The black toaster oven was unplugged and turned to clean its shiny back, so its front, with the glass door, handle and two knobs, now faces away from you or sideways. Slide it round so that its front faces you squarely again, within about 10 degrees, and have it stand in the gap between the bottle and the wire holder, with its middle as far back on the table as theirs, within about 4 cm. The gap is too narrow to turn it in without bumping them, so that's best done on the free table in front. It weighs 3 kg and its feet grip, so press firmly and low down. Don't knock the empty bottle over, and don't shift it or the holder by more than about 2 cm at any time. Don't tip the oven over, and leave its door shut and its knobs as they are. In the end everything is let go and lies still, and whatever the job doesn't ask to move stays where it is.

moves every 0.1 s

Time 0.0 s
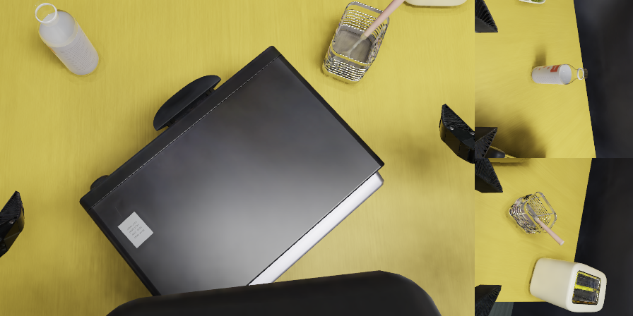C578 R582659310474559576595501532108e584644186 L420658279519558579597500476109e433621151

R499503494499498500460 L507505504494504499460
R498506488499496499460 L515510508488507498460
R498511482498494498460 L518507513487510499460
R498514478497492498460e512480473 L518507514487510499460e442519557
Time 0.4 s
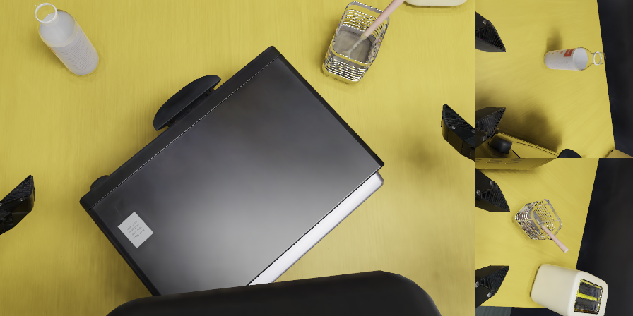C578 R580661306469560574592500539066e585640180 L426663280529570565594491468067e418627163

R497517474496491498460e514475470 L518509514487510499460e447516564
R498519470495491497460 L516511513486510499460
R494521468495490497460 L517511513486509498460
R493522468496489497466 L518510514486509498465
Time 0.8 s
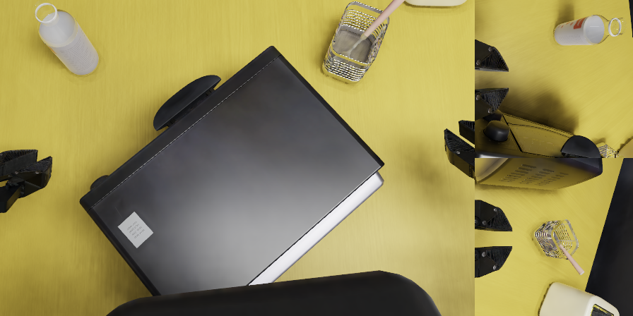C578 R578666296462564567586498550021e589632171 L433667284538579548589482459024e401631184

R491524468495489497479e513469475 L514513511484509498477e450466562
R490524469495489497494e516469480 L515515510482510498491e460467565
R486524470495488497500 L512516510483509499500
R484525471495488498500 L515516508485509498500
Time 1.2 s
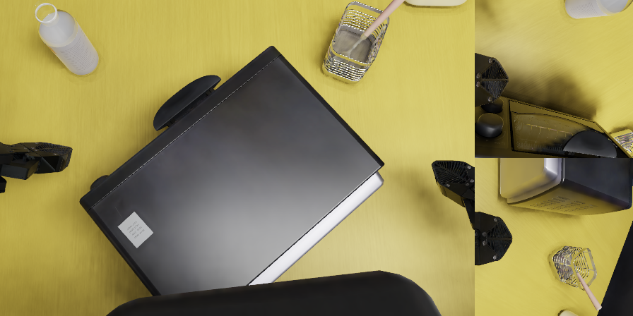C578 R573675284454569556575497566000e595621162 L441674287548586520581466453000e385619210

R481524475495488498500 L515516507485509498500e491477554
R479524477495489497500 L516517506485510498500e499482554
R477523481496489498500 L513518505485509499500
R477523483496489498500 L516516505485509499500
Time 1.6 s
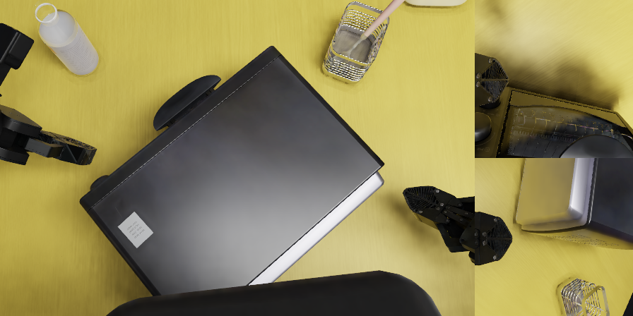C578 R566683276449573546565498576000e598616162 L446681289552585498574454452000e384614228

R480522487496490498500 L517516504485509498500e514489550
R480520490497490498500 L515517503485510499500
R482518494498492498500 L515518500485510499500
R484515497498494499500 L516516499486509498500
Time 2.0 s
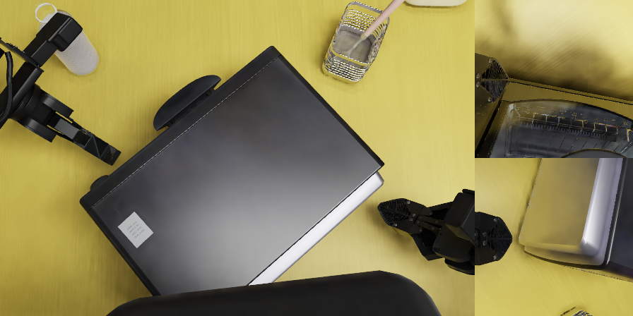C578 R558691272446576535554499584000e604616166 L454688289554578469564438455000e391611248

R491509499499497500500 L507511500492505500500
R494506500 L505510499497502501500e506493512
R495507500 L506510498e502495507
R495506500 L505511497
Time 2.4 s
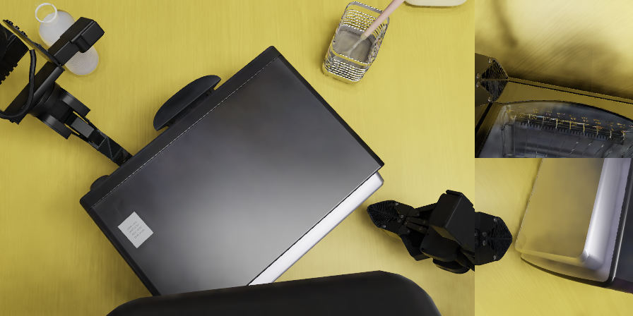C578 R555694271445576534553500585000e605618168 L457692288553577463563436456000e395610255

R496505501 L505509497
R497504501 L505506498
R498503501 L504505498e501495504
R499503501 L504504499e500492505
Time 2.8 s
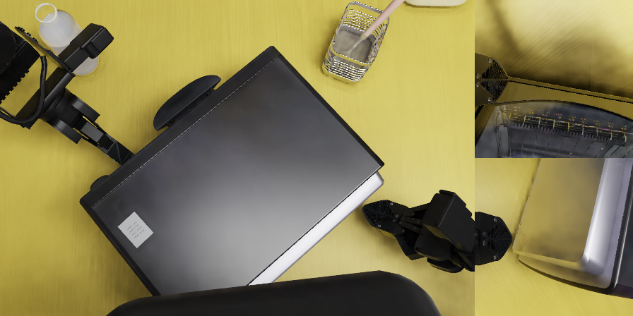C578 R553695272445576534553500585000e604619168 L460695287553576463562435456000e395610255

R499503501 L500505499
R499503500 L500504499
R498503501 L502504498
R498504501 L503504498
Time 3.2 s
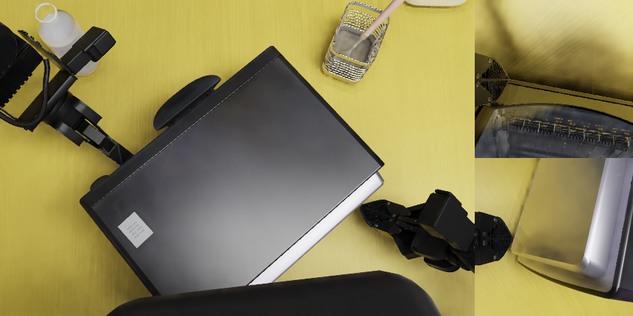C578 R552696272445576534553500585000e604619169 L460696287552577463563436456000e395609256

R499503501 L503503499e500493505
Le499492505
L496501501
L497500501
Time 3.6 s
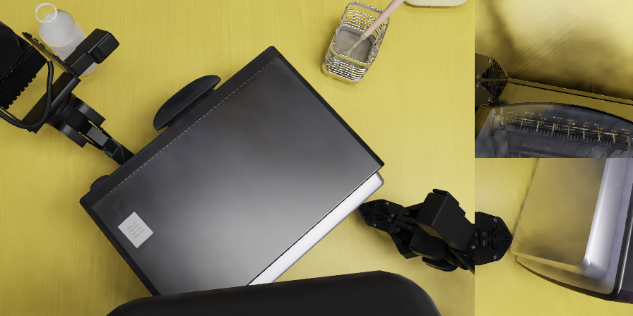C578 R552697272445576534553500585000e604620169 L461697286553576463562436456000e395608257

hold
hold
hold
hold
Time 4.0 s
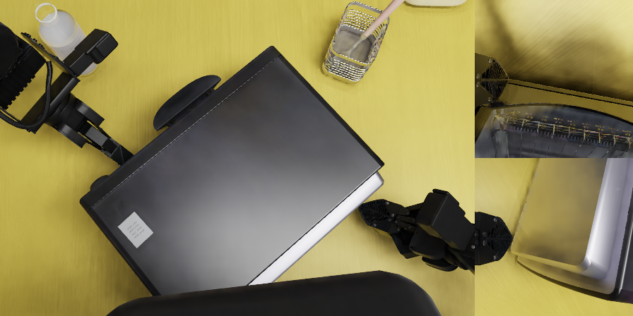C578 R552697272445576534553500585000e604620169 L460697286553577463563436456000e395608257

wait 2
R498499501 L503499497
R496497503 L506498493499501500500
R495495504 L506496493
R495493504 L505495495
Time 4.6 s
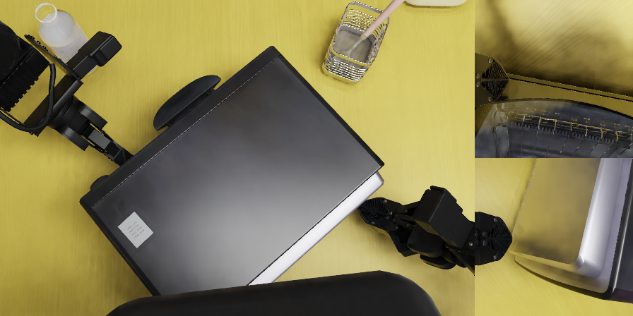C578 R552696273446577534553500585000e605620170 L462696285552577462563436456000e395607257

R497493504 L504494497e497491502
R497492504 L504494495e496489502
R497491505 L504493494
R496489506 L505492493
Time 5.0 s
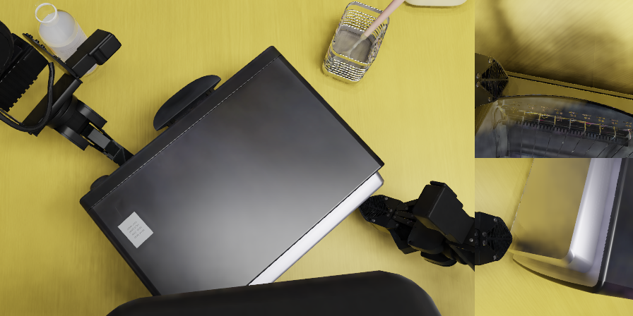C578 R552695274446578533553501585000e605621171 L462694285551578464564437455000e394605257

R495488508500499500500 L505491493499500499500
R495488509 L505491493
R493488512 L504491492498499498500e495490499
R492488513502498500500 L503492491498498498500e494489499
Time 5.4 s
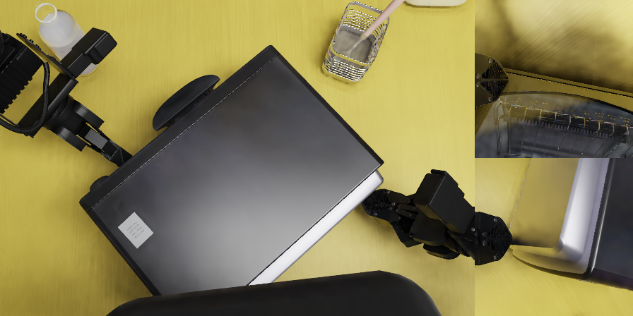C578 R552693275448579532554501584000e606622174 L461693285552578465565438456000e393603256

R491487515502497500500 L502491490498499498500
R490486516501497500500 L502491491498499498500
R489486517501497500500 L503491490498498498500
R488486518502497501500 L503491490498498498500
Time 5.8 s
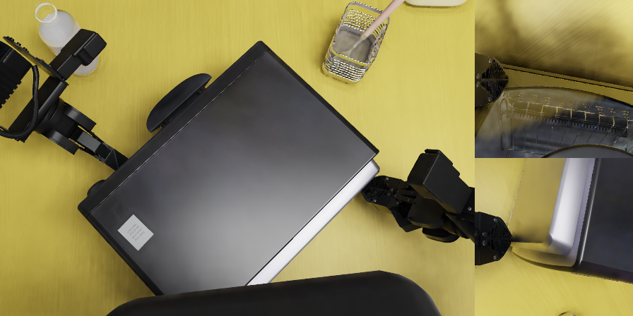C578 R551691281449581530552501585000e609626182 L460690283553578467566437459000e390600254

R488486517502497501500 L503491490498498498500
R489487516501497500500 L503491490498498498500e494491496
R489487516501496500500 L504491490498498498500e494490496
R488486516502496500500 L503491490
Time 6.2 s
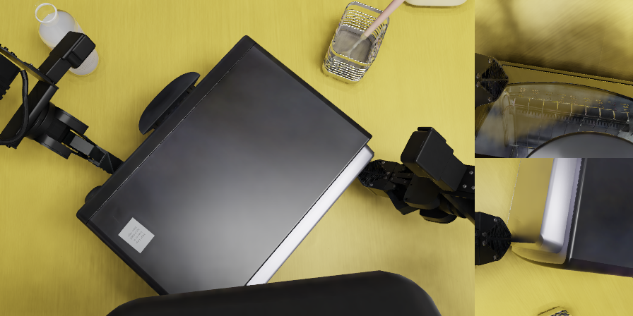C578 R550689286450582528550501586000e611629190 L459688282555578469568437461000e387597252

R488488516501497500500 L504491490499499497500
R488489515 L504492490499498497500
R488489516502497500500 L504493490498498498500
R488491515501497500500 L505493490498498498500
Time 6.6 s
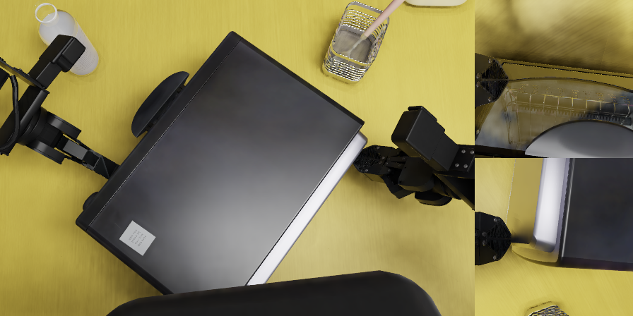C578 R548686291452583527549501587000e612631199 L457686280556578472569437464000e385596248

R488490515501497500500 L505493490499498497500
R488490515501497500500 L505492490499499497500
R500500500500500500500 L500500500500500500500
R500500500500500500500 L500500500
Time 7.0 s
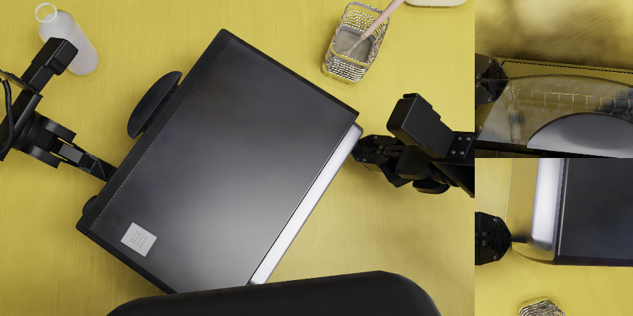C578 R547686293452584526548500588000e613632203 L457685280557578473569437465000e383595246

R499504494
R496499501 L501499498
L501499498
L501499498
hold
R500511494500499501500 L499512499
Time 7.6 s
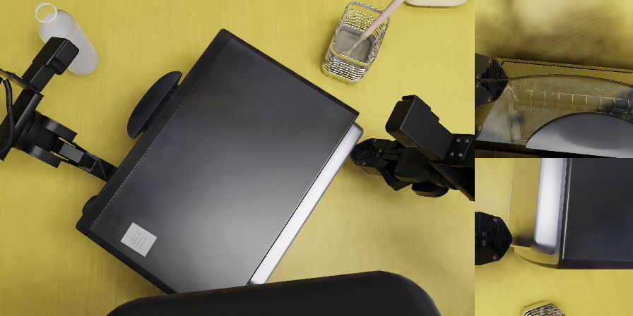C578 R547686293452584526548501588000e612632203 L457685280557578473569437464000e384596247

R501522490501499502500 L496525499499501498500
R500528491501500502500 L499531497
R497526496501500501500 L502529496498500499500
R495513500 L504514496
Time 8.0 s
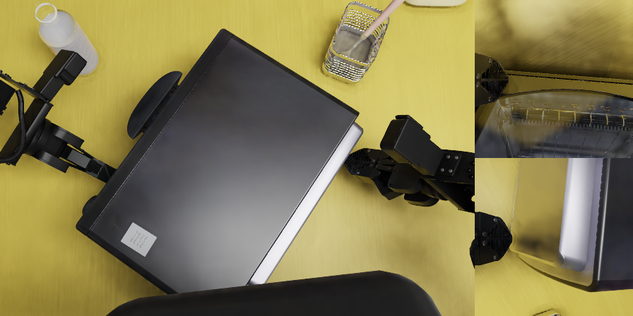C578 R546695291450582527547500588000e611632197 L457695279558576472567435464000e385599248

R494502501 L505502495
R496494504 L506495495
R496492504 L507493494
R496491503 L508491493
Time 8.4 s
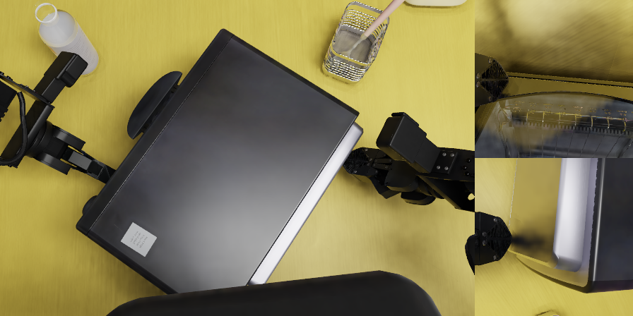C578 R546695292451583526547500588000e611632199 L457695279557577473569437464000e385599247

R495491504 L510490492
R495490505500498500500 L510489491
R494489507 L510488491498500497500
R493489509 L510488490498499497500
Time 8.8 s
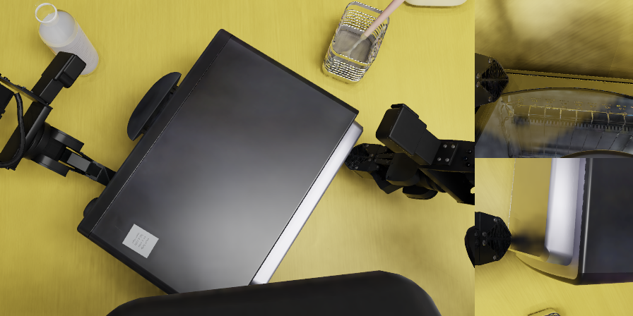C578 R546693293452584525547501588000e611633202 L457693278557578473569437465000e384598246

R492489509 L509489490498499497500
R491489511501497500500 L509489490499499496500
R490488512501497499500 L509489490499499496500
R489488513501497500500 L509489489499498497500
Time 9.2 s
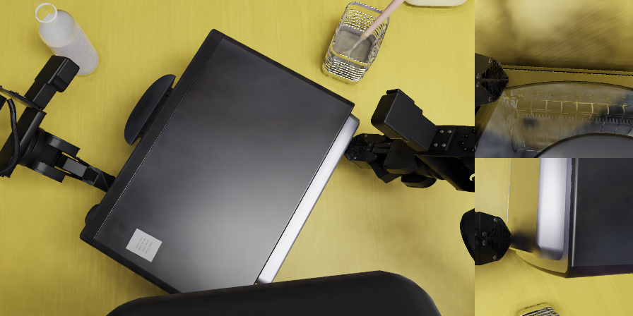C578 R545691296453585523546501589000e612633209 L457690276558578475570437467000e382597243

R489488513501497500500 L509489489499498497500
R489488512501497500500 L510489489499498496500
R489488512501497500500 L510489489499498496500
R500500500500500500500 L500500500500500500500
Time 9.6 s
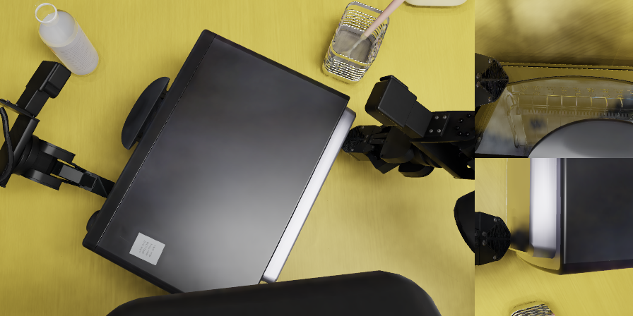C578 R544689299454586522545501589000e612634214 L457688274560577478571437468000e380595239

R500500500500500500500 L500500500500500500500
R499503495
R496499500
hold
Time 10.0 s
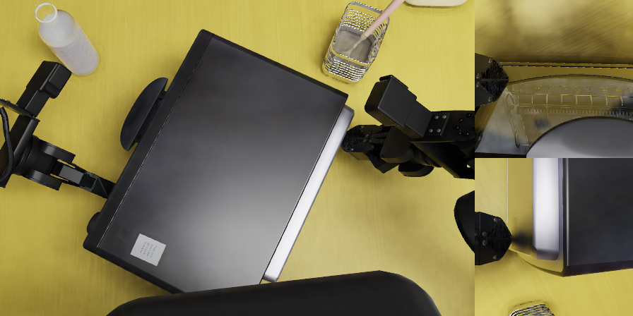C578 R544689298454586522545501589000e612634214 L457688274560577478571437468000e380595239

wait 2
R498497500502499501500 L504498498499501498500
R497495500503498502500 L507497496498502497500
R498494500 L507495496498502497500
R498494501 L508493495
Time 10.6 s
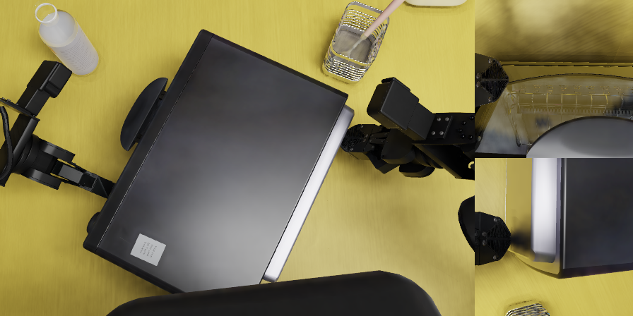C578 R543688298452585523543500590000e612633213 L457688274560577477570436468000e380595240

R497493502 L510491494
R497492503 L511489493
R496491503 L511488492
R496491503 L511488493498500497500
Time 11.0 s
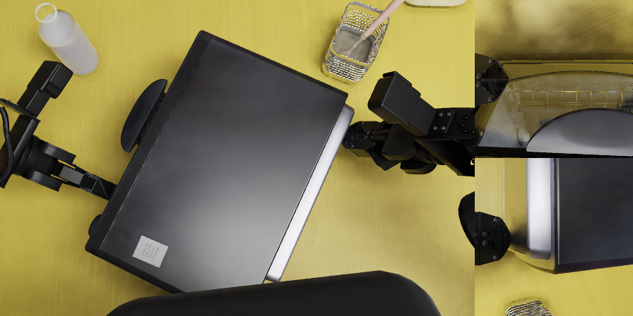C578 R543686299453585523544501590000e612633214 L458687274559577477570436468000e380595239

R495492504 L510489493499500497500
R495493504501499500500 L510489493499500497500
R494493505 L509490493499499497500
R494493506501498500500 L509491492499499497500
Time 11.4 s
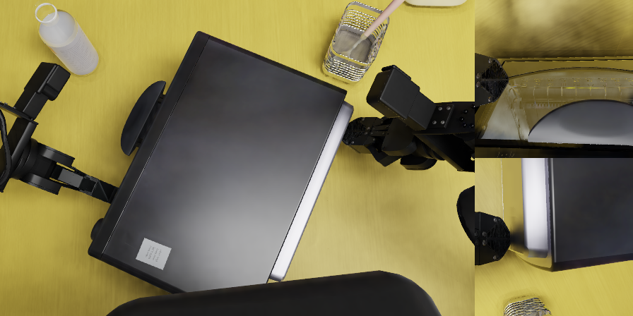C578 R543685300454586522544501590000e612633217 L458685272560577479571436469000e379594237

R493492506 L510491492499500497500
R493492507501497500500 L510491491498500497500
R493492507 L510491491498499496500
R492492507 L510490491499499496500
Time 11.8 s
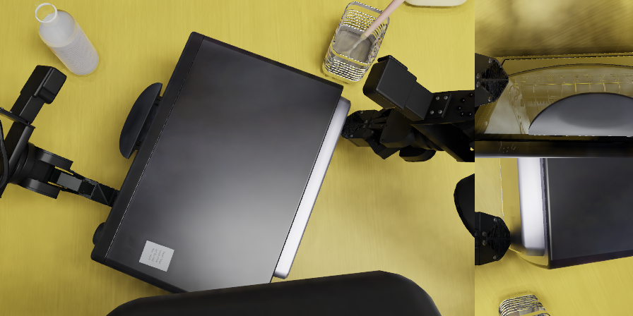C578 R542683303454586521543500590000e612633221 L458683271561577480571436470000e378593235

R492493507501498500500 L510491491499500497500
R492494507 L510492491499500497500
R492494507501497501500 L510492491499500496500
R491494507501497501500 L510493490498499496500
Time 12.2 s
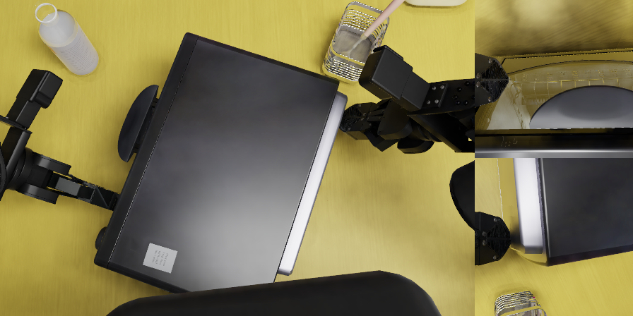C578 R541682305455587521542500591000e612633225 L459682270562576482571436471000e377592233

R491494507 L510493490498499497500
R491494506 L510493490499500497500
R490495506501497501500 L510493490499500496500
R490495506 L510493489499500496500
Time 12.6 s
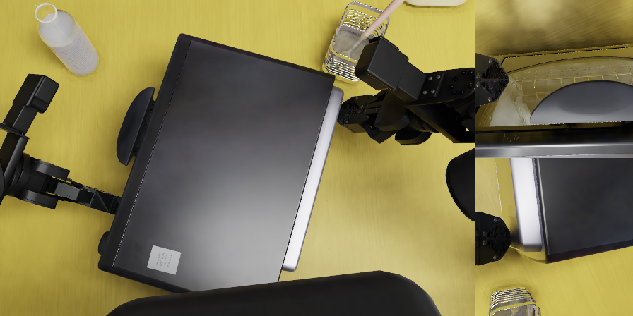C578 R540681307455587520541500591000e611632229 L459681269563576484571435472000e376591230

R490494505 L510493489499500497500
R489494505 L510493490498500497500
R489495505500497501500 L511493490498500497500
R489495505500497501500 L511493490499500497500
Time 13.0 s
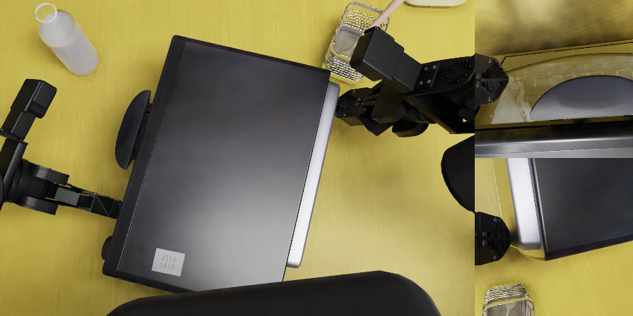C578 R539680310456587520540500592000e611632232 L460680267563576485571435473000e376590228

R488495504501497502500 L511493490499500496500
R488494504501497502500 L510493490499500496500
R488495504500497502500 L510493490499500497500
R487494504500497502500 L510493490499500497500
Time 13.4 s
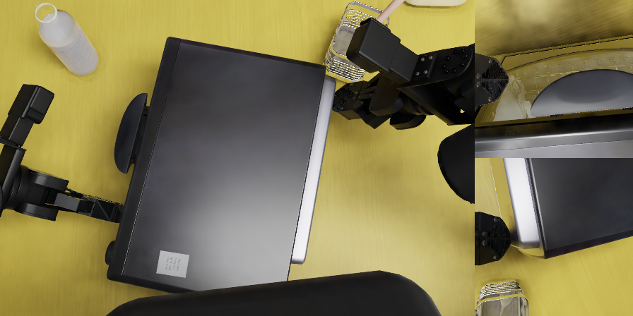C578 R538680311455587519539500592000e610631235 L460680266564576487571435473000e375589226

R487495504501497502500 L511493490499500497500
R487495504501497502500 L511493490499500496500
R487495503501497502500 L511493490499500496500
R487495503500497502500 L510493490499500497500
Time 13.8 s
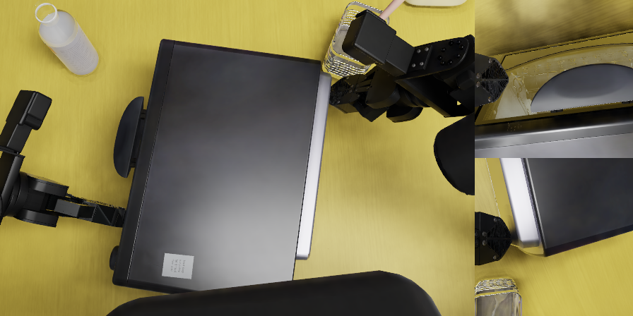C578 R537679314455587519538499593000e609631237 L461679265565575489571435474000e374588224

R486495503500497502500 L510493491499500497500
R486495503500497502500 L510493491499500497500
R486495502500496502500 L510493491499500497500
R486495502500496502500 L510493491500500497500
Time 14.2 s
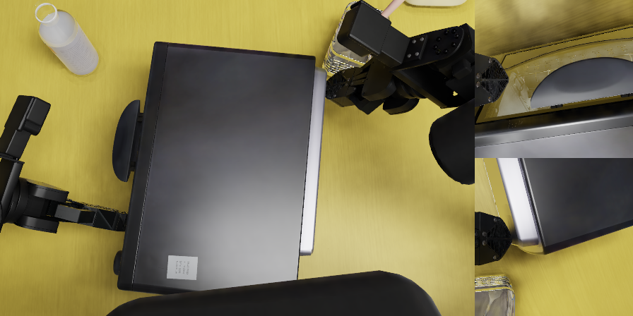C578 R535678316455587518536500593000e608631240 L462678263565575490571435474000e374587222

R486495502501497502500e492505505 L510493491500500496500
R486495502501497502500e492505505 L510494491499500497500
R485496501500497502500 L510494492499500497500
R485496501500496502500 L510493492500500497500
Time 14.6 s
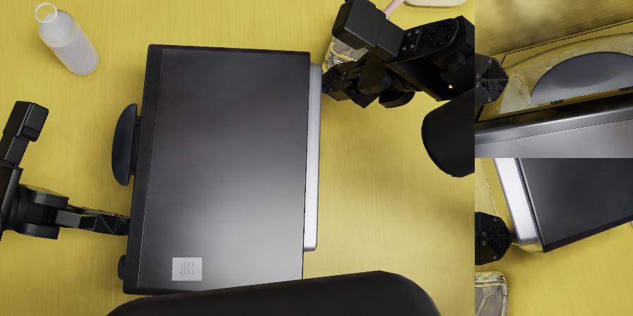C578 R533677318455587518536499593000e607631242 L463677262566574492571434475000e374586220

R485495501500496502500 L510493492500500497500
R485495501500496502500 L510493492500500497500
R485496501500497502500 L510494493500500497500
R485496501500497502500 L510494493500500497500
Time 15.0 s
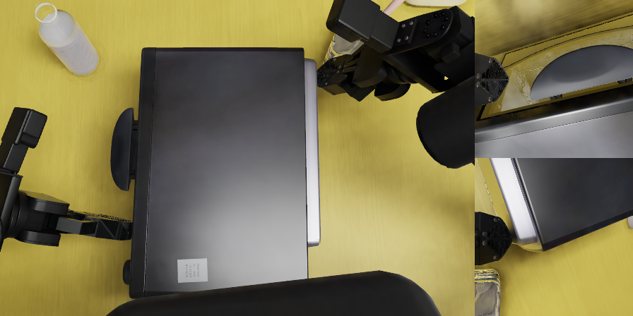C578 R532676320454587518534499594000e605631245 L464676260567574494571434475000e373585217

R485496500500496502500 L510494493500500497500
R485496500500496502500 L510493493500501497500
R485496500499496502500 L509493493500501497500
R484496500499496502500 L509493493501500497500
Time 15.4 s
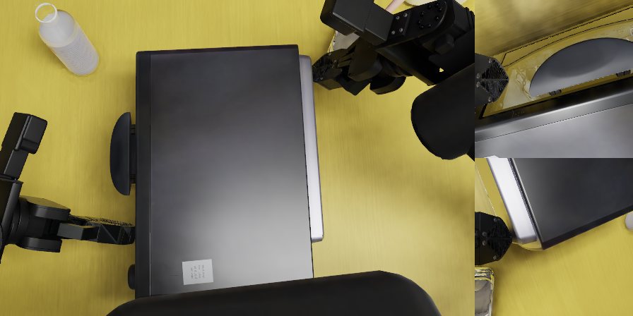C578 R530675321454587517533499595000e604631247 L465675259568574495570434474000e373584216

R484495500500496502500 L509494494501500497500
R484495500500496502500 L509494494
R485496500500496502500 L510494494500500497500
R484496500500496502500e492504504 L510494494
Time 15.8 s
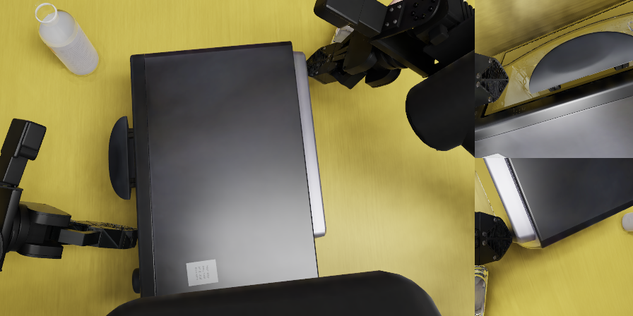C578 R528674323454587516531499595000e603630249 L465675258568573496570433474000e373583214

R484496499500497502500 L509493495501499497500
R484496499500497503500 L509493495
R484496498499496502500 L509494495
R485496499499496502500 L509494496501500498500
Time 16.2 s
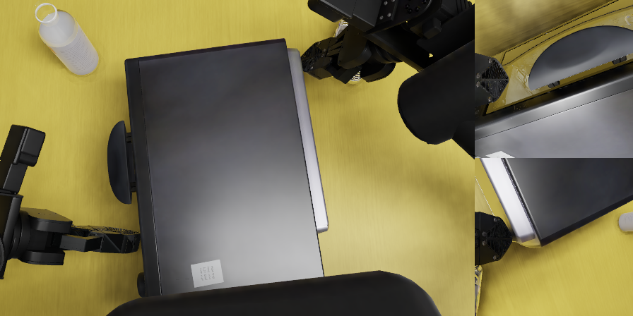C578 R526673325453587516530499595000e601631251 L466674256569573498570433474000e373582212

R484496499500496502500 L509493495
R484496499500496502500 L509493495501500497500
R484497498499496502500 L509494496501500497500
R484497498499496502500 L508494496
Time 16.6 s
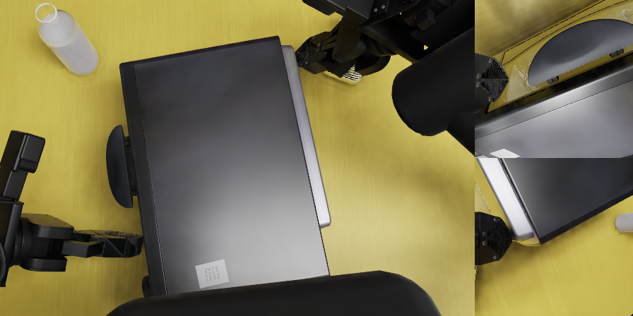C578 R524673326452587515529499596000e600630253 L468673255569572500570433474000e373581210

R483496498500496502500 L509494496501500498500
R483496498500496502500 L509494496502499498500
R484496497499496502500 L508494497502499497500
R483496497499496502500 L508493496
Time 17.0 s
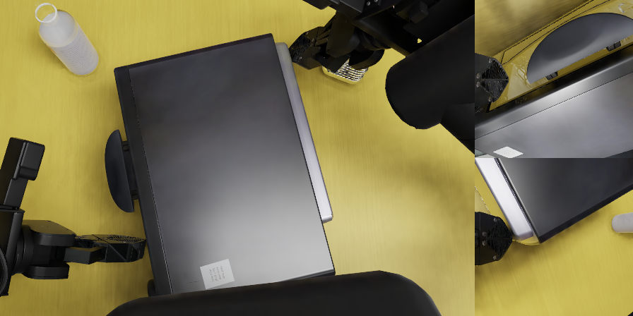C578 R521672328452586515527499596000e598630255 L469672254570572502570433474000e373580208

R483497497499496502500 L508494497
R483497497499496502500 L508494497501500498500
R484497497500496502500 L508494498
R483496497500495502500 L508494497502500498500
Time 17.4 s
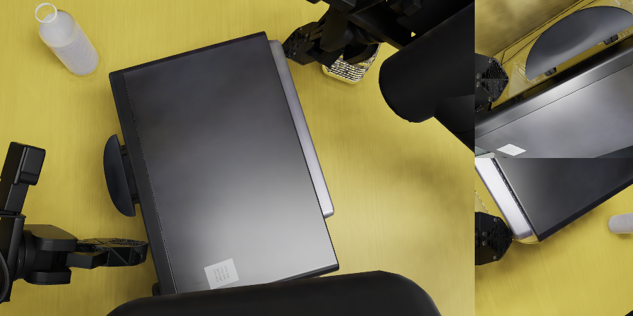C578 R519671329451586514526498597000e597629257 L470671253570572503570433473000e373579207

R483497496499496502500 L508494497502500498500
R484497496499496502500 L508494498
R485497495499496502500 L507494499
R486497495499496502500 L507495499501500498500
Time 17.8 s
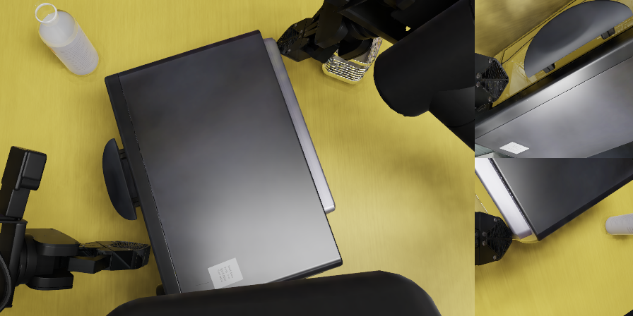C578 R517670330451586514524498597000e596629258 L471671252570571504570433473000e373579206

R485497495499496502500 L507495498502500497500
R486498495499496502500e492505501 L507495499502500498500
R486498495499496502500e493505500 L506495499
R487498494499497503500 L506495500
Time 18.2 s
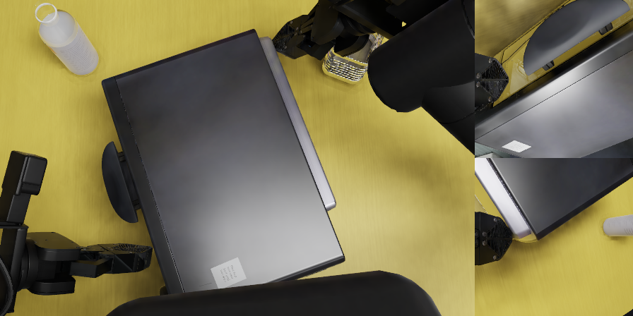C578 R516670330451586513523499597000e594630259 L471670251570571506569434472000e373578205

R489499494499497502500 L505495500
R489499493499497502500 L505496501
R489499493499497502500 L505496501
R490499493499498502500 L505496501
R490499493499498502500 L505496501
R490499493499497502500 L505496501
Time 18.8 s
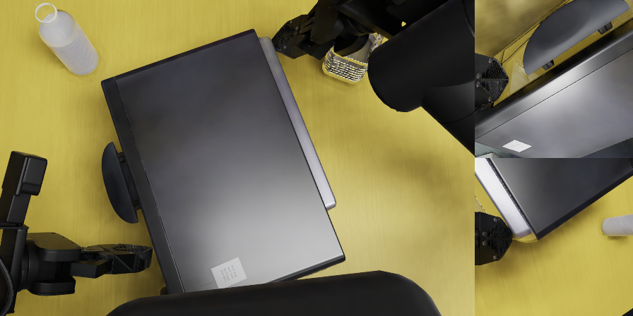C578 R516670331450586513523499597000e594630259 L471670251570571506569434472000e373578205

R490499493500497502500 L505496501
R490499493499497501500 L505496501
R490499493499497501500 L505496501
R490499493499497502500 L505496501
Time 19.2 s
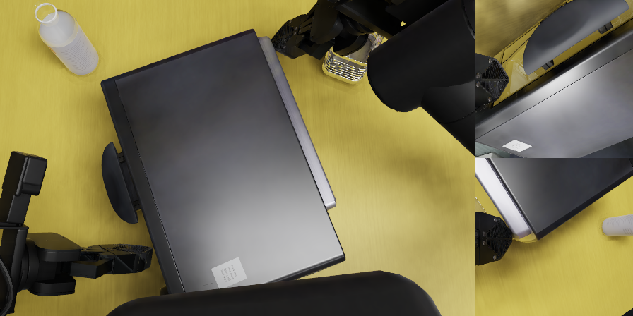C578 R515669331450586513523498597000e594630259 L471670251570571506569434472000e373578205

R490499493499497502500 L505496501
R490499493499498502500 L505496501
R490499493 L505496501
R490499493499497501500 L505496501
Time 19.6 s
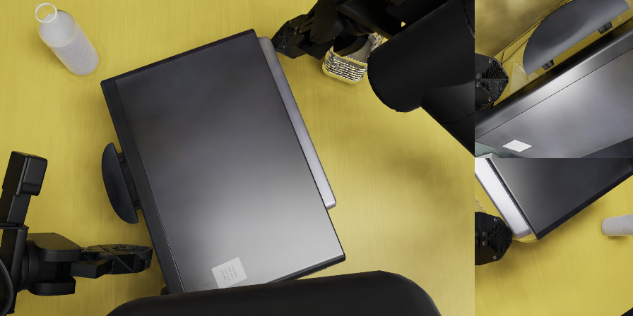C578 R515669331450586513523499597000e594630259 L472670251570571506569434472000e373578204

R499502491499497501500 L501502494501500497500
R508505490499497501500 L498507487501500497500
R513517490499497501500 L497520485500500497500
R515528494499499499500 L494533489500500498500
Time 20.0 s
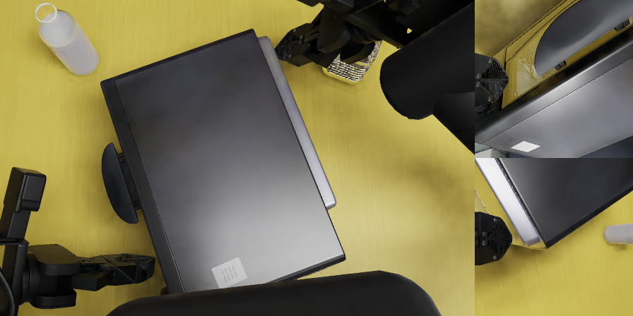C578 R517671328448585511519499598000e596630256 L472673248573567507566431470000e373578203

R510536496 L496539494500499498500
R503537497499499499500 L498540497
R500524498 L498526498
R498521497 L499522499499500499500
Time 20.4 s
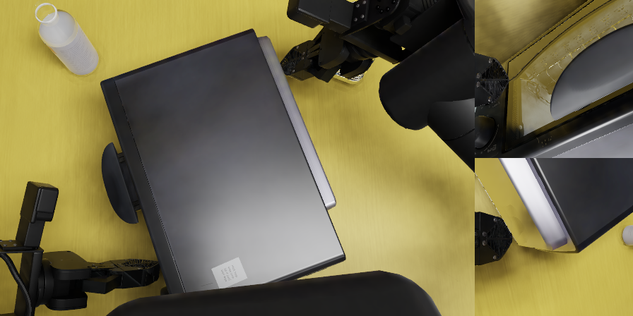C578 R520684327450586510518499598000e596634251 L472686247576565508564429471000e373585209

R495523498 L501526502
R495525496499500499500 L502529500500500500500
R495522496 L502524500501500499500
R493510497 L502512501
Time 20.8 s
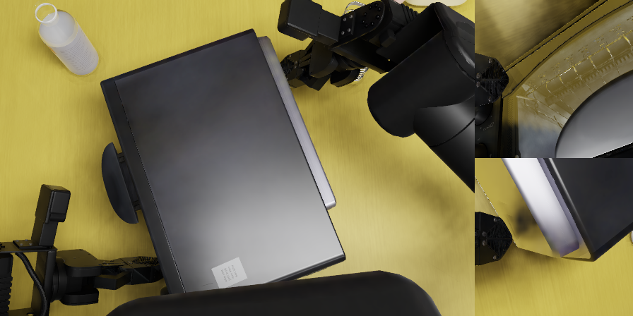C578 R518692327450586510518499598000e594636250 L474694247577563508563428470000e374590214

R493502496 L503503501
R493495497 L502498503
R492493498 L503495503
R490492498 L504493503
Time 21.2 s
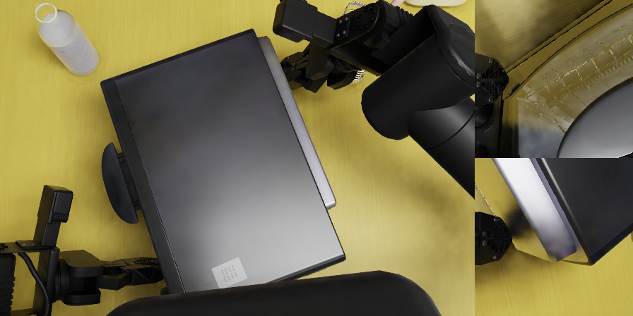C578 R517692326452587510520500598000e594636250 L474695247576564508564428471000e374591215

R488491497 L505491503
R487490496 L505491504
R486490496500497502500 L506491504
R485491497500496502500 L506491504
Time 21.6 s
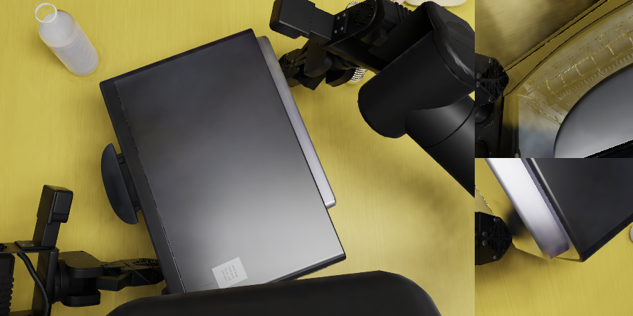C578 R516690327452587511520499598000e593636252 L474694247576565507564429472000e374590214

R485492497500496502500 L506491504502500498500
R485494497500496502500 L507491504503499497500
R484494497499496502500 L507492503503499497500
R483494497499496503500 L508492502502499497500
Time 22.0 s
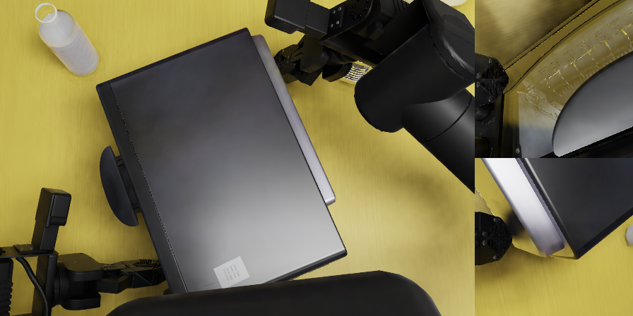C578 R515688328452587510518499598000e592635253 L474693246576564509564429471000e374589213

R483494497500496503500 L508491502502500497500
R483494497500496503500 L508491502503500497500
R482494497499496503500 L508491502503499496500
R482494496499496503500 L509492502502499496500
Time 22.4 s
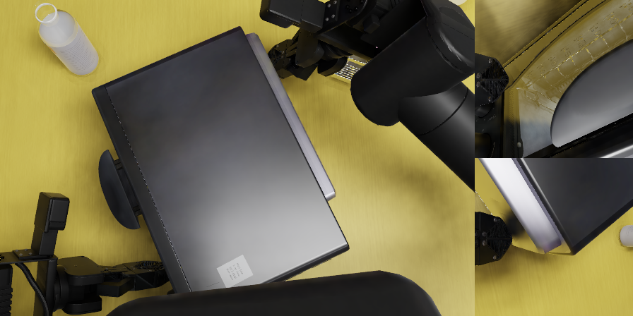C578 R513687329451587510517499599000e591635255 L475691246577563511563428471000e374589212

R482495496499496502500 L508493502502499497500
R482496495499496502500 L509493502503499497500
R481496495500496503500 L509493502503499497500
R500500500500500500500 L500500500500500500500
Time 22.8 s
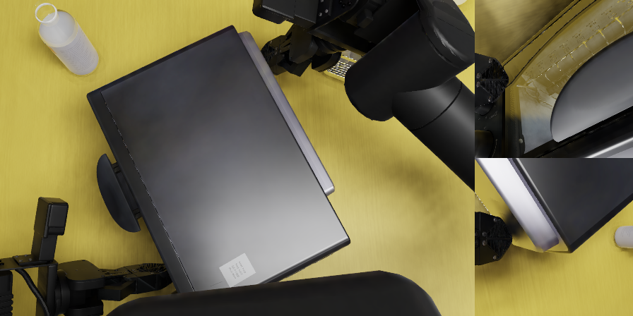C578 R510686330450586509515498599000e589634256 L477691245578561513562427472000e373589212

R500500500 L500500500500500500500
L500499502
R498499500 L500500502
R498499499 L500500502
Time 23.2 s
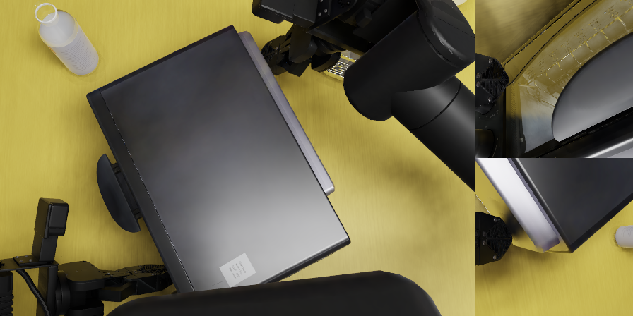C578 R510686330451587509516499599000e590634257 L477691245578561513562427472000e374589212

R498500499 L500500503
R502501499500497502500 L496502505
R506503499500495503500 L493504506
R505505498499497502500 L493506509502500500500
R502507498 L495508510503501500500
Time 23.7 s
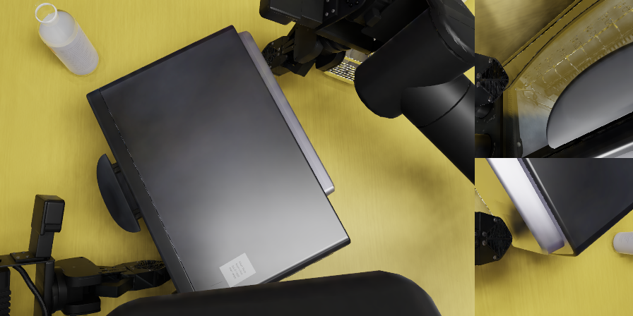C578 R511686330448585506511499599000e591634256 L476691247579560514561426470000e374589212

R498503497 L500504508
R495499497 L502500505
R495496497 L503496504
R494495497 L504494504
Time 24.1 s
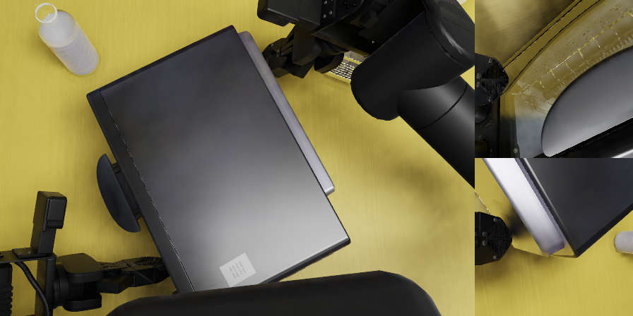C578 R510686329449586507512499599000e590634256 L475692248578561513562427470000e374590213

R492493497 L505492504
R491492497 L506491504
R489492497 L507490504
R488492497 L507489504502500498500
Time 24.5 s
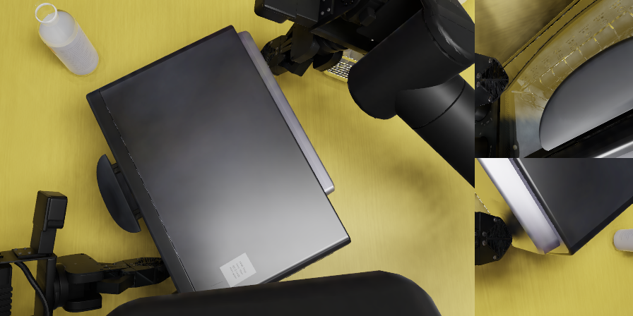C578 R510685330450586508513499599000e590634257 L476691247578562513562428470000e374589212

R488493497500498502500 L508489504503499497500
R487493497500497502500 L508490504503499497500
R487494497500497502500 L508491504502499497500
R486494497500496503500 L508491504502499497500
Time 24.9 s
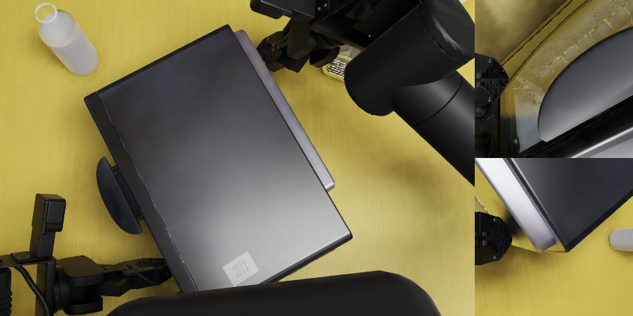C578 R508683330449586508512498599000e589633258 L476690247578560515562427470000e373589211

R486495497499496503500 L508491504503499497500
R485495497499497502500 L508491503503499497500
R484495497499497502500 L508492503503499496500
R484495496499496503500 L509492503503499496500
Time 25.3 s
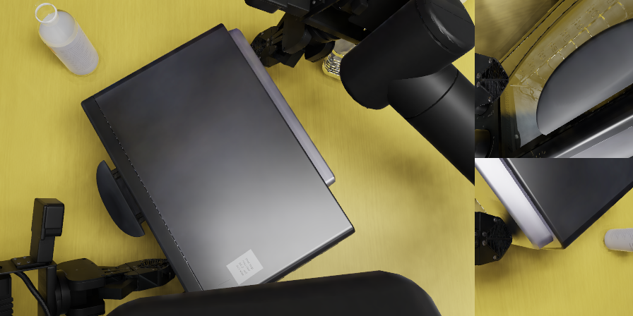C578 R506682332448585507511498599000e588633259 L478689247579558518561427470000e373589211

R484496496499496503500 L508492503503499497500
R484497496499496502500 L508493503503499497500
R483496496499496502500 L509493503503499497500
R483496496499496503500 L509493503503499497500
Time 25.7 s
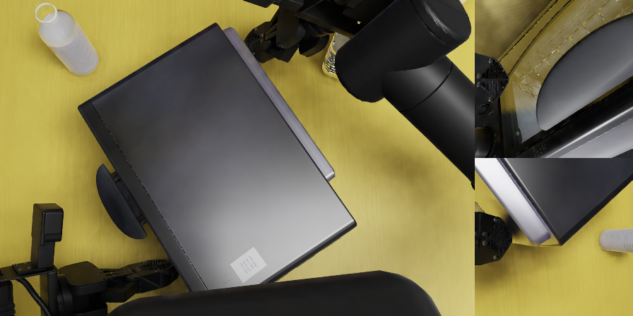C578 R504681333447585506509498600000e586632261 L479688247580556521560426469000e374589211

R483497495499495503500 L509493503503499497500
R483497495499495503500 L509493503503499497500
R483497494499496503500 L509493503503499497500
R483497494499496502500 L509493503503499496500
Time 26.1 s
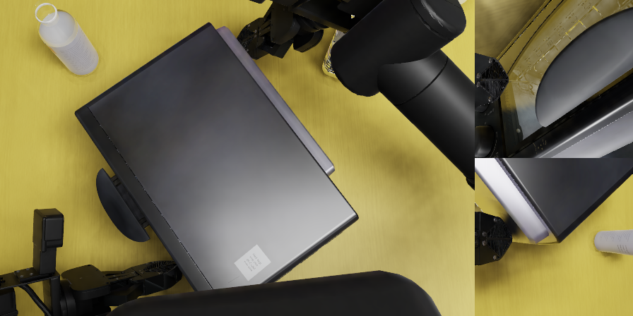C578 R501680334446584505507498600000e584632262 L480687247581554524559426469000e374590211

R483497494499496502500 L509493503503499496500
R483497494499496503500 L508494503503498497500
R483497494499496503500 L508494504503498498500
R483498494498496503500 L508494504503499498500
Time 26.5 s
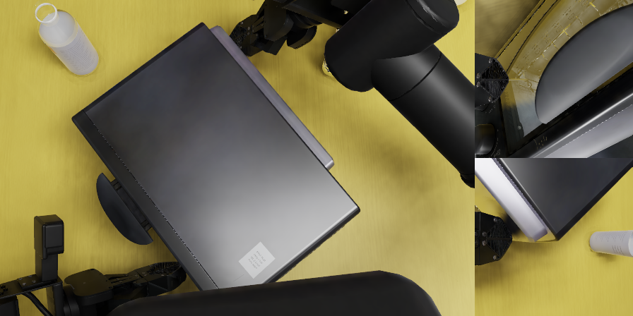C578 R498680335445583505505498600000e583632263 L482686247581552527558425469000e374591211

R482497494499495503500 L508493504503499497500
R483497493499495502500 L508493504503499497500
R484497493498496502500 L508494504503499497500
R483498493498496503500 L508494504504499498500
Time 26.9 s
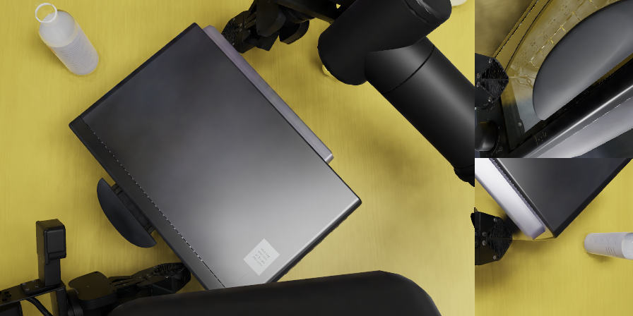C578 R495679336443582503502498600000e580631265 L484685246582549529557425468000e374592212

R483498493499496503500 L507494504504498498500
R483497493499496503500 L507494505503498498500
R483497493499496503500 L507494505503499497500
R483497493499496502500 L507494505503499497500
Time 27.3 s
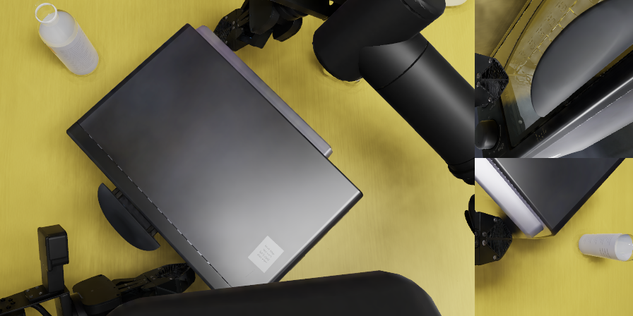C578 R492678336442581502500498600000e579631266 L485685246582547532557424467000e374594212

R484498492498496502500 L506494505504498498500
R483497492498495503500 L506494506504498498500
R484498492499495503500 L506495506503498498500
R484497492499496503500 L507495506503499498500
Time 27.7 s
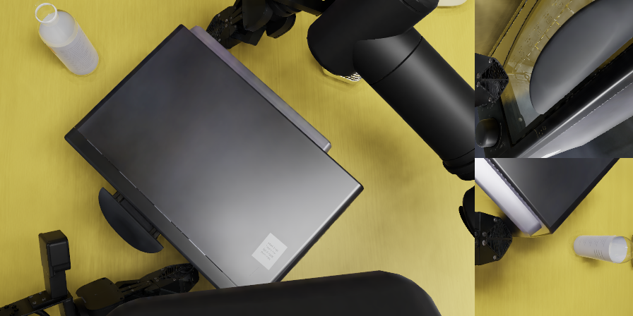C578 R489677336441581501498498600000e577630267 L487684246582545535556424467000e375596213

R483497492498496503500 L507494506504499498500
R483497492498496503500e496496506 L506494506504498498500
R483498492498496503500e497495506 L506494506504498498500
R486498492499495502500 L506495506503498498500
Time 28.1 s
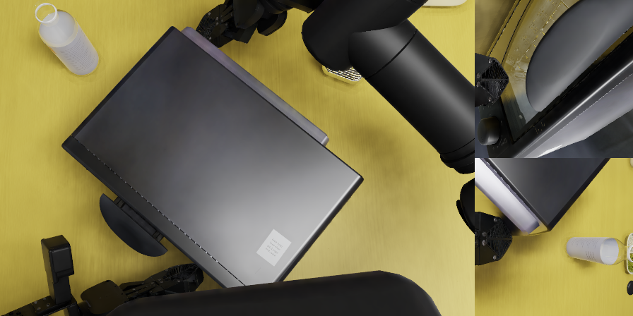C578 R486676337439579499495498600000e576629268 L488683246582543538556424466000e375598213

R486499493499496502500 L506495507503498498500
R485498492499496502500 L506494507504498498500
R485498492499496502500 L506494507504498498500
R485498492498496503500 L505494507504498498500
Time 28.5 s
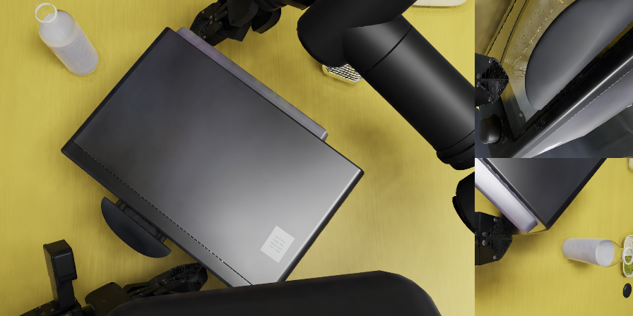C578 R483676337438578497493498600000e574628269 L490683247581541541556424465000e376601214

R484498492498496503500 L505494507504498499500
R484497492498496503500 L506494507504498499500
R484497491499496503500e497495505 L506494507503498498500
R485497491499496502500e498495505 L506494507503498498500
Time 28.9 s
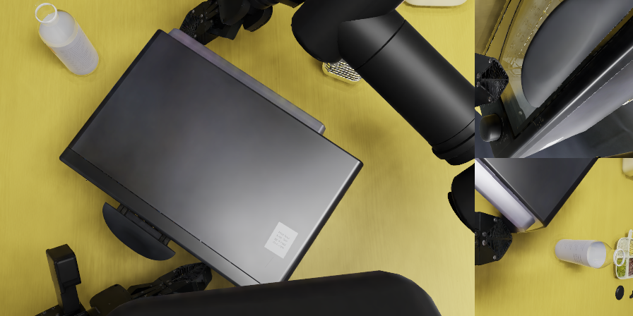C578 R480675337436577496491498600000e573628271 L491682247581540544556425465000e377603214

R487498492499496501500 L505495507504498498500
R487498492498496502500 L504495507504498498500
R486498492498496503500 L505494507504497499500
R486498491498496502500 L505494507504497499500
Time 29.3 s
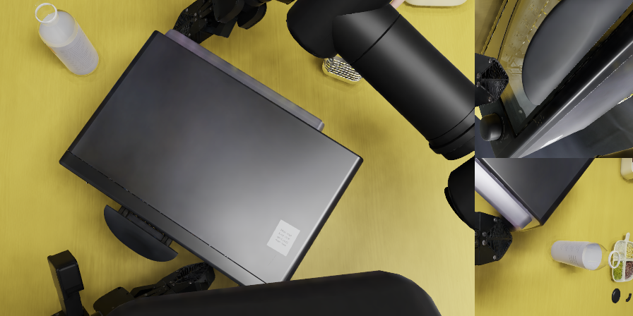C578 R477675337436576494489498599000e572627272 L492682247580538547557426464000e378606215

R485498491499496502500 L506494507503498498500
R485497491499496502500e498495505 L505494508503498498500
R486498491498496502500e498494506 L505493508504498499500
R487498490498495502500 L505493509504498499500
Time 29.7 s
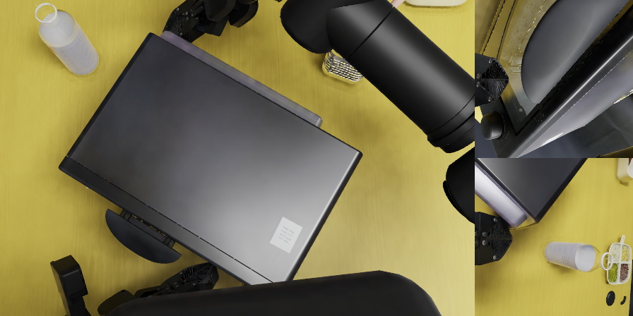C578 R474674337435575493486498599000e570625274 L493681247579537549557426465000e379608215

R487498490499496502500 L506493509504498498500
R486498490499496502500 L506492509504498498500e503508497
R485498490498496502500 L506492509504497498500e503508497
R485498490498496502500 L506492510504497499500
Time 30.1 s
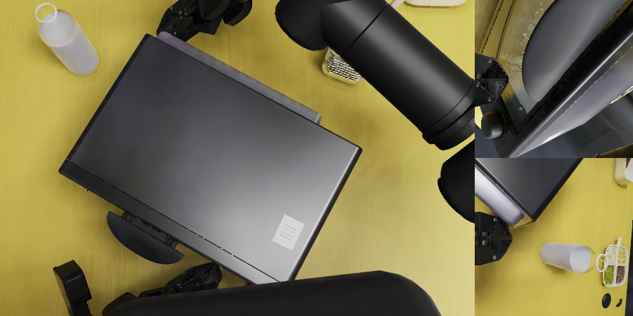C578 R472673336434575491484498599000e569624274 L495681247578536552558426465000e380610214

R488498490498496501500e499494505 L505493510504498499500
R489498489499496501500e500493505 L504492510504499498500
R490499490499496501500 L503492511504498498500
R491499491499497501500 L503493511504498499500
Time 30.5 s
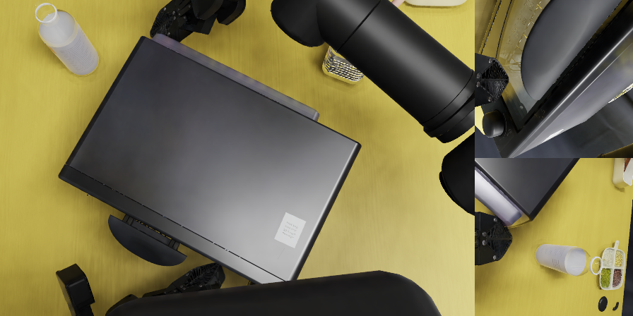C578 R469673336434574490482498598000e568622276 L496681247577535554558427465000e381612214

R490499491498497502500 L504492511504498499500
R489499490498497502500 L504492512504498498500
R490499491498497501500 L504492511504498498500
R492499491499497501500e500497502 L503493511503499499500
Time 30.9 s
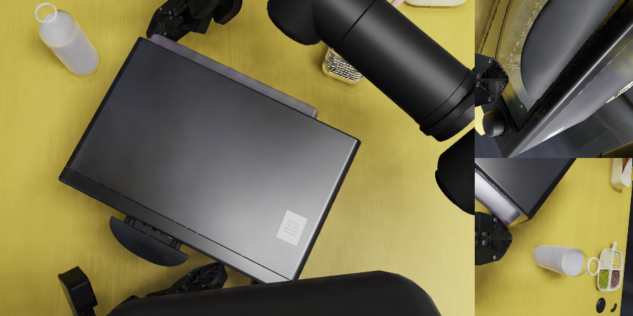C578 R468673336433574489481498598000e567622276 L496681247576535555559427465000e381614214

R493499491e501497502 L502493511503499499500
R495500491 L501493511503499499500
R496500491 L501493511503499499500
R496500491 L501493511503499499500
R495500491 L501493511503499499500
R495500491 L501493511503499499500
R496500491 L501493511503499499500
R496500491 L501493511503499499500
R495500491 L501493511503499499500
R495500491 L501493511503499499500
R496500491 L501493511503499499500
R494500490498498501500 L502493511504499498500
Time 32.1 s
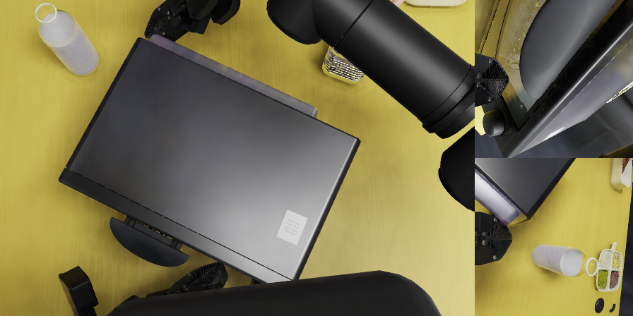C578 R468672336433574489481498598000e567621277 L497680247576535555559427465000e381614214

R493500490498497501500 L503492511504498498500
R491499489498497501500 L504491511504498499500
R490499488498497501500 L505491511504498499500
R488499487498496502500 L507490511504497498500
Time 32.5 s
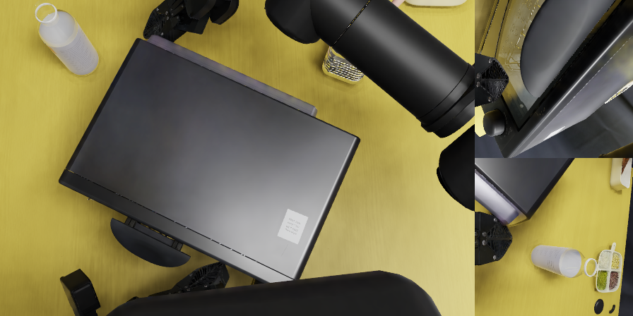C578 R467672335433573488480498598000e567620277 L497680247575535557560428465000e382615214

R487499487498495502500 L507489511505497498500
R488499487498496502500e498495504 L507489511505497498500
R488499487499496501500e499494504 L507489511505497498500
R500500500500500500500 L500500500500500500500
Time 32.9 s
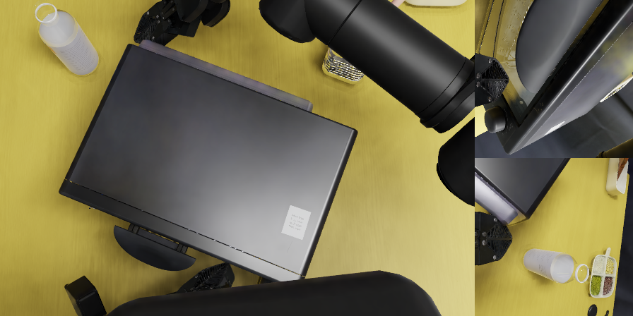C578 R464672333432572486477498597000e566619278 L499679247574533559560428465000e384618214

R500500500500500500500 L500500500
L496502505
L496501503
L496502502
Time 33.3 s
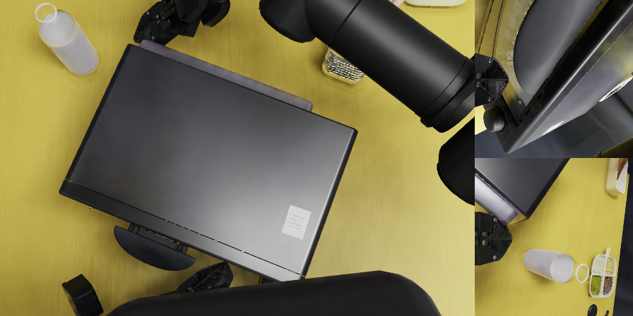C578 R464672333432572486477498597000e566619278 L498679247574533559559427465000e383617214

L498502501
L499502501
R505507503 L498509495501500501500
R510513507 L497516490502499500500
R515522506 L500525489
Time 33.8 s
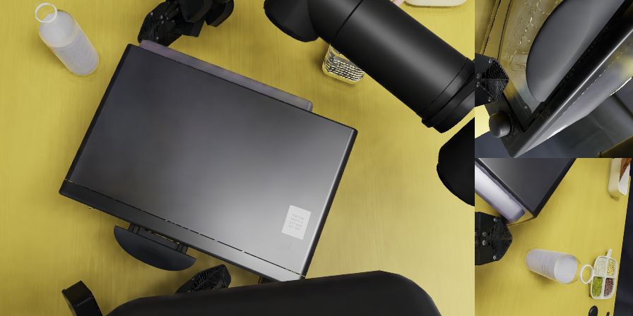C578 R465674334432572485476498597000e566619278 L498683246574531560559428465000e385620213

R516527502499501499500 L503530492
R516529497 L505529498
R515528496498501499500 L505527501502500500500
R512523494 L505523503
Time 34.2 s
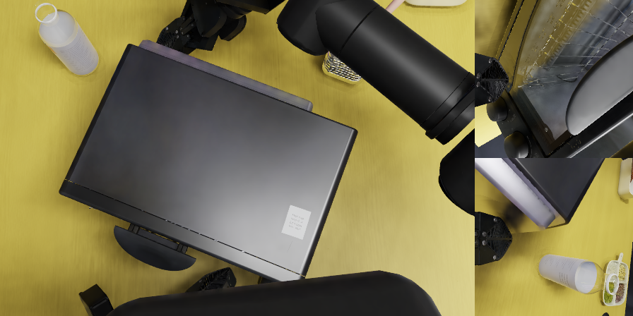C578 R470684332432572483475500597000e568622276 L500693245574530561559428464000e391627213

R510520494 L505521503e510512495
R505510495 L504509505e504504496
R501502495e507498500 L503501505
R498498495e505496502 L502496504
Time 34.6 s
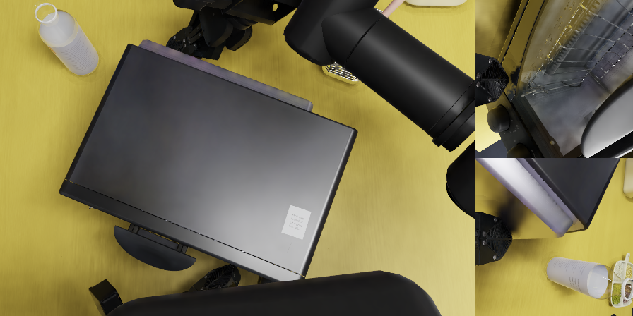C578 R471687331433572484477500597000e570623275 L501696247574531560559428464000e392630213

R496496494 L501494504
R494494493 L501493505
R493493493 L502491506
R492492492 L502490506
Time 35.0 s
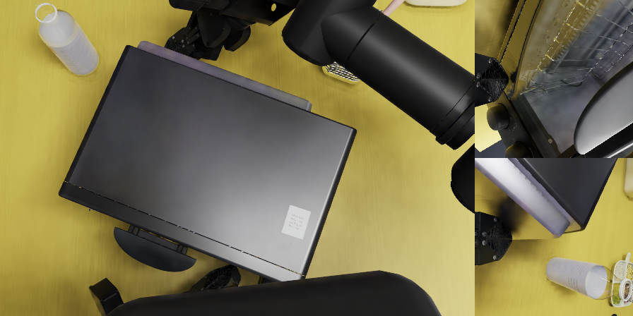C578 R471686331433573485478500597000e571622275 L501695246574532560560428465000e391628213

R491492492 L503489507
R490492493 L503489508503499499500
R491493493499497501500 L504489508503498499500
R490492493499497501500 L505489508503498499500
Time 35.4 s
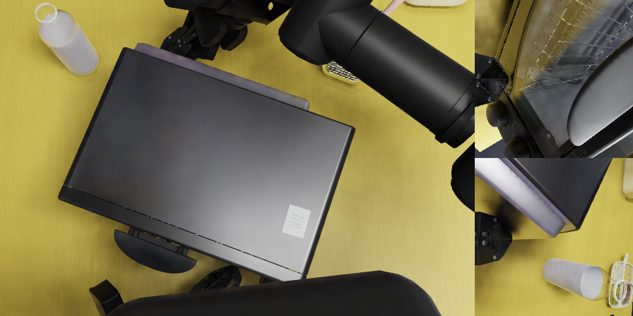C578 R470685330434573485477500597000e571622276 L502694246573533560561429465000e391628213

R489492493499497502500 L505488508503498498500
R489492493499497502500 L506487509503497498500
R488492492499497502500e498494505 L507486509503497498500
R488491491500497502500e498493505 L508485509504497498500
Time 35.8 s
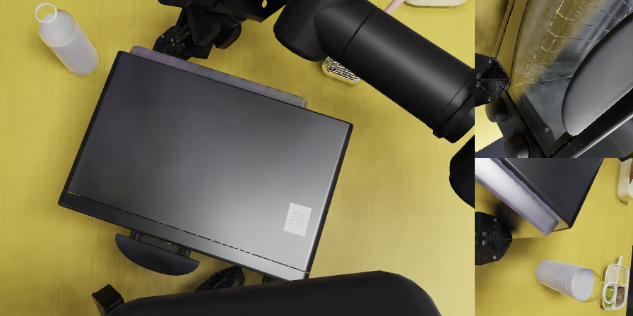C578 R468683329433572483476500597000e570621277 L503692246571532562562430465000e392629212

R489492492500496501500 L507486510504497498500
R490493492499496501500 L507486511504497497500
R489492492499496502500 L507486511504497498500
R488493491499497502500 L507486511504497498500
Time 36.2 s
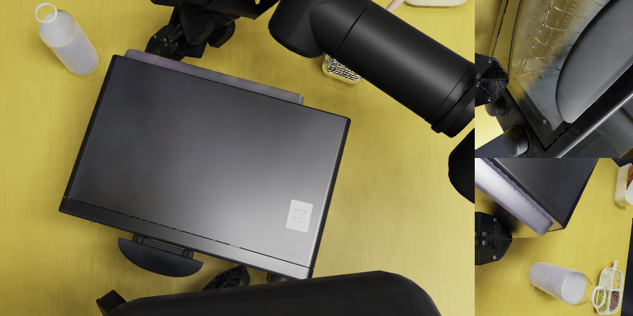C578 R465680328433572481472499596000e568619278 L505690246570531565563431465000e394631211

R488493491499497501500 L507486511504497498500
R488493491499496501500 L507486511504496498500
R488493490499496501500 L506487512504496498500
R489493490499497501500 L506488511503497498500
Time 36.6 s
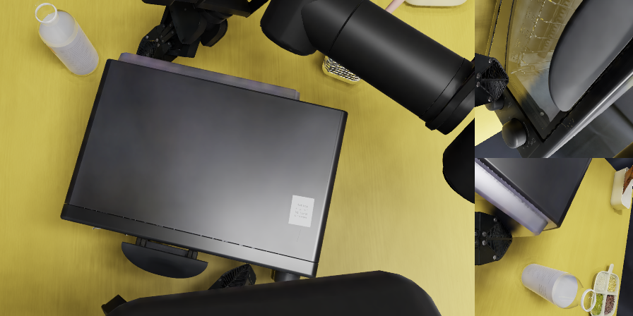C578 R463678327433572479470499595000e567619278 L507688247568530567564431466000e395632211

R489493490499497502500 L506488511503497498500
R488493490499496502500 L506487511503497499500e504504495
R488493489499496502500e495494504 L506487512504497499500e504504494
R489493490499496501500e496493505 L505487512504496498500
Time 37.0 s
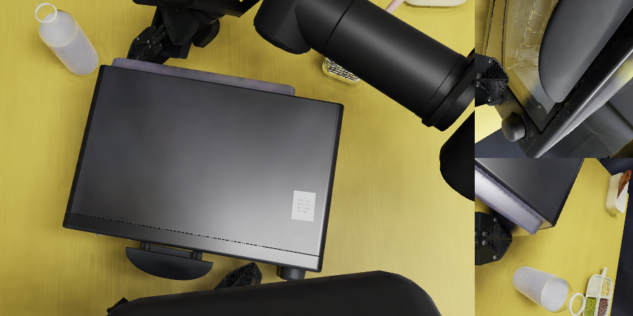C578 R459676325433571477467499594000e565617279 L509686248566529569565432466000e396634209

R491494491499496501500 L505488511503496498500
R490494491499497501500 L504488511503497499500
R489493490499497501500 L505488512503497499500
R489493489499497501500 L505487512503497499500
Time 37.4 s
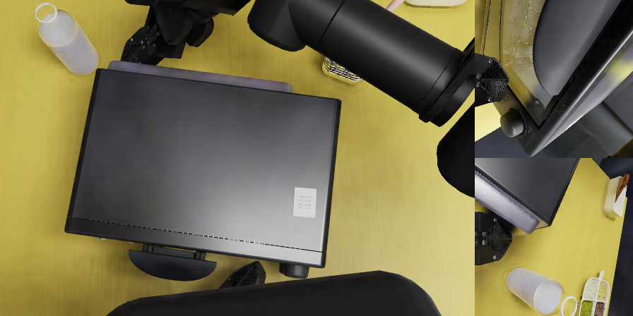C578 R458675324433571476465499594000e564616280 L510684248564529571566433467000e398635208

R489492489499496502500 L506487512504497498500
R489493489499496502500 L505487512504497498500
R490493489499496501500 L504488512503497499500
R491494489499497501500e497494504 L504489512503497499500
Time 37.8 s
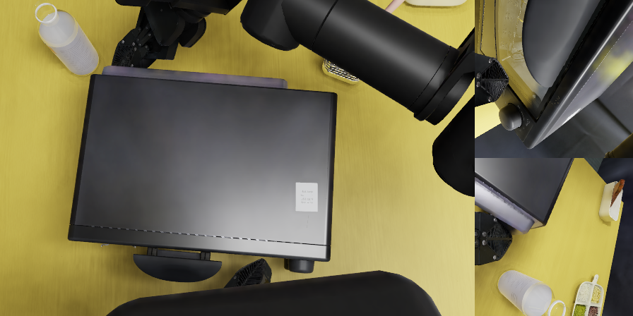C578 R455673322433570474462499593000e563615281 L512682249562527573567433468000e399636207

R490493489499497501500e497493504 L504488512503497499500
R491494489499496501500 L504488512503497499500
R491494489499496501500 L504488512503497499500
R492494490499497501500 L504488511503497499500
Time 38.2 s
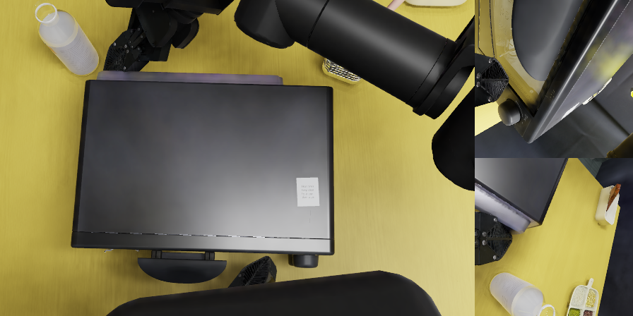C578 R453671320433569472460499592000e562614282 L514680250561527575568434468000e401637207

R493495491499497501500 L503489511503497499500
R496497495 L501492507502498498500
R498499498 L500494505
R500500501 L499496503
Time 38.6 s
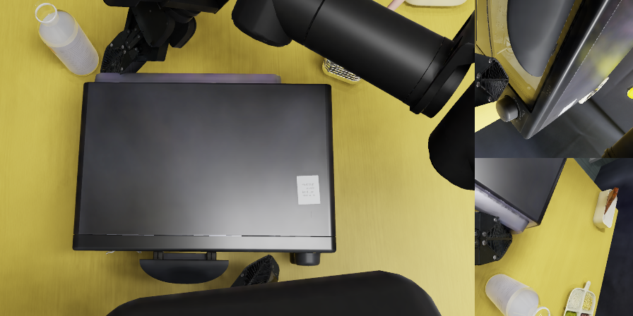C578 R452670319434568470458499591000e561613282 L514678250560526576568434469000e402638207

R500500502 L499498502
R501501504 L499499501
R502501505e499493503 L500500499
R503501507e499493504 L500501498
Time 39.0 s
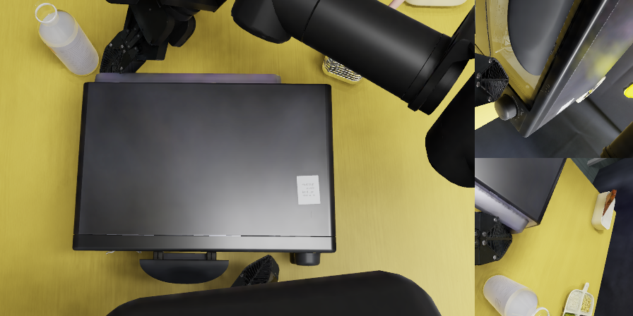C578 R452670319433567468457500590000e560613282 L514678250560524577568433468000e402638206

R504501507 L500502498
R503501505 L500502499
R501500503
R501499503
R501499503
R501499503
R501500502
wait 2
R502488502 L495510496500500501500
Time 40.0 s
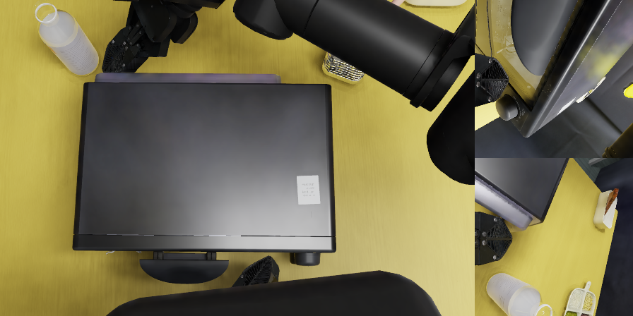C578 R453670321434568469457500590000e561611283 L514679250559524577568434468000e402638206

R504477502 L490520494501501501500
R508467499 L484524493503504506500
R511465495 L480524493505506511500
R510472495 L483517495505506509500
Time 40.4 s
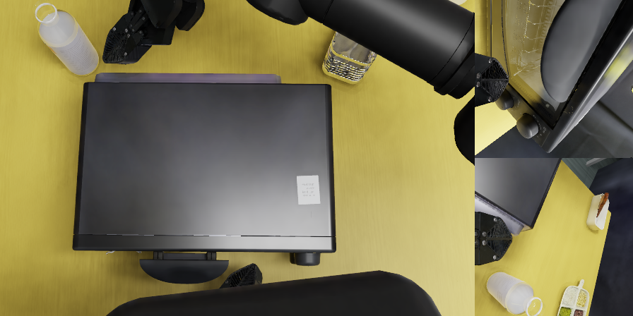C578 R456659320434568469458500591000e567607284 L508687247561526575572442462000e399636206

R513476489 L482513498504506508500
R519478483 L480511498505506509500
R521477482 L477510499505506510500e483483499
R521481479 L477508499505506510500e483482498
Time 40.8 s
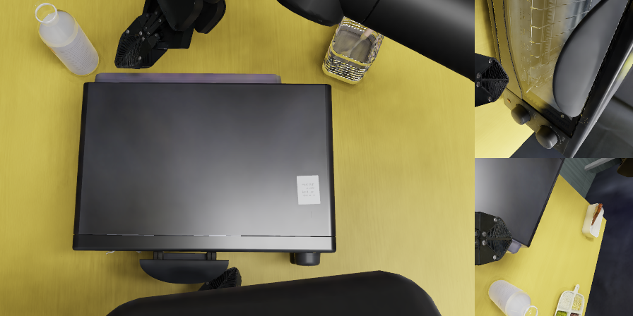C578 R463650314434568469457500591000e577605283 L500692246564530571575454452000e393630207

R522485475 L475507501505505510500
R523488474 L476506501505506509500
R523492473500501500500 L476505502505506509500
R523494472 L475505502505506509500
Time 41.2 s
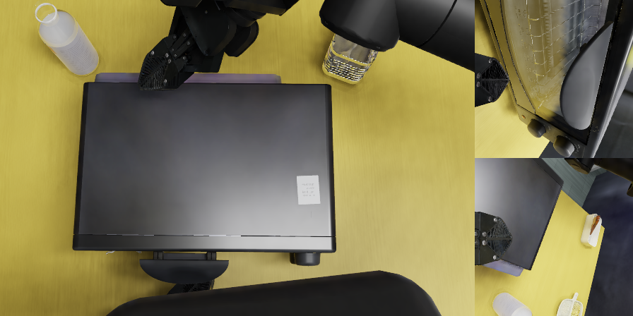C578 R473645304434568470458500591000e590604279 L490695246565534568576468443000e387623208

R523495471500501500500 L477504501505506509500
R522495471500506502500e531509476 L476504502505506510500
R522495471500510503500e534512470 L476503502505506510500
R523497469500510503500 L476503502505506509500
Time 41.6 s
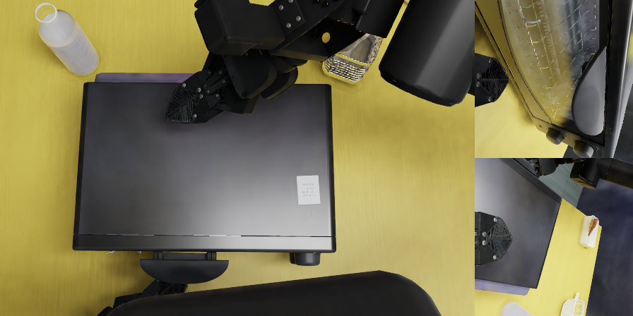C578 R482643293429567477468498595000e603606270 L481697245566539564574483435000e382614209

R523497470501510503500 L478503504505506508500
R523497469500510503500 L479502505505506508500
R522497469500510502500 L480501507505505508500
R522498470500510502500 L485501509504504507500
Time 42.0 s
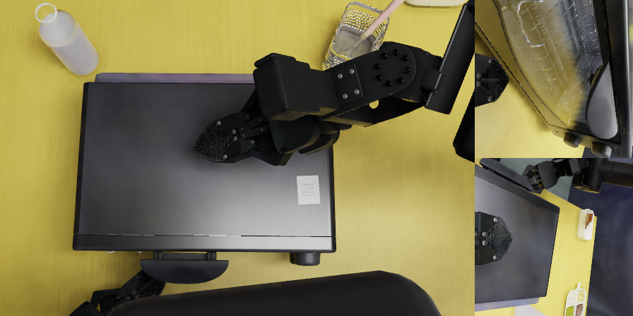C578 R491641283424563489483497598000e617605257 L472698247566543561570496428000e379608209

R523498469501510502500 L491500510503503505500
R523499470501511502500 L494499511503503504500
R522500468500510502500e529474451 L497499507502502502500
R523502467499510502500e528461449 L499498504
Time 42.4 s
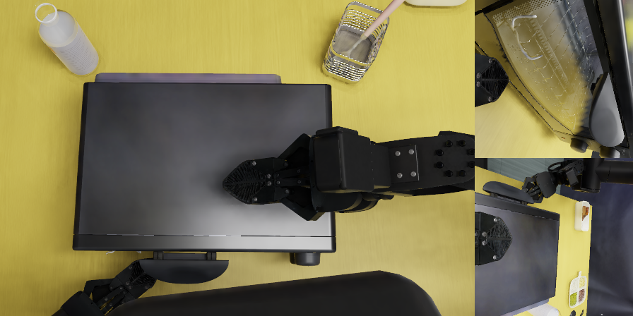C578 R499639273420561501497494600000e628598242 L470698250566545561567501426000e378605210

R522503467499510502500
R523506467499511502500
R524507465499511501500
R524511463497510501500
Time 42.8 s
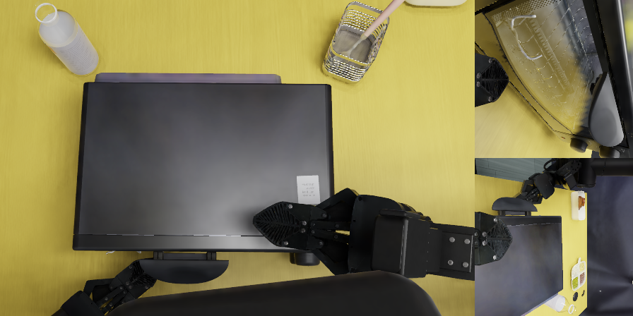C578 R508639262418555517514491599000e634569225 L470698250566545561567501426000e378605210

R522513463497510501500
R523518462496511501500e478441534
R520518457495510502500e486473529
R520524459493511502500
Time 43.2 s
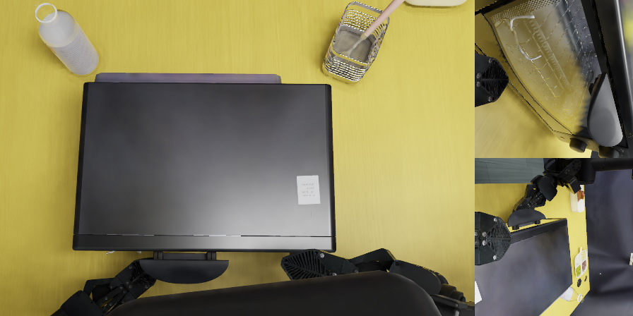C578 R517643250420552529529491595000e629551230 L470698250566545561567501426000e378605210

R519526468496512502500
R517525471497512503500
R513528474497512503500
R510532477497512503500
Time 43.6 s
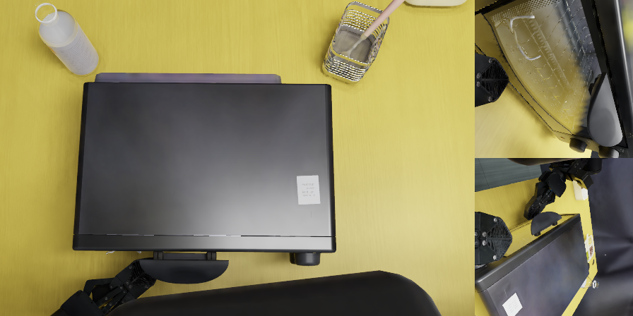C578 R523653241424550541544494589000e634565227 L470698250566545561567501426000e378605210

R508532479498511503500
R505534484498511503500
R501536488499511503500
R499535491500511503500
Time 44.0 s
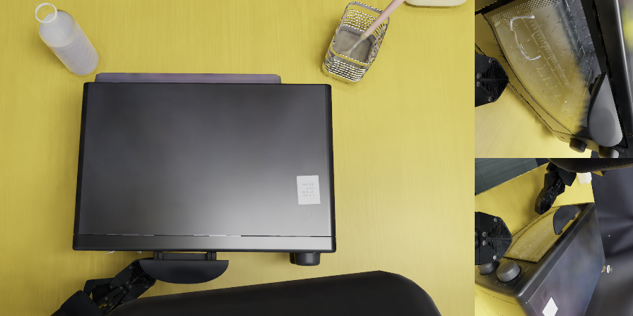C578 R525667236429547553558496581000e635586217 L470698250566545561567501426000e378605210

R495535495500511503500
R492535499500511503500
R491534501500511504500
R489533505500511503500
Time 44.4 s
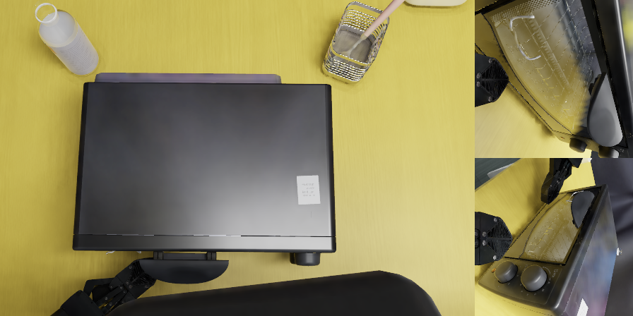C578 R523679236435544562569498573000e632602207 L470698250566545561567501426000e378605210

R486532509500510503500
R485527511500509503500
R484524515500505501500
R484519516e484521489
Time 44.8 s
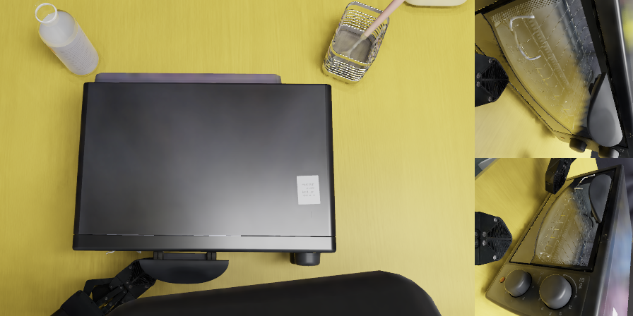C578 R517692241441543569576500565000e623617200 L470698250566545561567501426000e378605210

R486514516e487516492
R489511512
R490507509
R491504510
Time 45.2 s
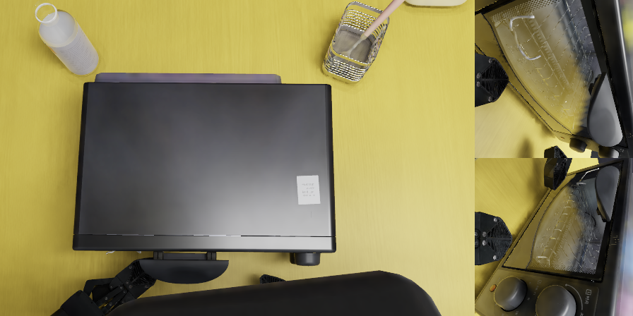C578 R512696245442543569576500565000e620622198 L470698250566545561567501426000e378605210

R493504508
R495503506
R496502505
R496501504
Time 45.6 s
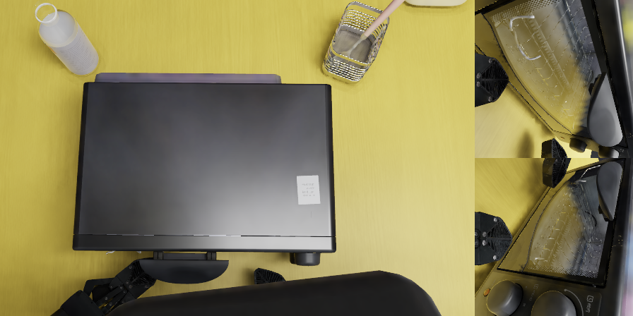C578 R510697247442543569576500565000e618624198 L470698250566545561567501426000e378605210

R496500504
R496501504
R495500505
R496500504
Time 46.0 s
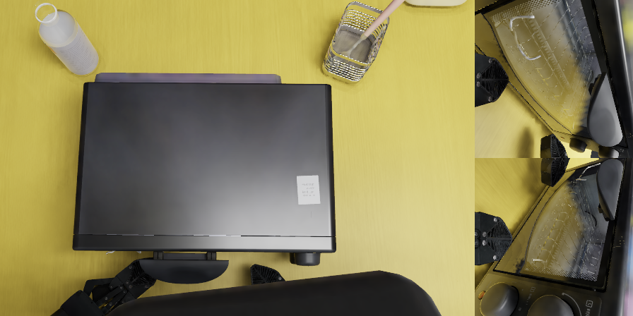C578 R509697249442543569576500565000e617625199 L470698250566545561567501426000e378605210

R497500502
R498500501
hold
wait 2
R499500502 L501500500499500500500
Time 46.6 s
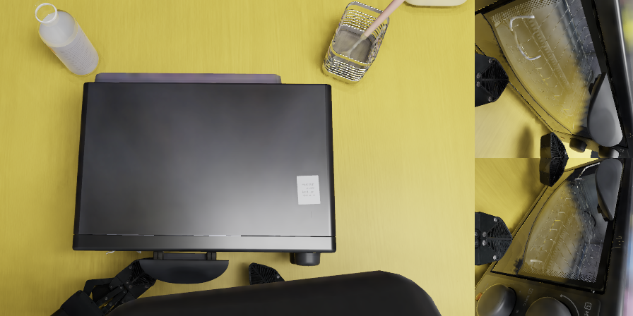C578 R508697249442543569576500564000e617626199 L470698250566545560567501426000e378605210

R497500505501500501500 L502499500498500500500
R498497506 L502497502
R499495505 L501496503
R500493504 L500495504
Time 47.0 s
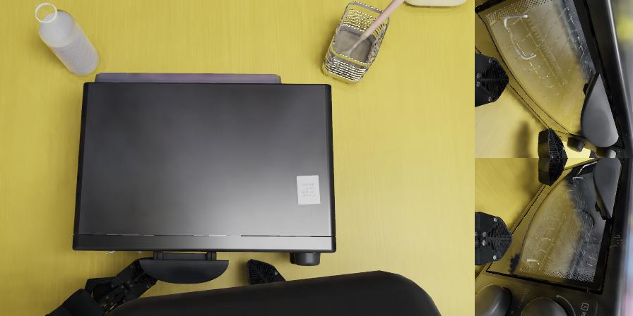C578 R507697250441542569576500565000e617626199 L471697250566546559567500426000e377604210

R501492505 L499494506
R501490507 L500493507
R501489510 L500492509
R501489511 L500491511
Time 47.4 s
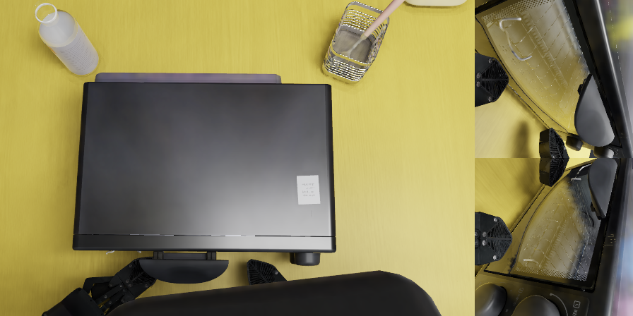C578 R507696251441544568576501565000e618625200 L471695250566547558566499425000e376602210

R501488513 L501491512
R501488515 L501491514
R502489516 L501492515
R502489518 L502492516
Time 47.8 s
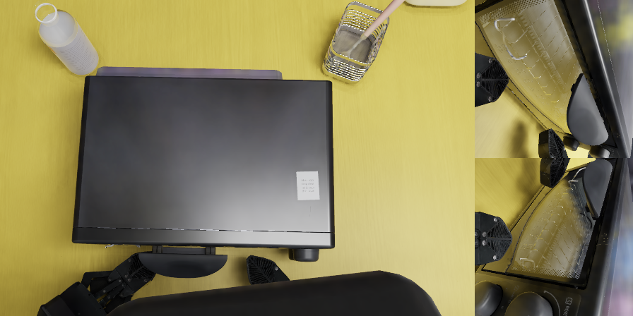C578 R507694252441544567575502566000e619624201 L471694252566547558566499425000e376600210

R503489519 L502492516
R503488521503501500500 L502491518502498500500
R503488522 L502491518
R503487523503500501500 L501491518
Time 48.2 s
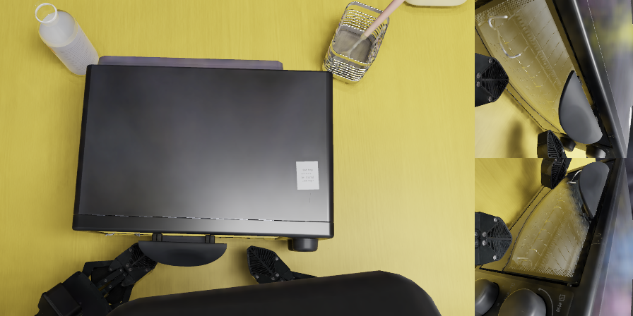C578 R507692255440544567575501566000e620624202 L471692256565547559567499426000e376599210

R504487523 L501491517
R504487523503501500500 L501492517501498499500
R504487524503501500500 L501492517
R504488524503501501500 L501493516
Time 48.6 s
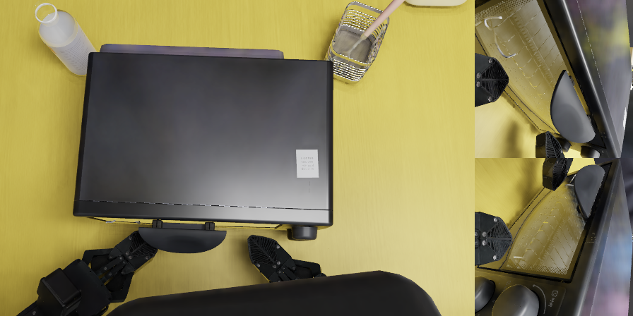C578 R508691260439545565574502567000e621622205 L471690261565547560568499427000e375598211

R504489524504501501500e501500502 L501494516
R503489524504502500500 L501495516
R504489524503502500500 L501495516
R503489523503502501500 L501495516501498500500
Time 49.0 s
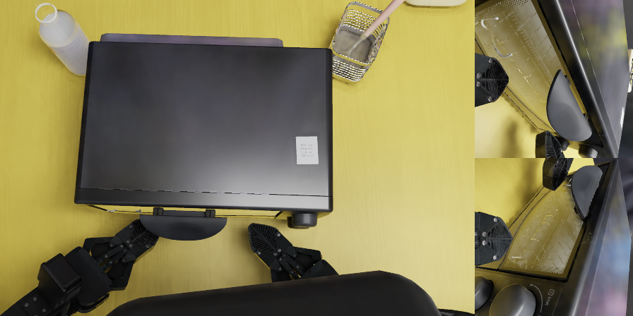C578 R508690265439545565574502568000e621622205 L472689265565547560568499427000e375598211

R503488524504501501500 L500495516
R504489523504501500500 L500494516
R500500500500500500500 L500500500500500500500
R500500500 L500500500
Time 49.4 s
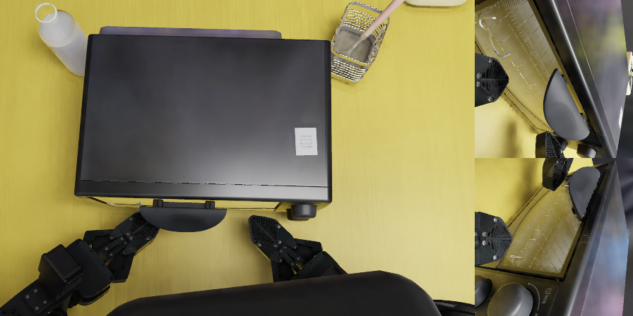C578 R508689267439544565573502568000e621622206 L472688267564546561569499427000e375598212

hold
hold
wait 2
R498507498500502500500 L504509497501499498500
R497514497501504500500 L509517495504498495500
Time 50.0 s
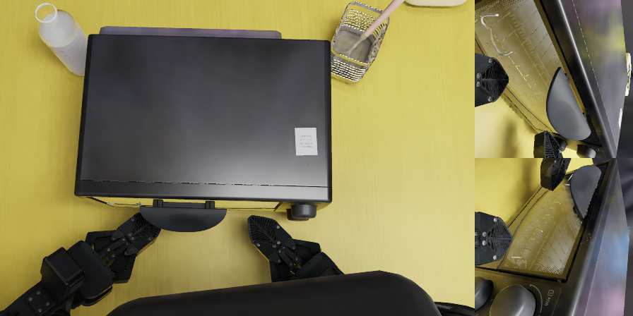C578 R508689267439544566574502567000e621623206 L472689267564545562569499428000e376599212

R497520495501505500500 L512523494506497494500
R497522495501505500500 L512526493506497494500
R498518499501505500500 L510521498504498495500
R499513503500504500500 L507516503503498496500
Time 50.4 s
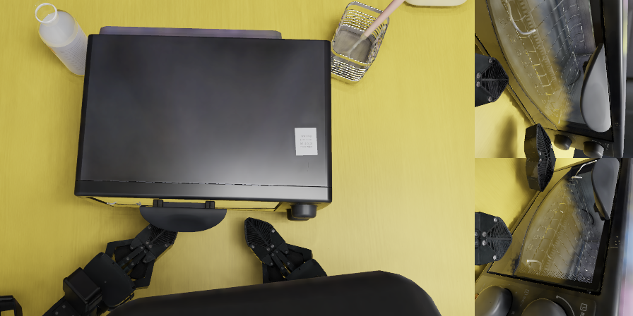C578 R506697267445542572579500561000e615629202 L477698266565533568572499431000e382615214

R500504505 L503505507502499498500
R501498505 L501499506
R501494506 L499495506
R501492507 L499493506
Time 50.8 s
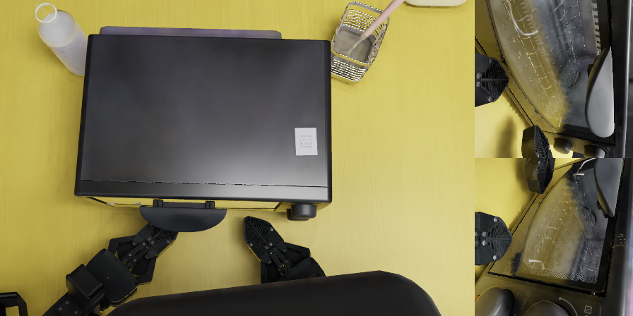C578 R506698267445544571580501560000e614630202 L478698268565532568572499431000e383617214

R502490509 L500491507
R502488511 L500490509
R503488513 L500490510
R503487514 L501489512502498499500
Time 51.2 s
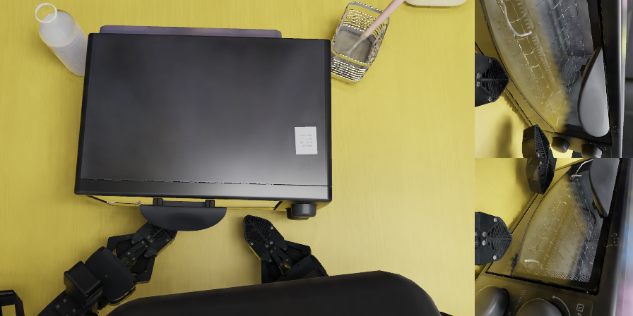C578 R506696268445545570579502561000e615629203 L478697268566533568572499431000e382615214

R504487515503500501500 L502489512502498499500
R504487517503500501500 L502490513502498499500
R505487519503500500500 L502490514502497499500
R505487520503500500500 L502490515502497500500
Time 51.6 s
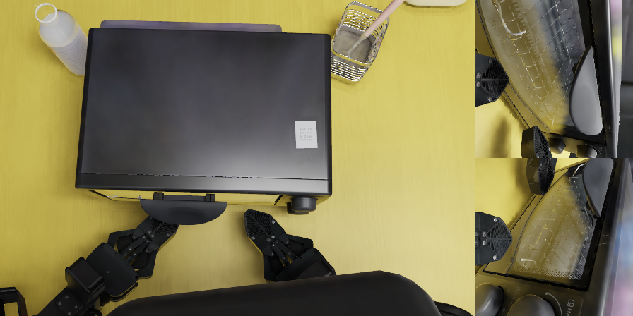C578 R506695270443545569578502562000e616628204 L478695270564533569574499432000e382615214

R505487520503500500500 L503490515
R506487521504500500500 L502489515501498499500
R506487521504500501500 L501489515
R506487521503500501500 L502490514502498499500
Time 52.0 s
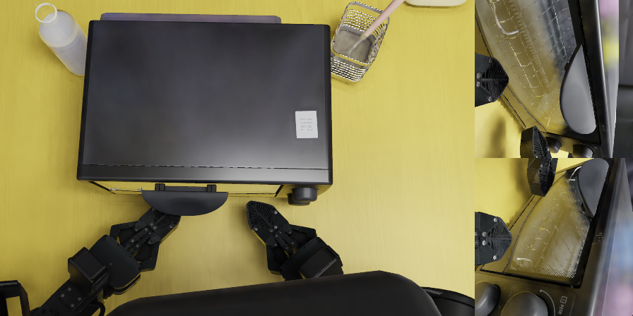C578 R507693273442545568576503564000e618626207 L479693274563533570575499434000e382614215

R505486521503500500500 L502490515502498499500e500500498
R505486521504500500500e502498502 L502490514502498500500
R505487521504500500500e501498501 L501490514501497500500
R505489520503501500500 L501492513
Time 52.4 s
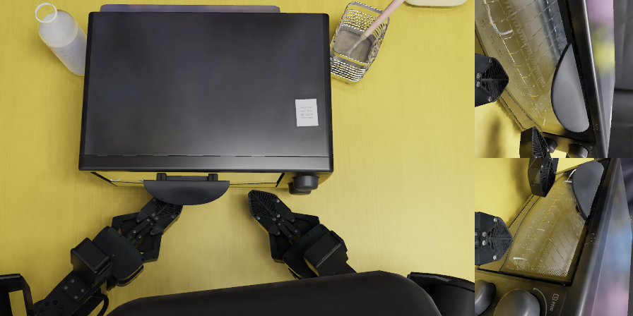C578 R508691277440545567575502566000e619625208 L480691277561533572576499436000e382614215

R505489520 L501493513
R505489521503500500500 L501493513502498499500
R505488521504500500500 L501492514
R506488522504501500500 L501493514
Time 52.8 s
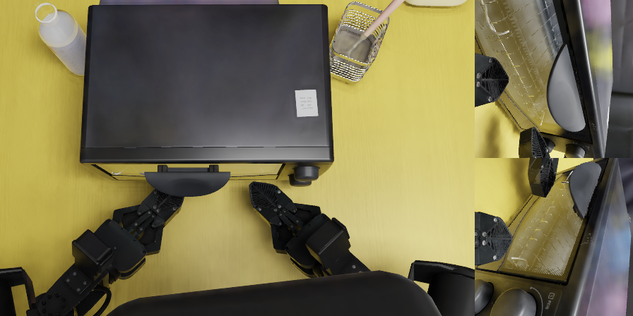C578 R508690280439545566574502567000e619625209 L480690280560533573577499437000e382614215

R505488521503501500500 L501493514
R500500500500500500500 L500500500500500500500
R500500500 L500500500
R500501495
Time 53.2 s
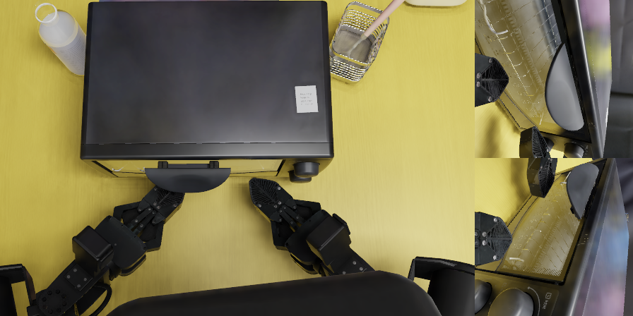C578 R508689281439544566574502567000e620625210 L480689281560532573577499437000e382614216

R500502496
R500502496
R500501498
R500501498
R500513496500502500500 L501511498501500499500
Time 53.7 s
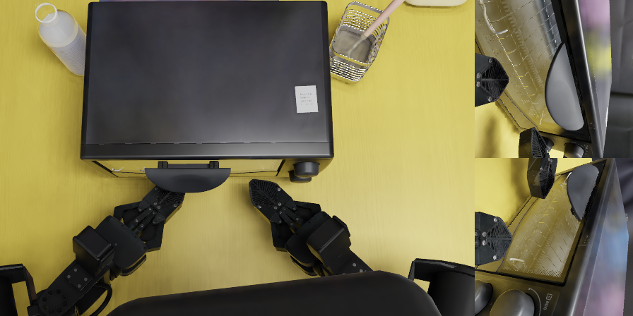C578 R508689281440544566575502567000e619626209 L480690281560532573577499437000e382615216

R500524494501503500500 L501521495502500499500
R500529496501504500500 L501526498503500499500
R500526501501504500500 L500525501503500499500
R500513504 L500513504
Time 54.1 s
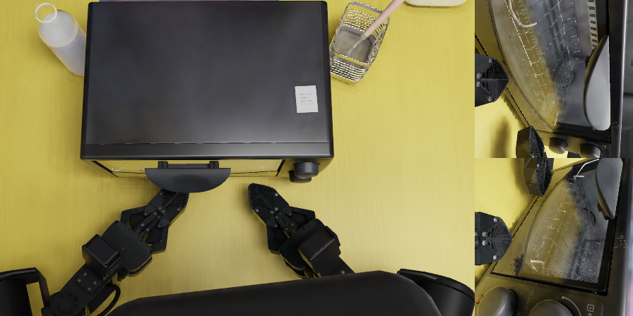C578 R508698281443542570578501563000e614631206 L481698281561528574577500437000e387622216

R501502504 L500501505
R501495505 L500494506
R501493506 L499493506
R501492506 L499491508
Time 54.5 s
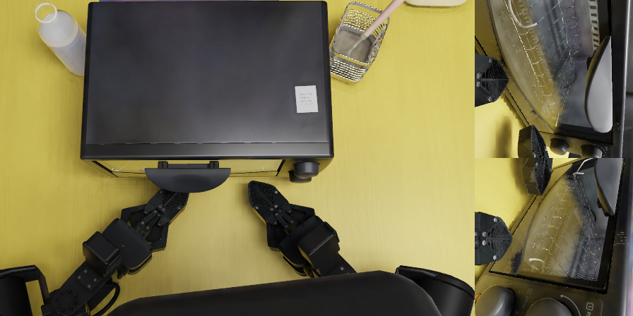C578 R508698282443543570578501563000e614631207 L481698281561529574577500436000e387622216

R501491507 L499490510
R501489509 L499488511
R502488510 L499486512
R502488512 L499487514
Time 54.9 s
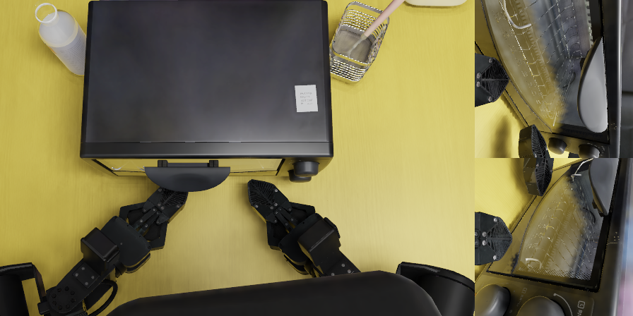C578 R508696282443544569577502563000e615630208 L481697282561530573577500436000e385620217

R502489513 L499488515
R502489515 L499488516
R502488516 L500487517
R503487516 L500487518
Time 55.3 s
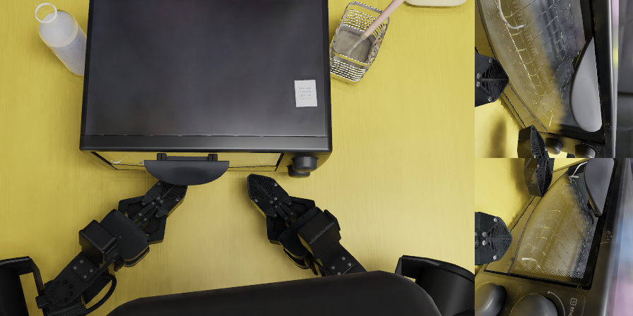C578 R507695284442545568577502563000e615630209 L480695284561530573577500436000e385619217

R503488516e500500500 L499487517
R503488516e499501500 L499487517
R503488516 L499487516
R502488517 L499488516e499498498
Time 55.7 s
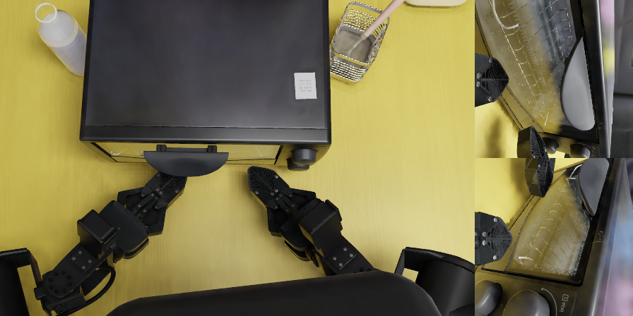C578 R508693287442545568577502564000e615630209 L480693287561530573577500436000e384618218

R502488517 L500488516e499498498
R502487517 L499487516
R502487516 L500488515
R502487516 L500488515
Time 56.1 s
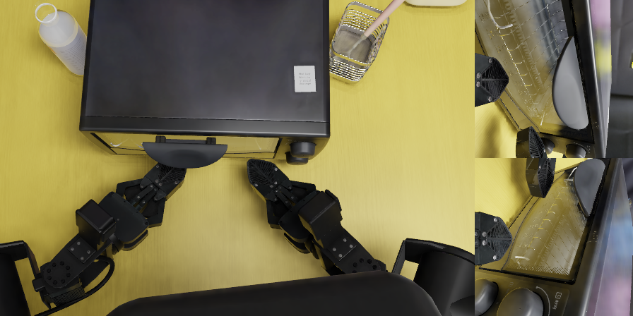C578 R507691290442545568577502564000e615630210 L480691290561530573577500436000e384618218

R503487517503501500500 L499487516
R503487517503501500500 L499487516
R503486517503501500500 L499487516
R503486518503501500500 L500487515
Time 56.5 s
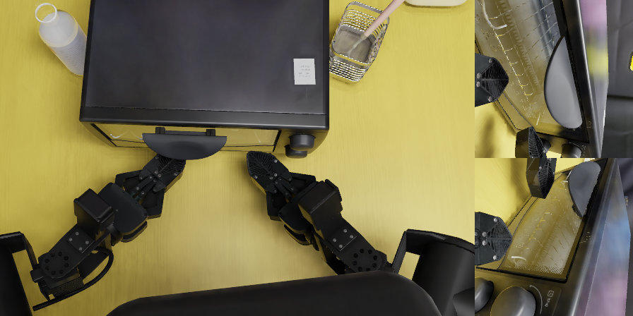C578 R507689292442545568577502564000e615630211 L480689293561530573577500436000e383617218

R503487518503501500500 L500487515
R503487518503501500500 L499487515
R504486518503502500500 L499488515
R504486518503502500500 L500488515
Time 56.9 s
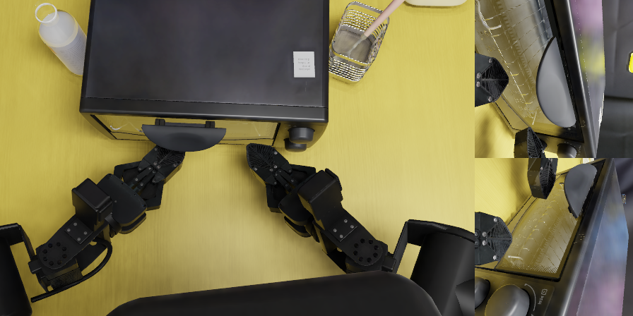C578 R507687295442545568577502564000e616630213 L480687296561530573577500436000e383616219

R504486518503502500500 L500488515
R503486518503501501500 L499487515
R503486518503501501500 L499487514
R504486518503501500500 L500488514
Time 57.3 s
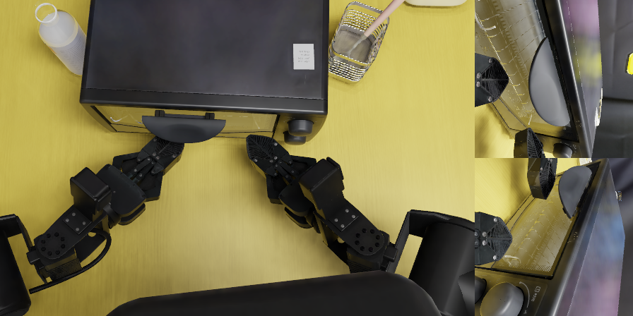C578 R507686298442545568577503564000e615630215 L480685299561530574577500436000e383615220

R504486518503502500500 L500488514
R504485518504502500500e498502502 L500487514
R504486518504502500500 L499487514
R503486518503501500500 L499488514
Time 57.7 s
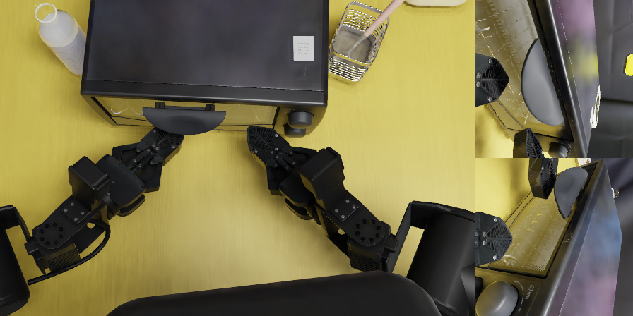C578 R507684301442545568577502564000e615630215 L480683302561529574577500436000e382614221

R503486517 L499489513
R504485518503502501500 L500488514
R504485518504502501500 L500488513
R503486518504501500500 L499488513
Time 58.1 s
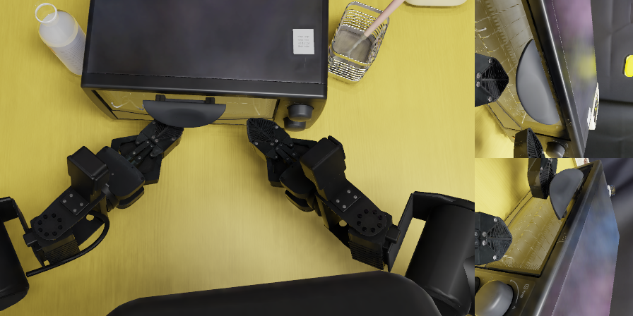C578 R507682304442545568577502564000e615631217 L480681305561530574577500436000e382614222

R503486518503501500500 L499487514
R504487516503502500500 L499489511
R504489513503502500500 L500491508
R503492507503502500500 L500495503
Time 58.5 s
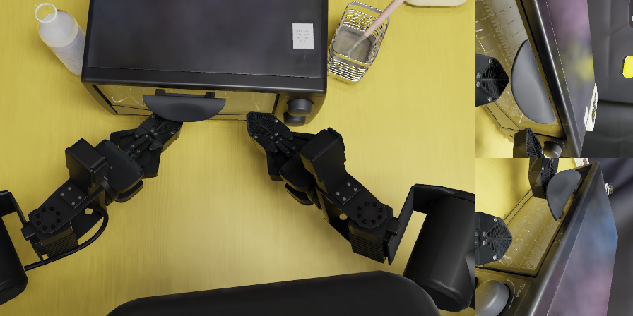C578 R507681305442545568577502564000e615631218 L480680307561529574577500436000e382613222

R503493504503502500500 L500496500
R502494502503501501500 L500497498
R501496501 L500499497
R502499499 L501500495
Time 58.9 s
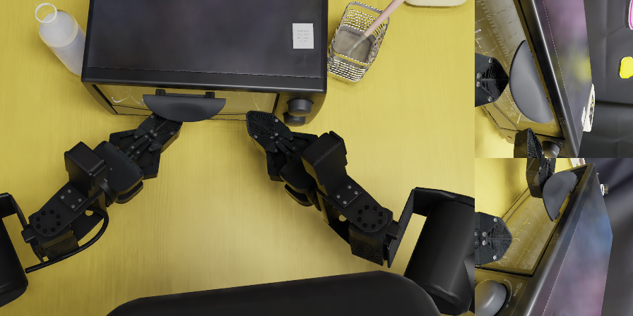C578 R507679305442543570577502563000e615631217 L480679307561528575578501437000e382613222

R502500497 L501501495
R501502496 L501501494
R500502496 L500501495
R500502497 L500501497
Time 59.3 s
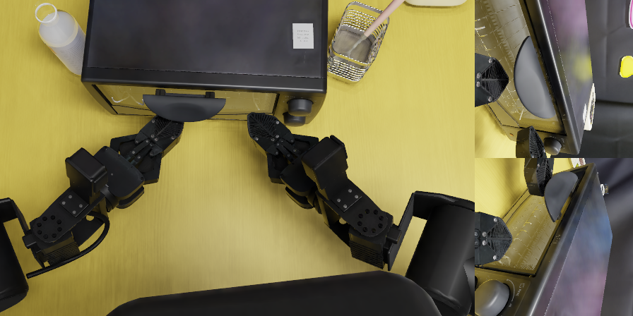C578 R507679305443542570578501563000e615630216 L480679305561528575577500437000e382613221

R500501498
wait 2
R501501487 L499499488
R501500476 L496499477
R503502466499500500540 L491501468499500499540
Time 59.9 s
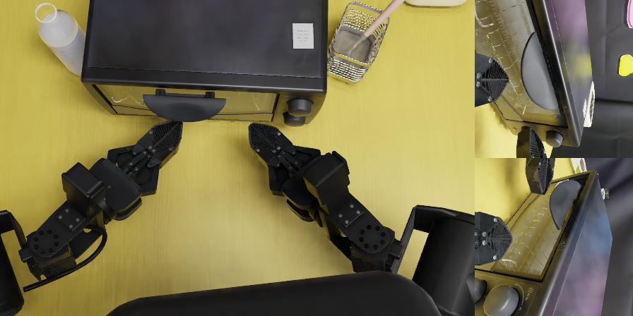C578 R508679299443542571578500563003e617628214 L479679299561527575578501437003e381612219

R507502463499500500540 L487502465499500499540
R506503472499500499540 L490503475499500500540
R509503473499499499540 L488502476499500501540
R512500472500500500540 L484499476500500500540
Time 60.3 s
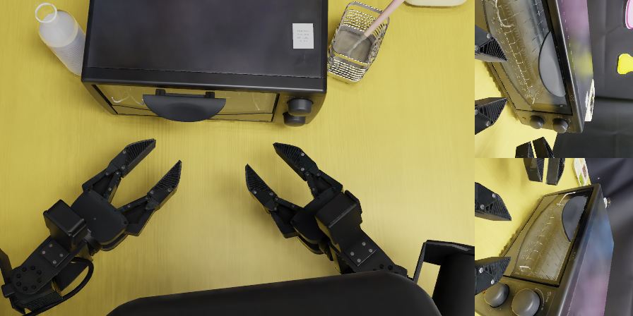C578 R512679288443542571578500562056e621623210 L474678288561527575578500437055e379608215

R512503474499500500540e510484487 L485502478499500500540
R510503479498499500540 L486503483499500500540
R511501483499500500532 L486501486499500500533
R510500486500500500520 L486503487499500501521
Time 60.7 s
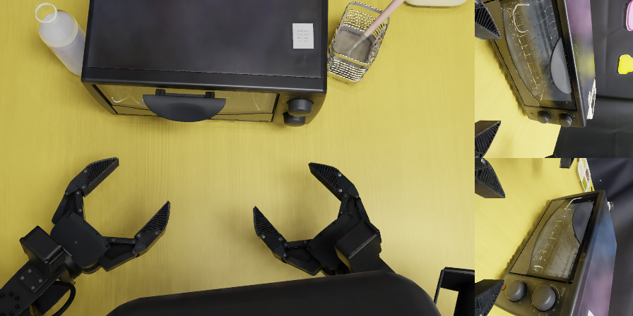C578 R516679281443542571578501562103e625617206 L469679282561527574577500437102e377604212

R508501488500500500508 L490502490500500501510
R507502490 L492501492
R506503491 L493501494
R506502493 L494501495
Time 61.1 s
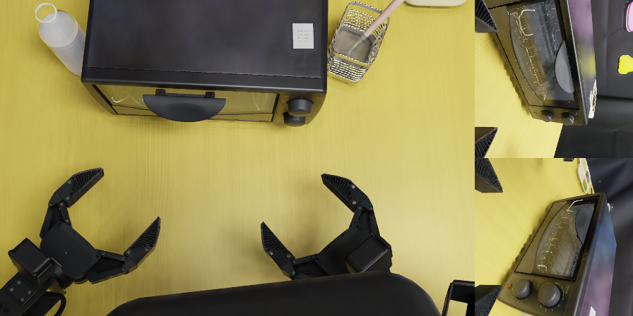C578 R518679278443542571578501562108e627614206 L467679279561527575577500437109e376602212

R505502495 L494501496
R504502495 L495501497
R504502495 L495501497
R504502495 L496501496
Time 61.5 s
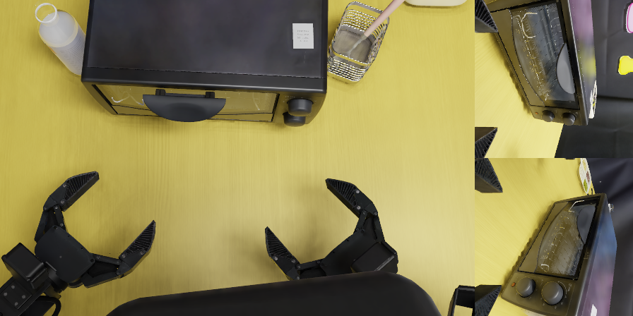C578 R520679276443542571578501562108e627612206 L465679277561527575578500437109e376601211

R504502496 L496501497
R503501498 L497501498
R502501499
hold
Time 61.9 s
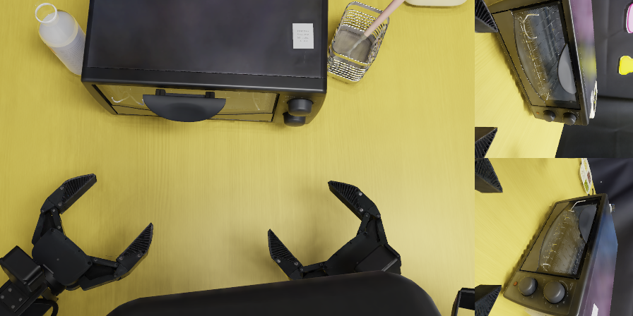C578 R521679275443542571578501563108e628611206 L464679277561528575578500437109e376601211

hold
hold
hold
hold
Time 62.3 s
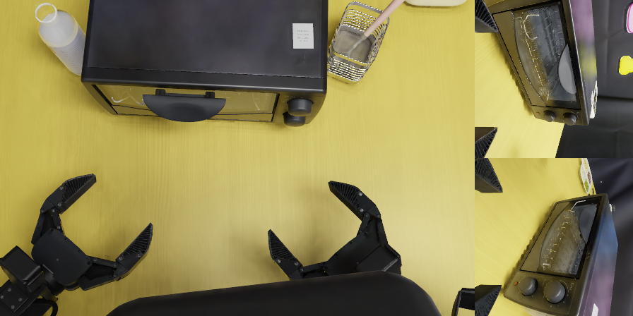C578 R521679275443542571578501563108e628611206 L464679277561528575578500437109e376600211

hold
hold
hold
hold
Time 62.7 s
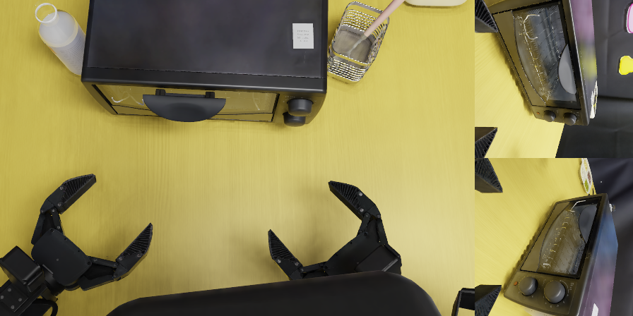C578 R521679275443542571578501563108e628611206 L464679276561528575578500437109e376600211

hold
hold
hold
hold
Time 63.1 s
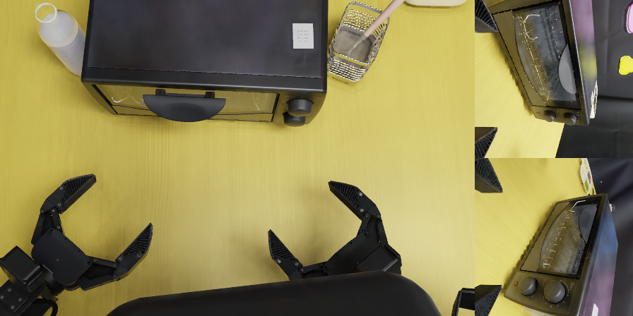C578 R521679275443542571578501563108e628611206 L464679276561528575578500437109e376600211

done
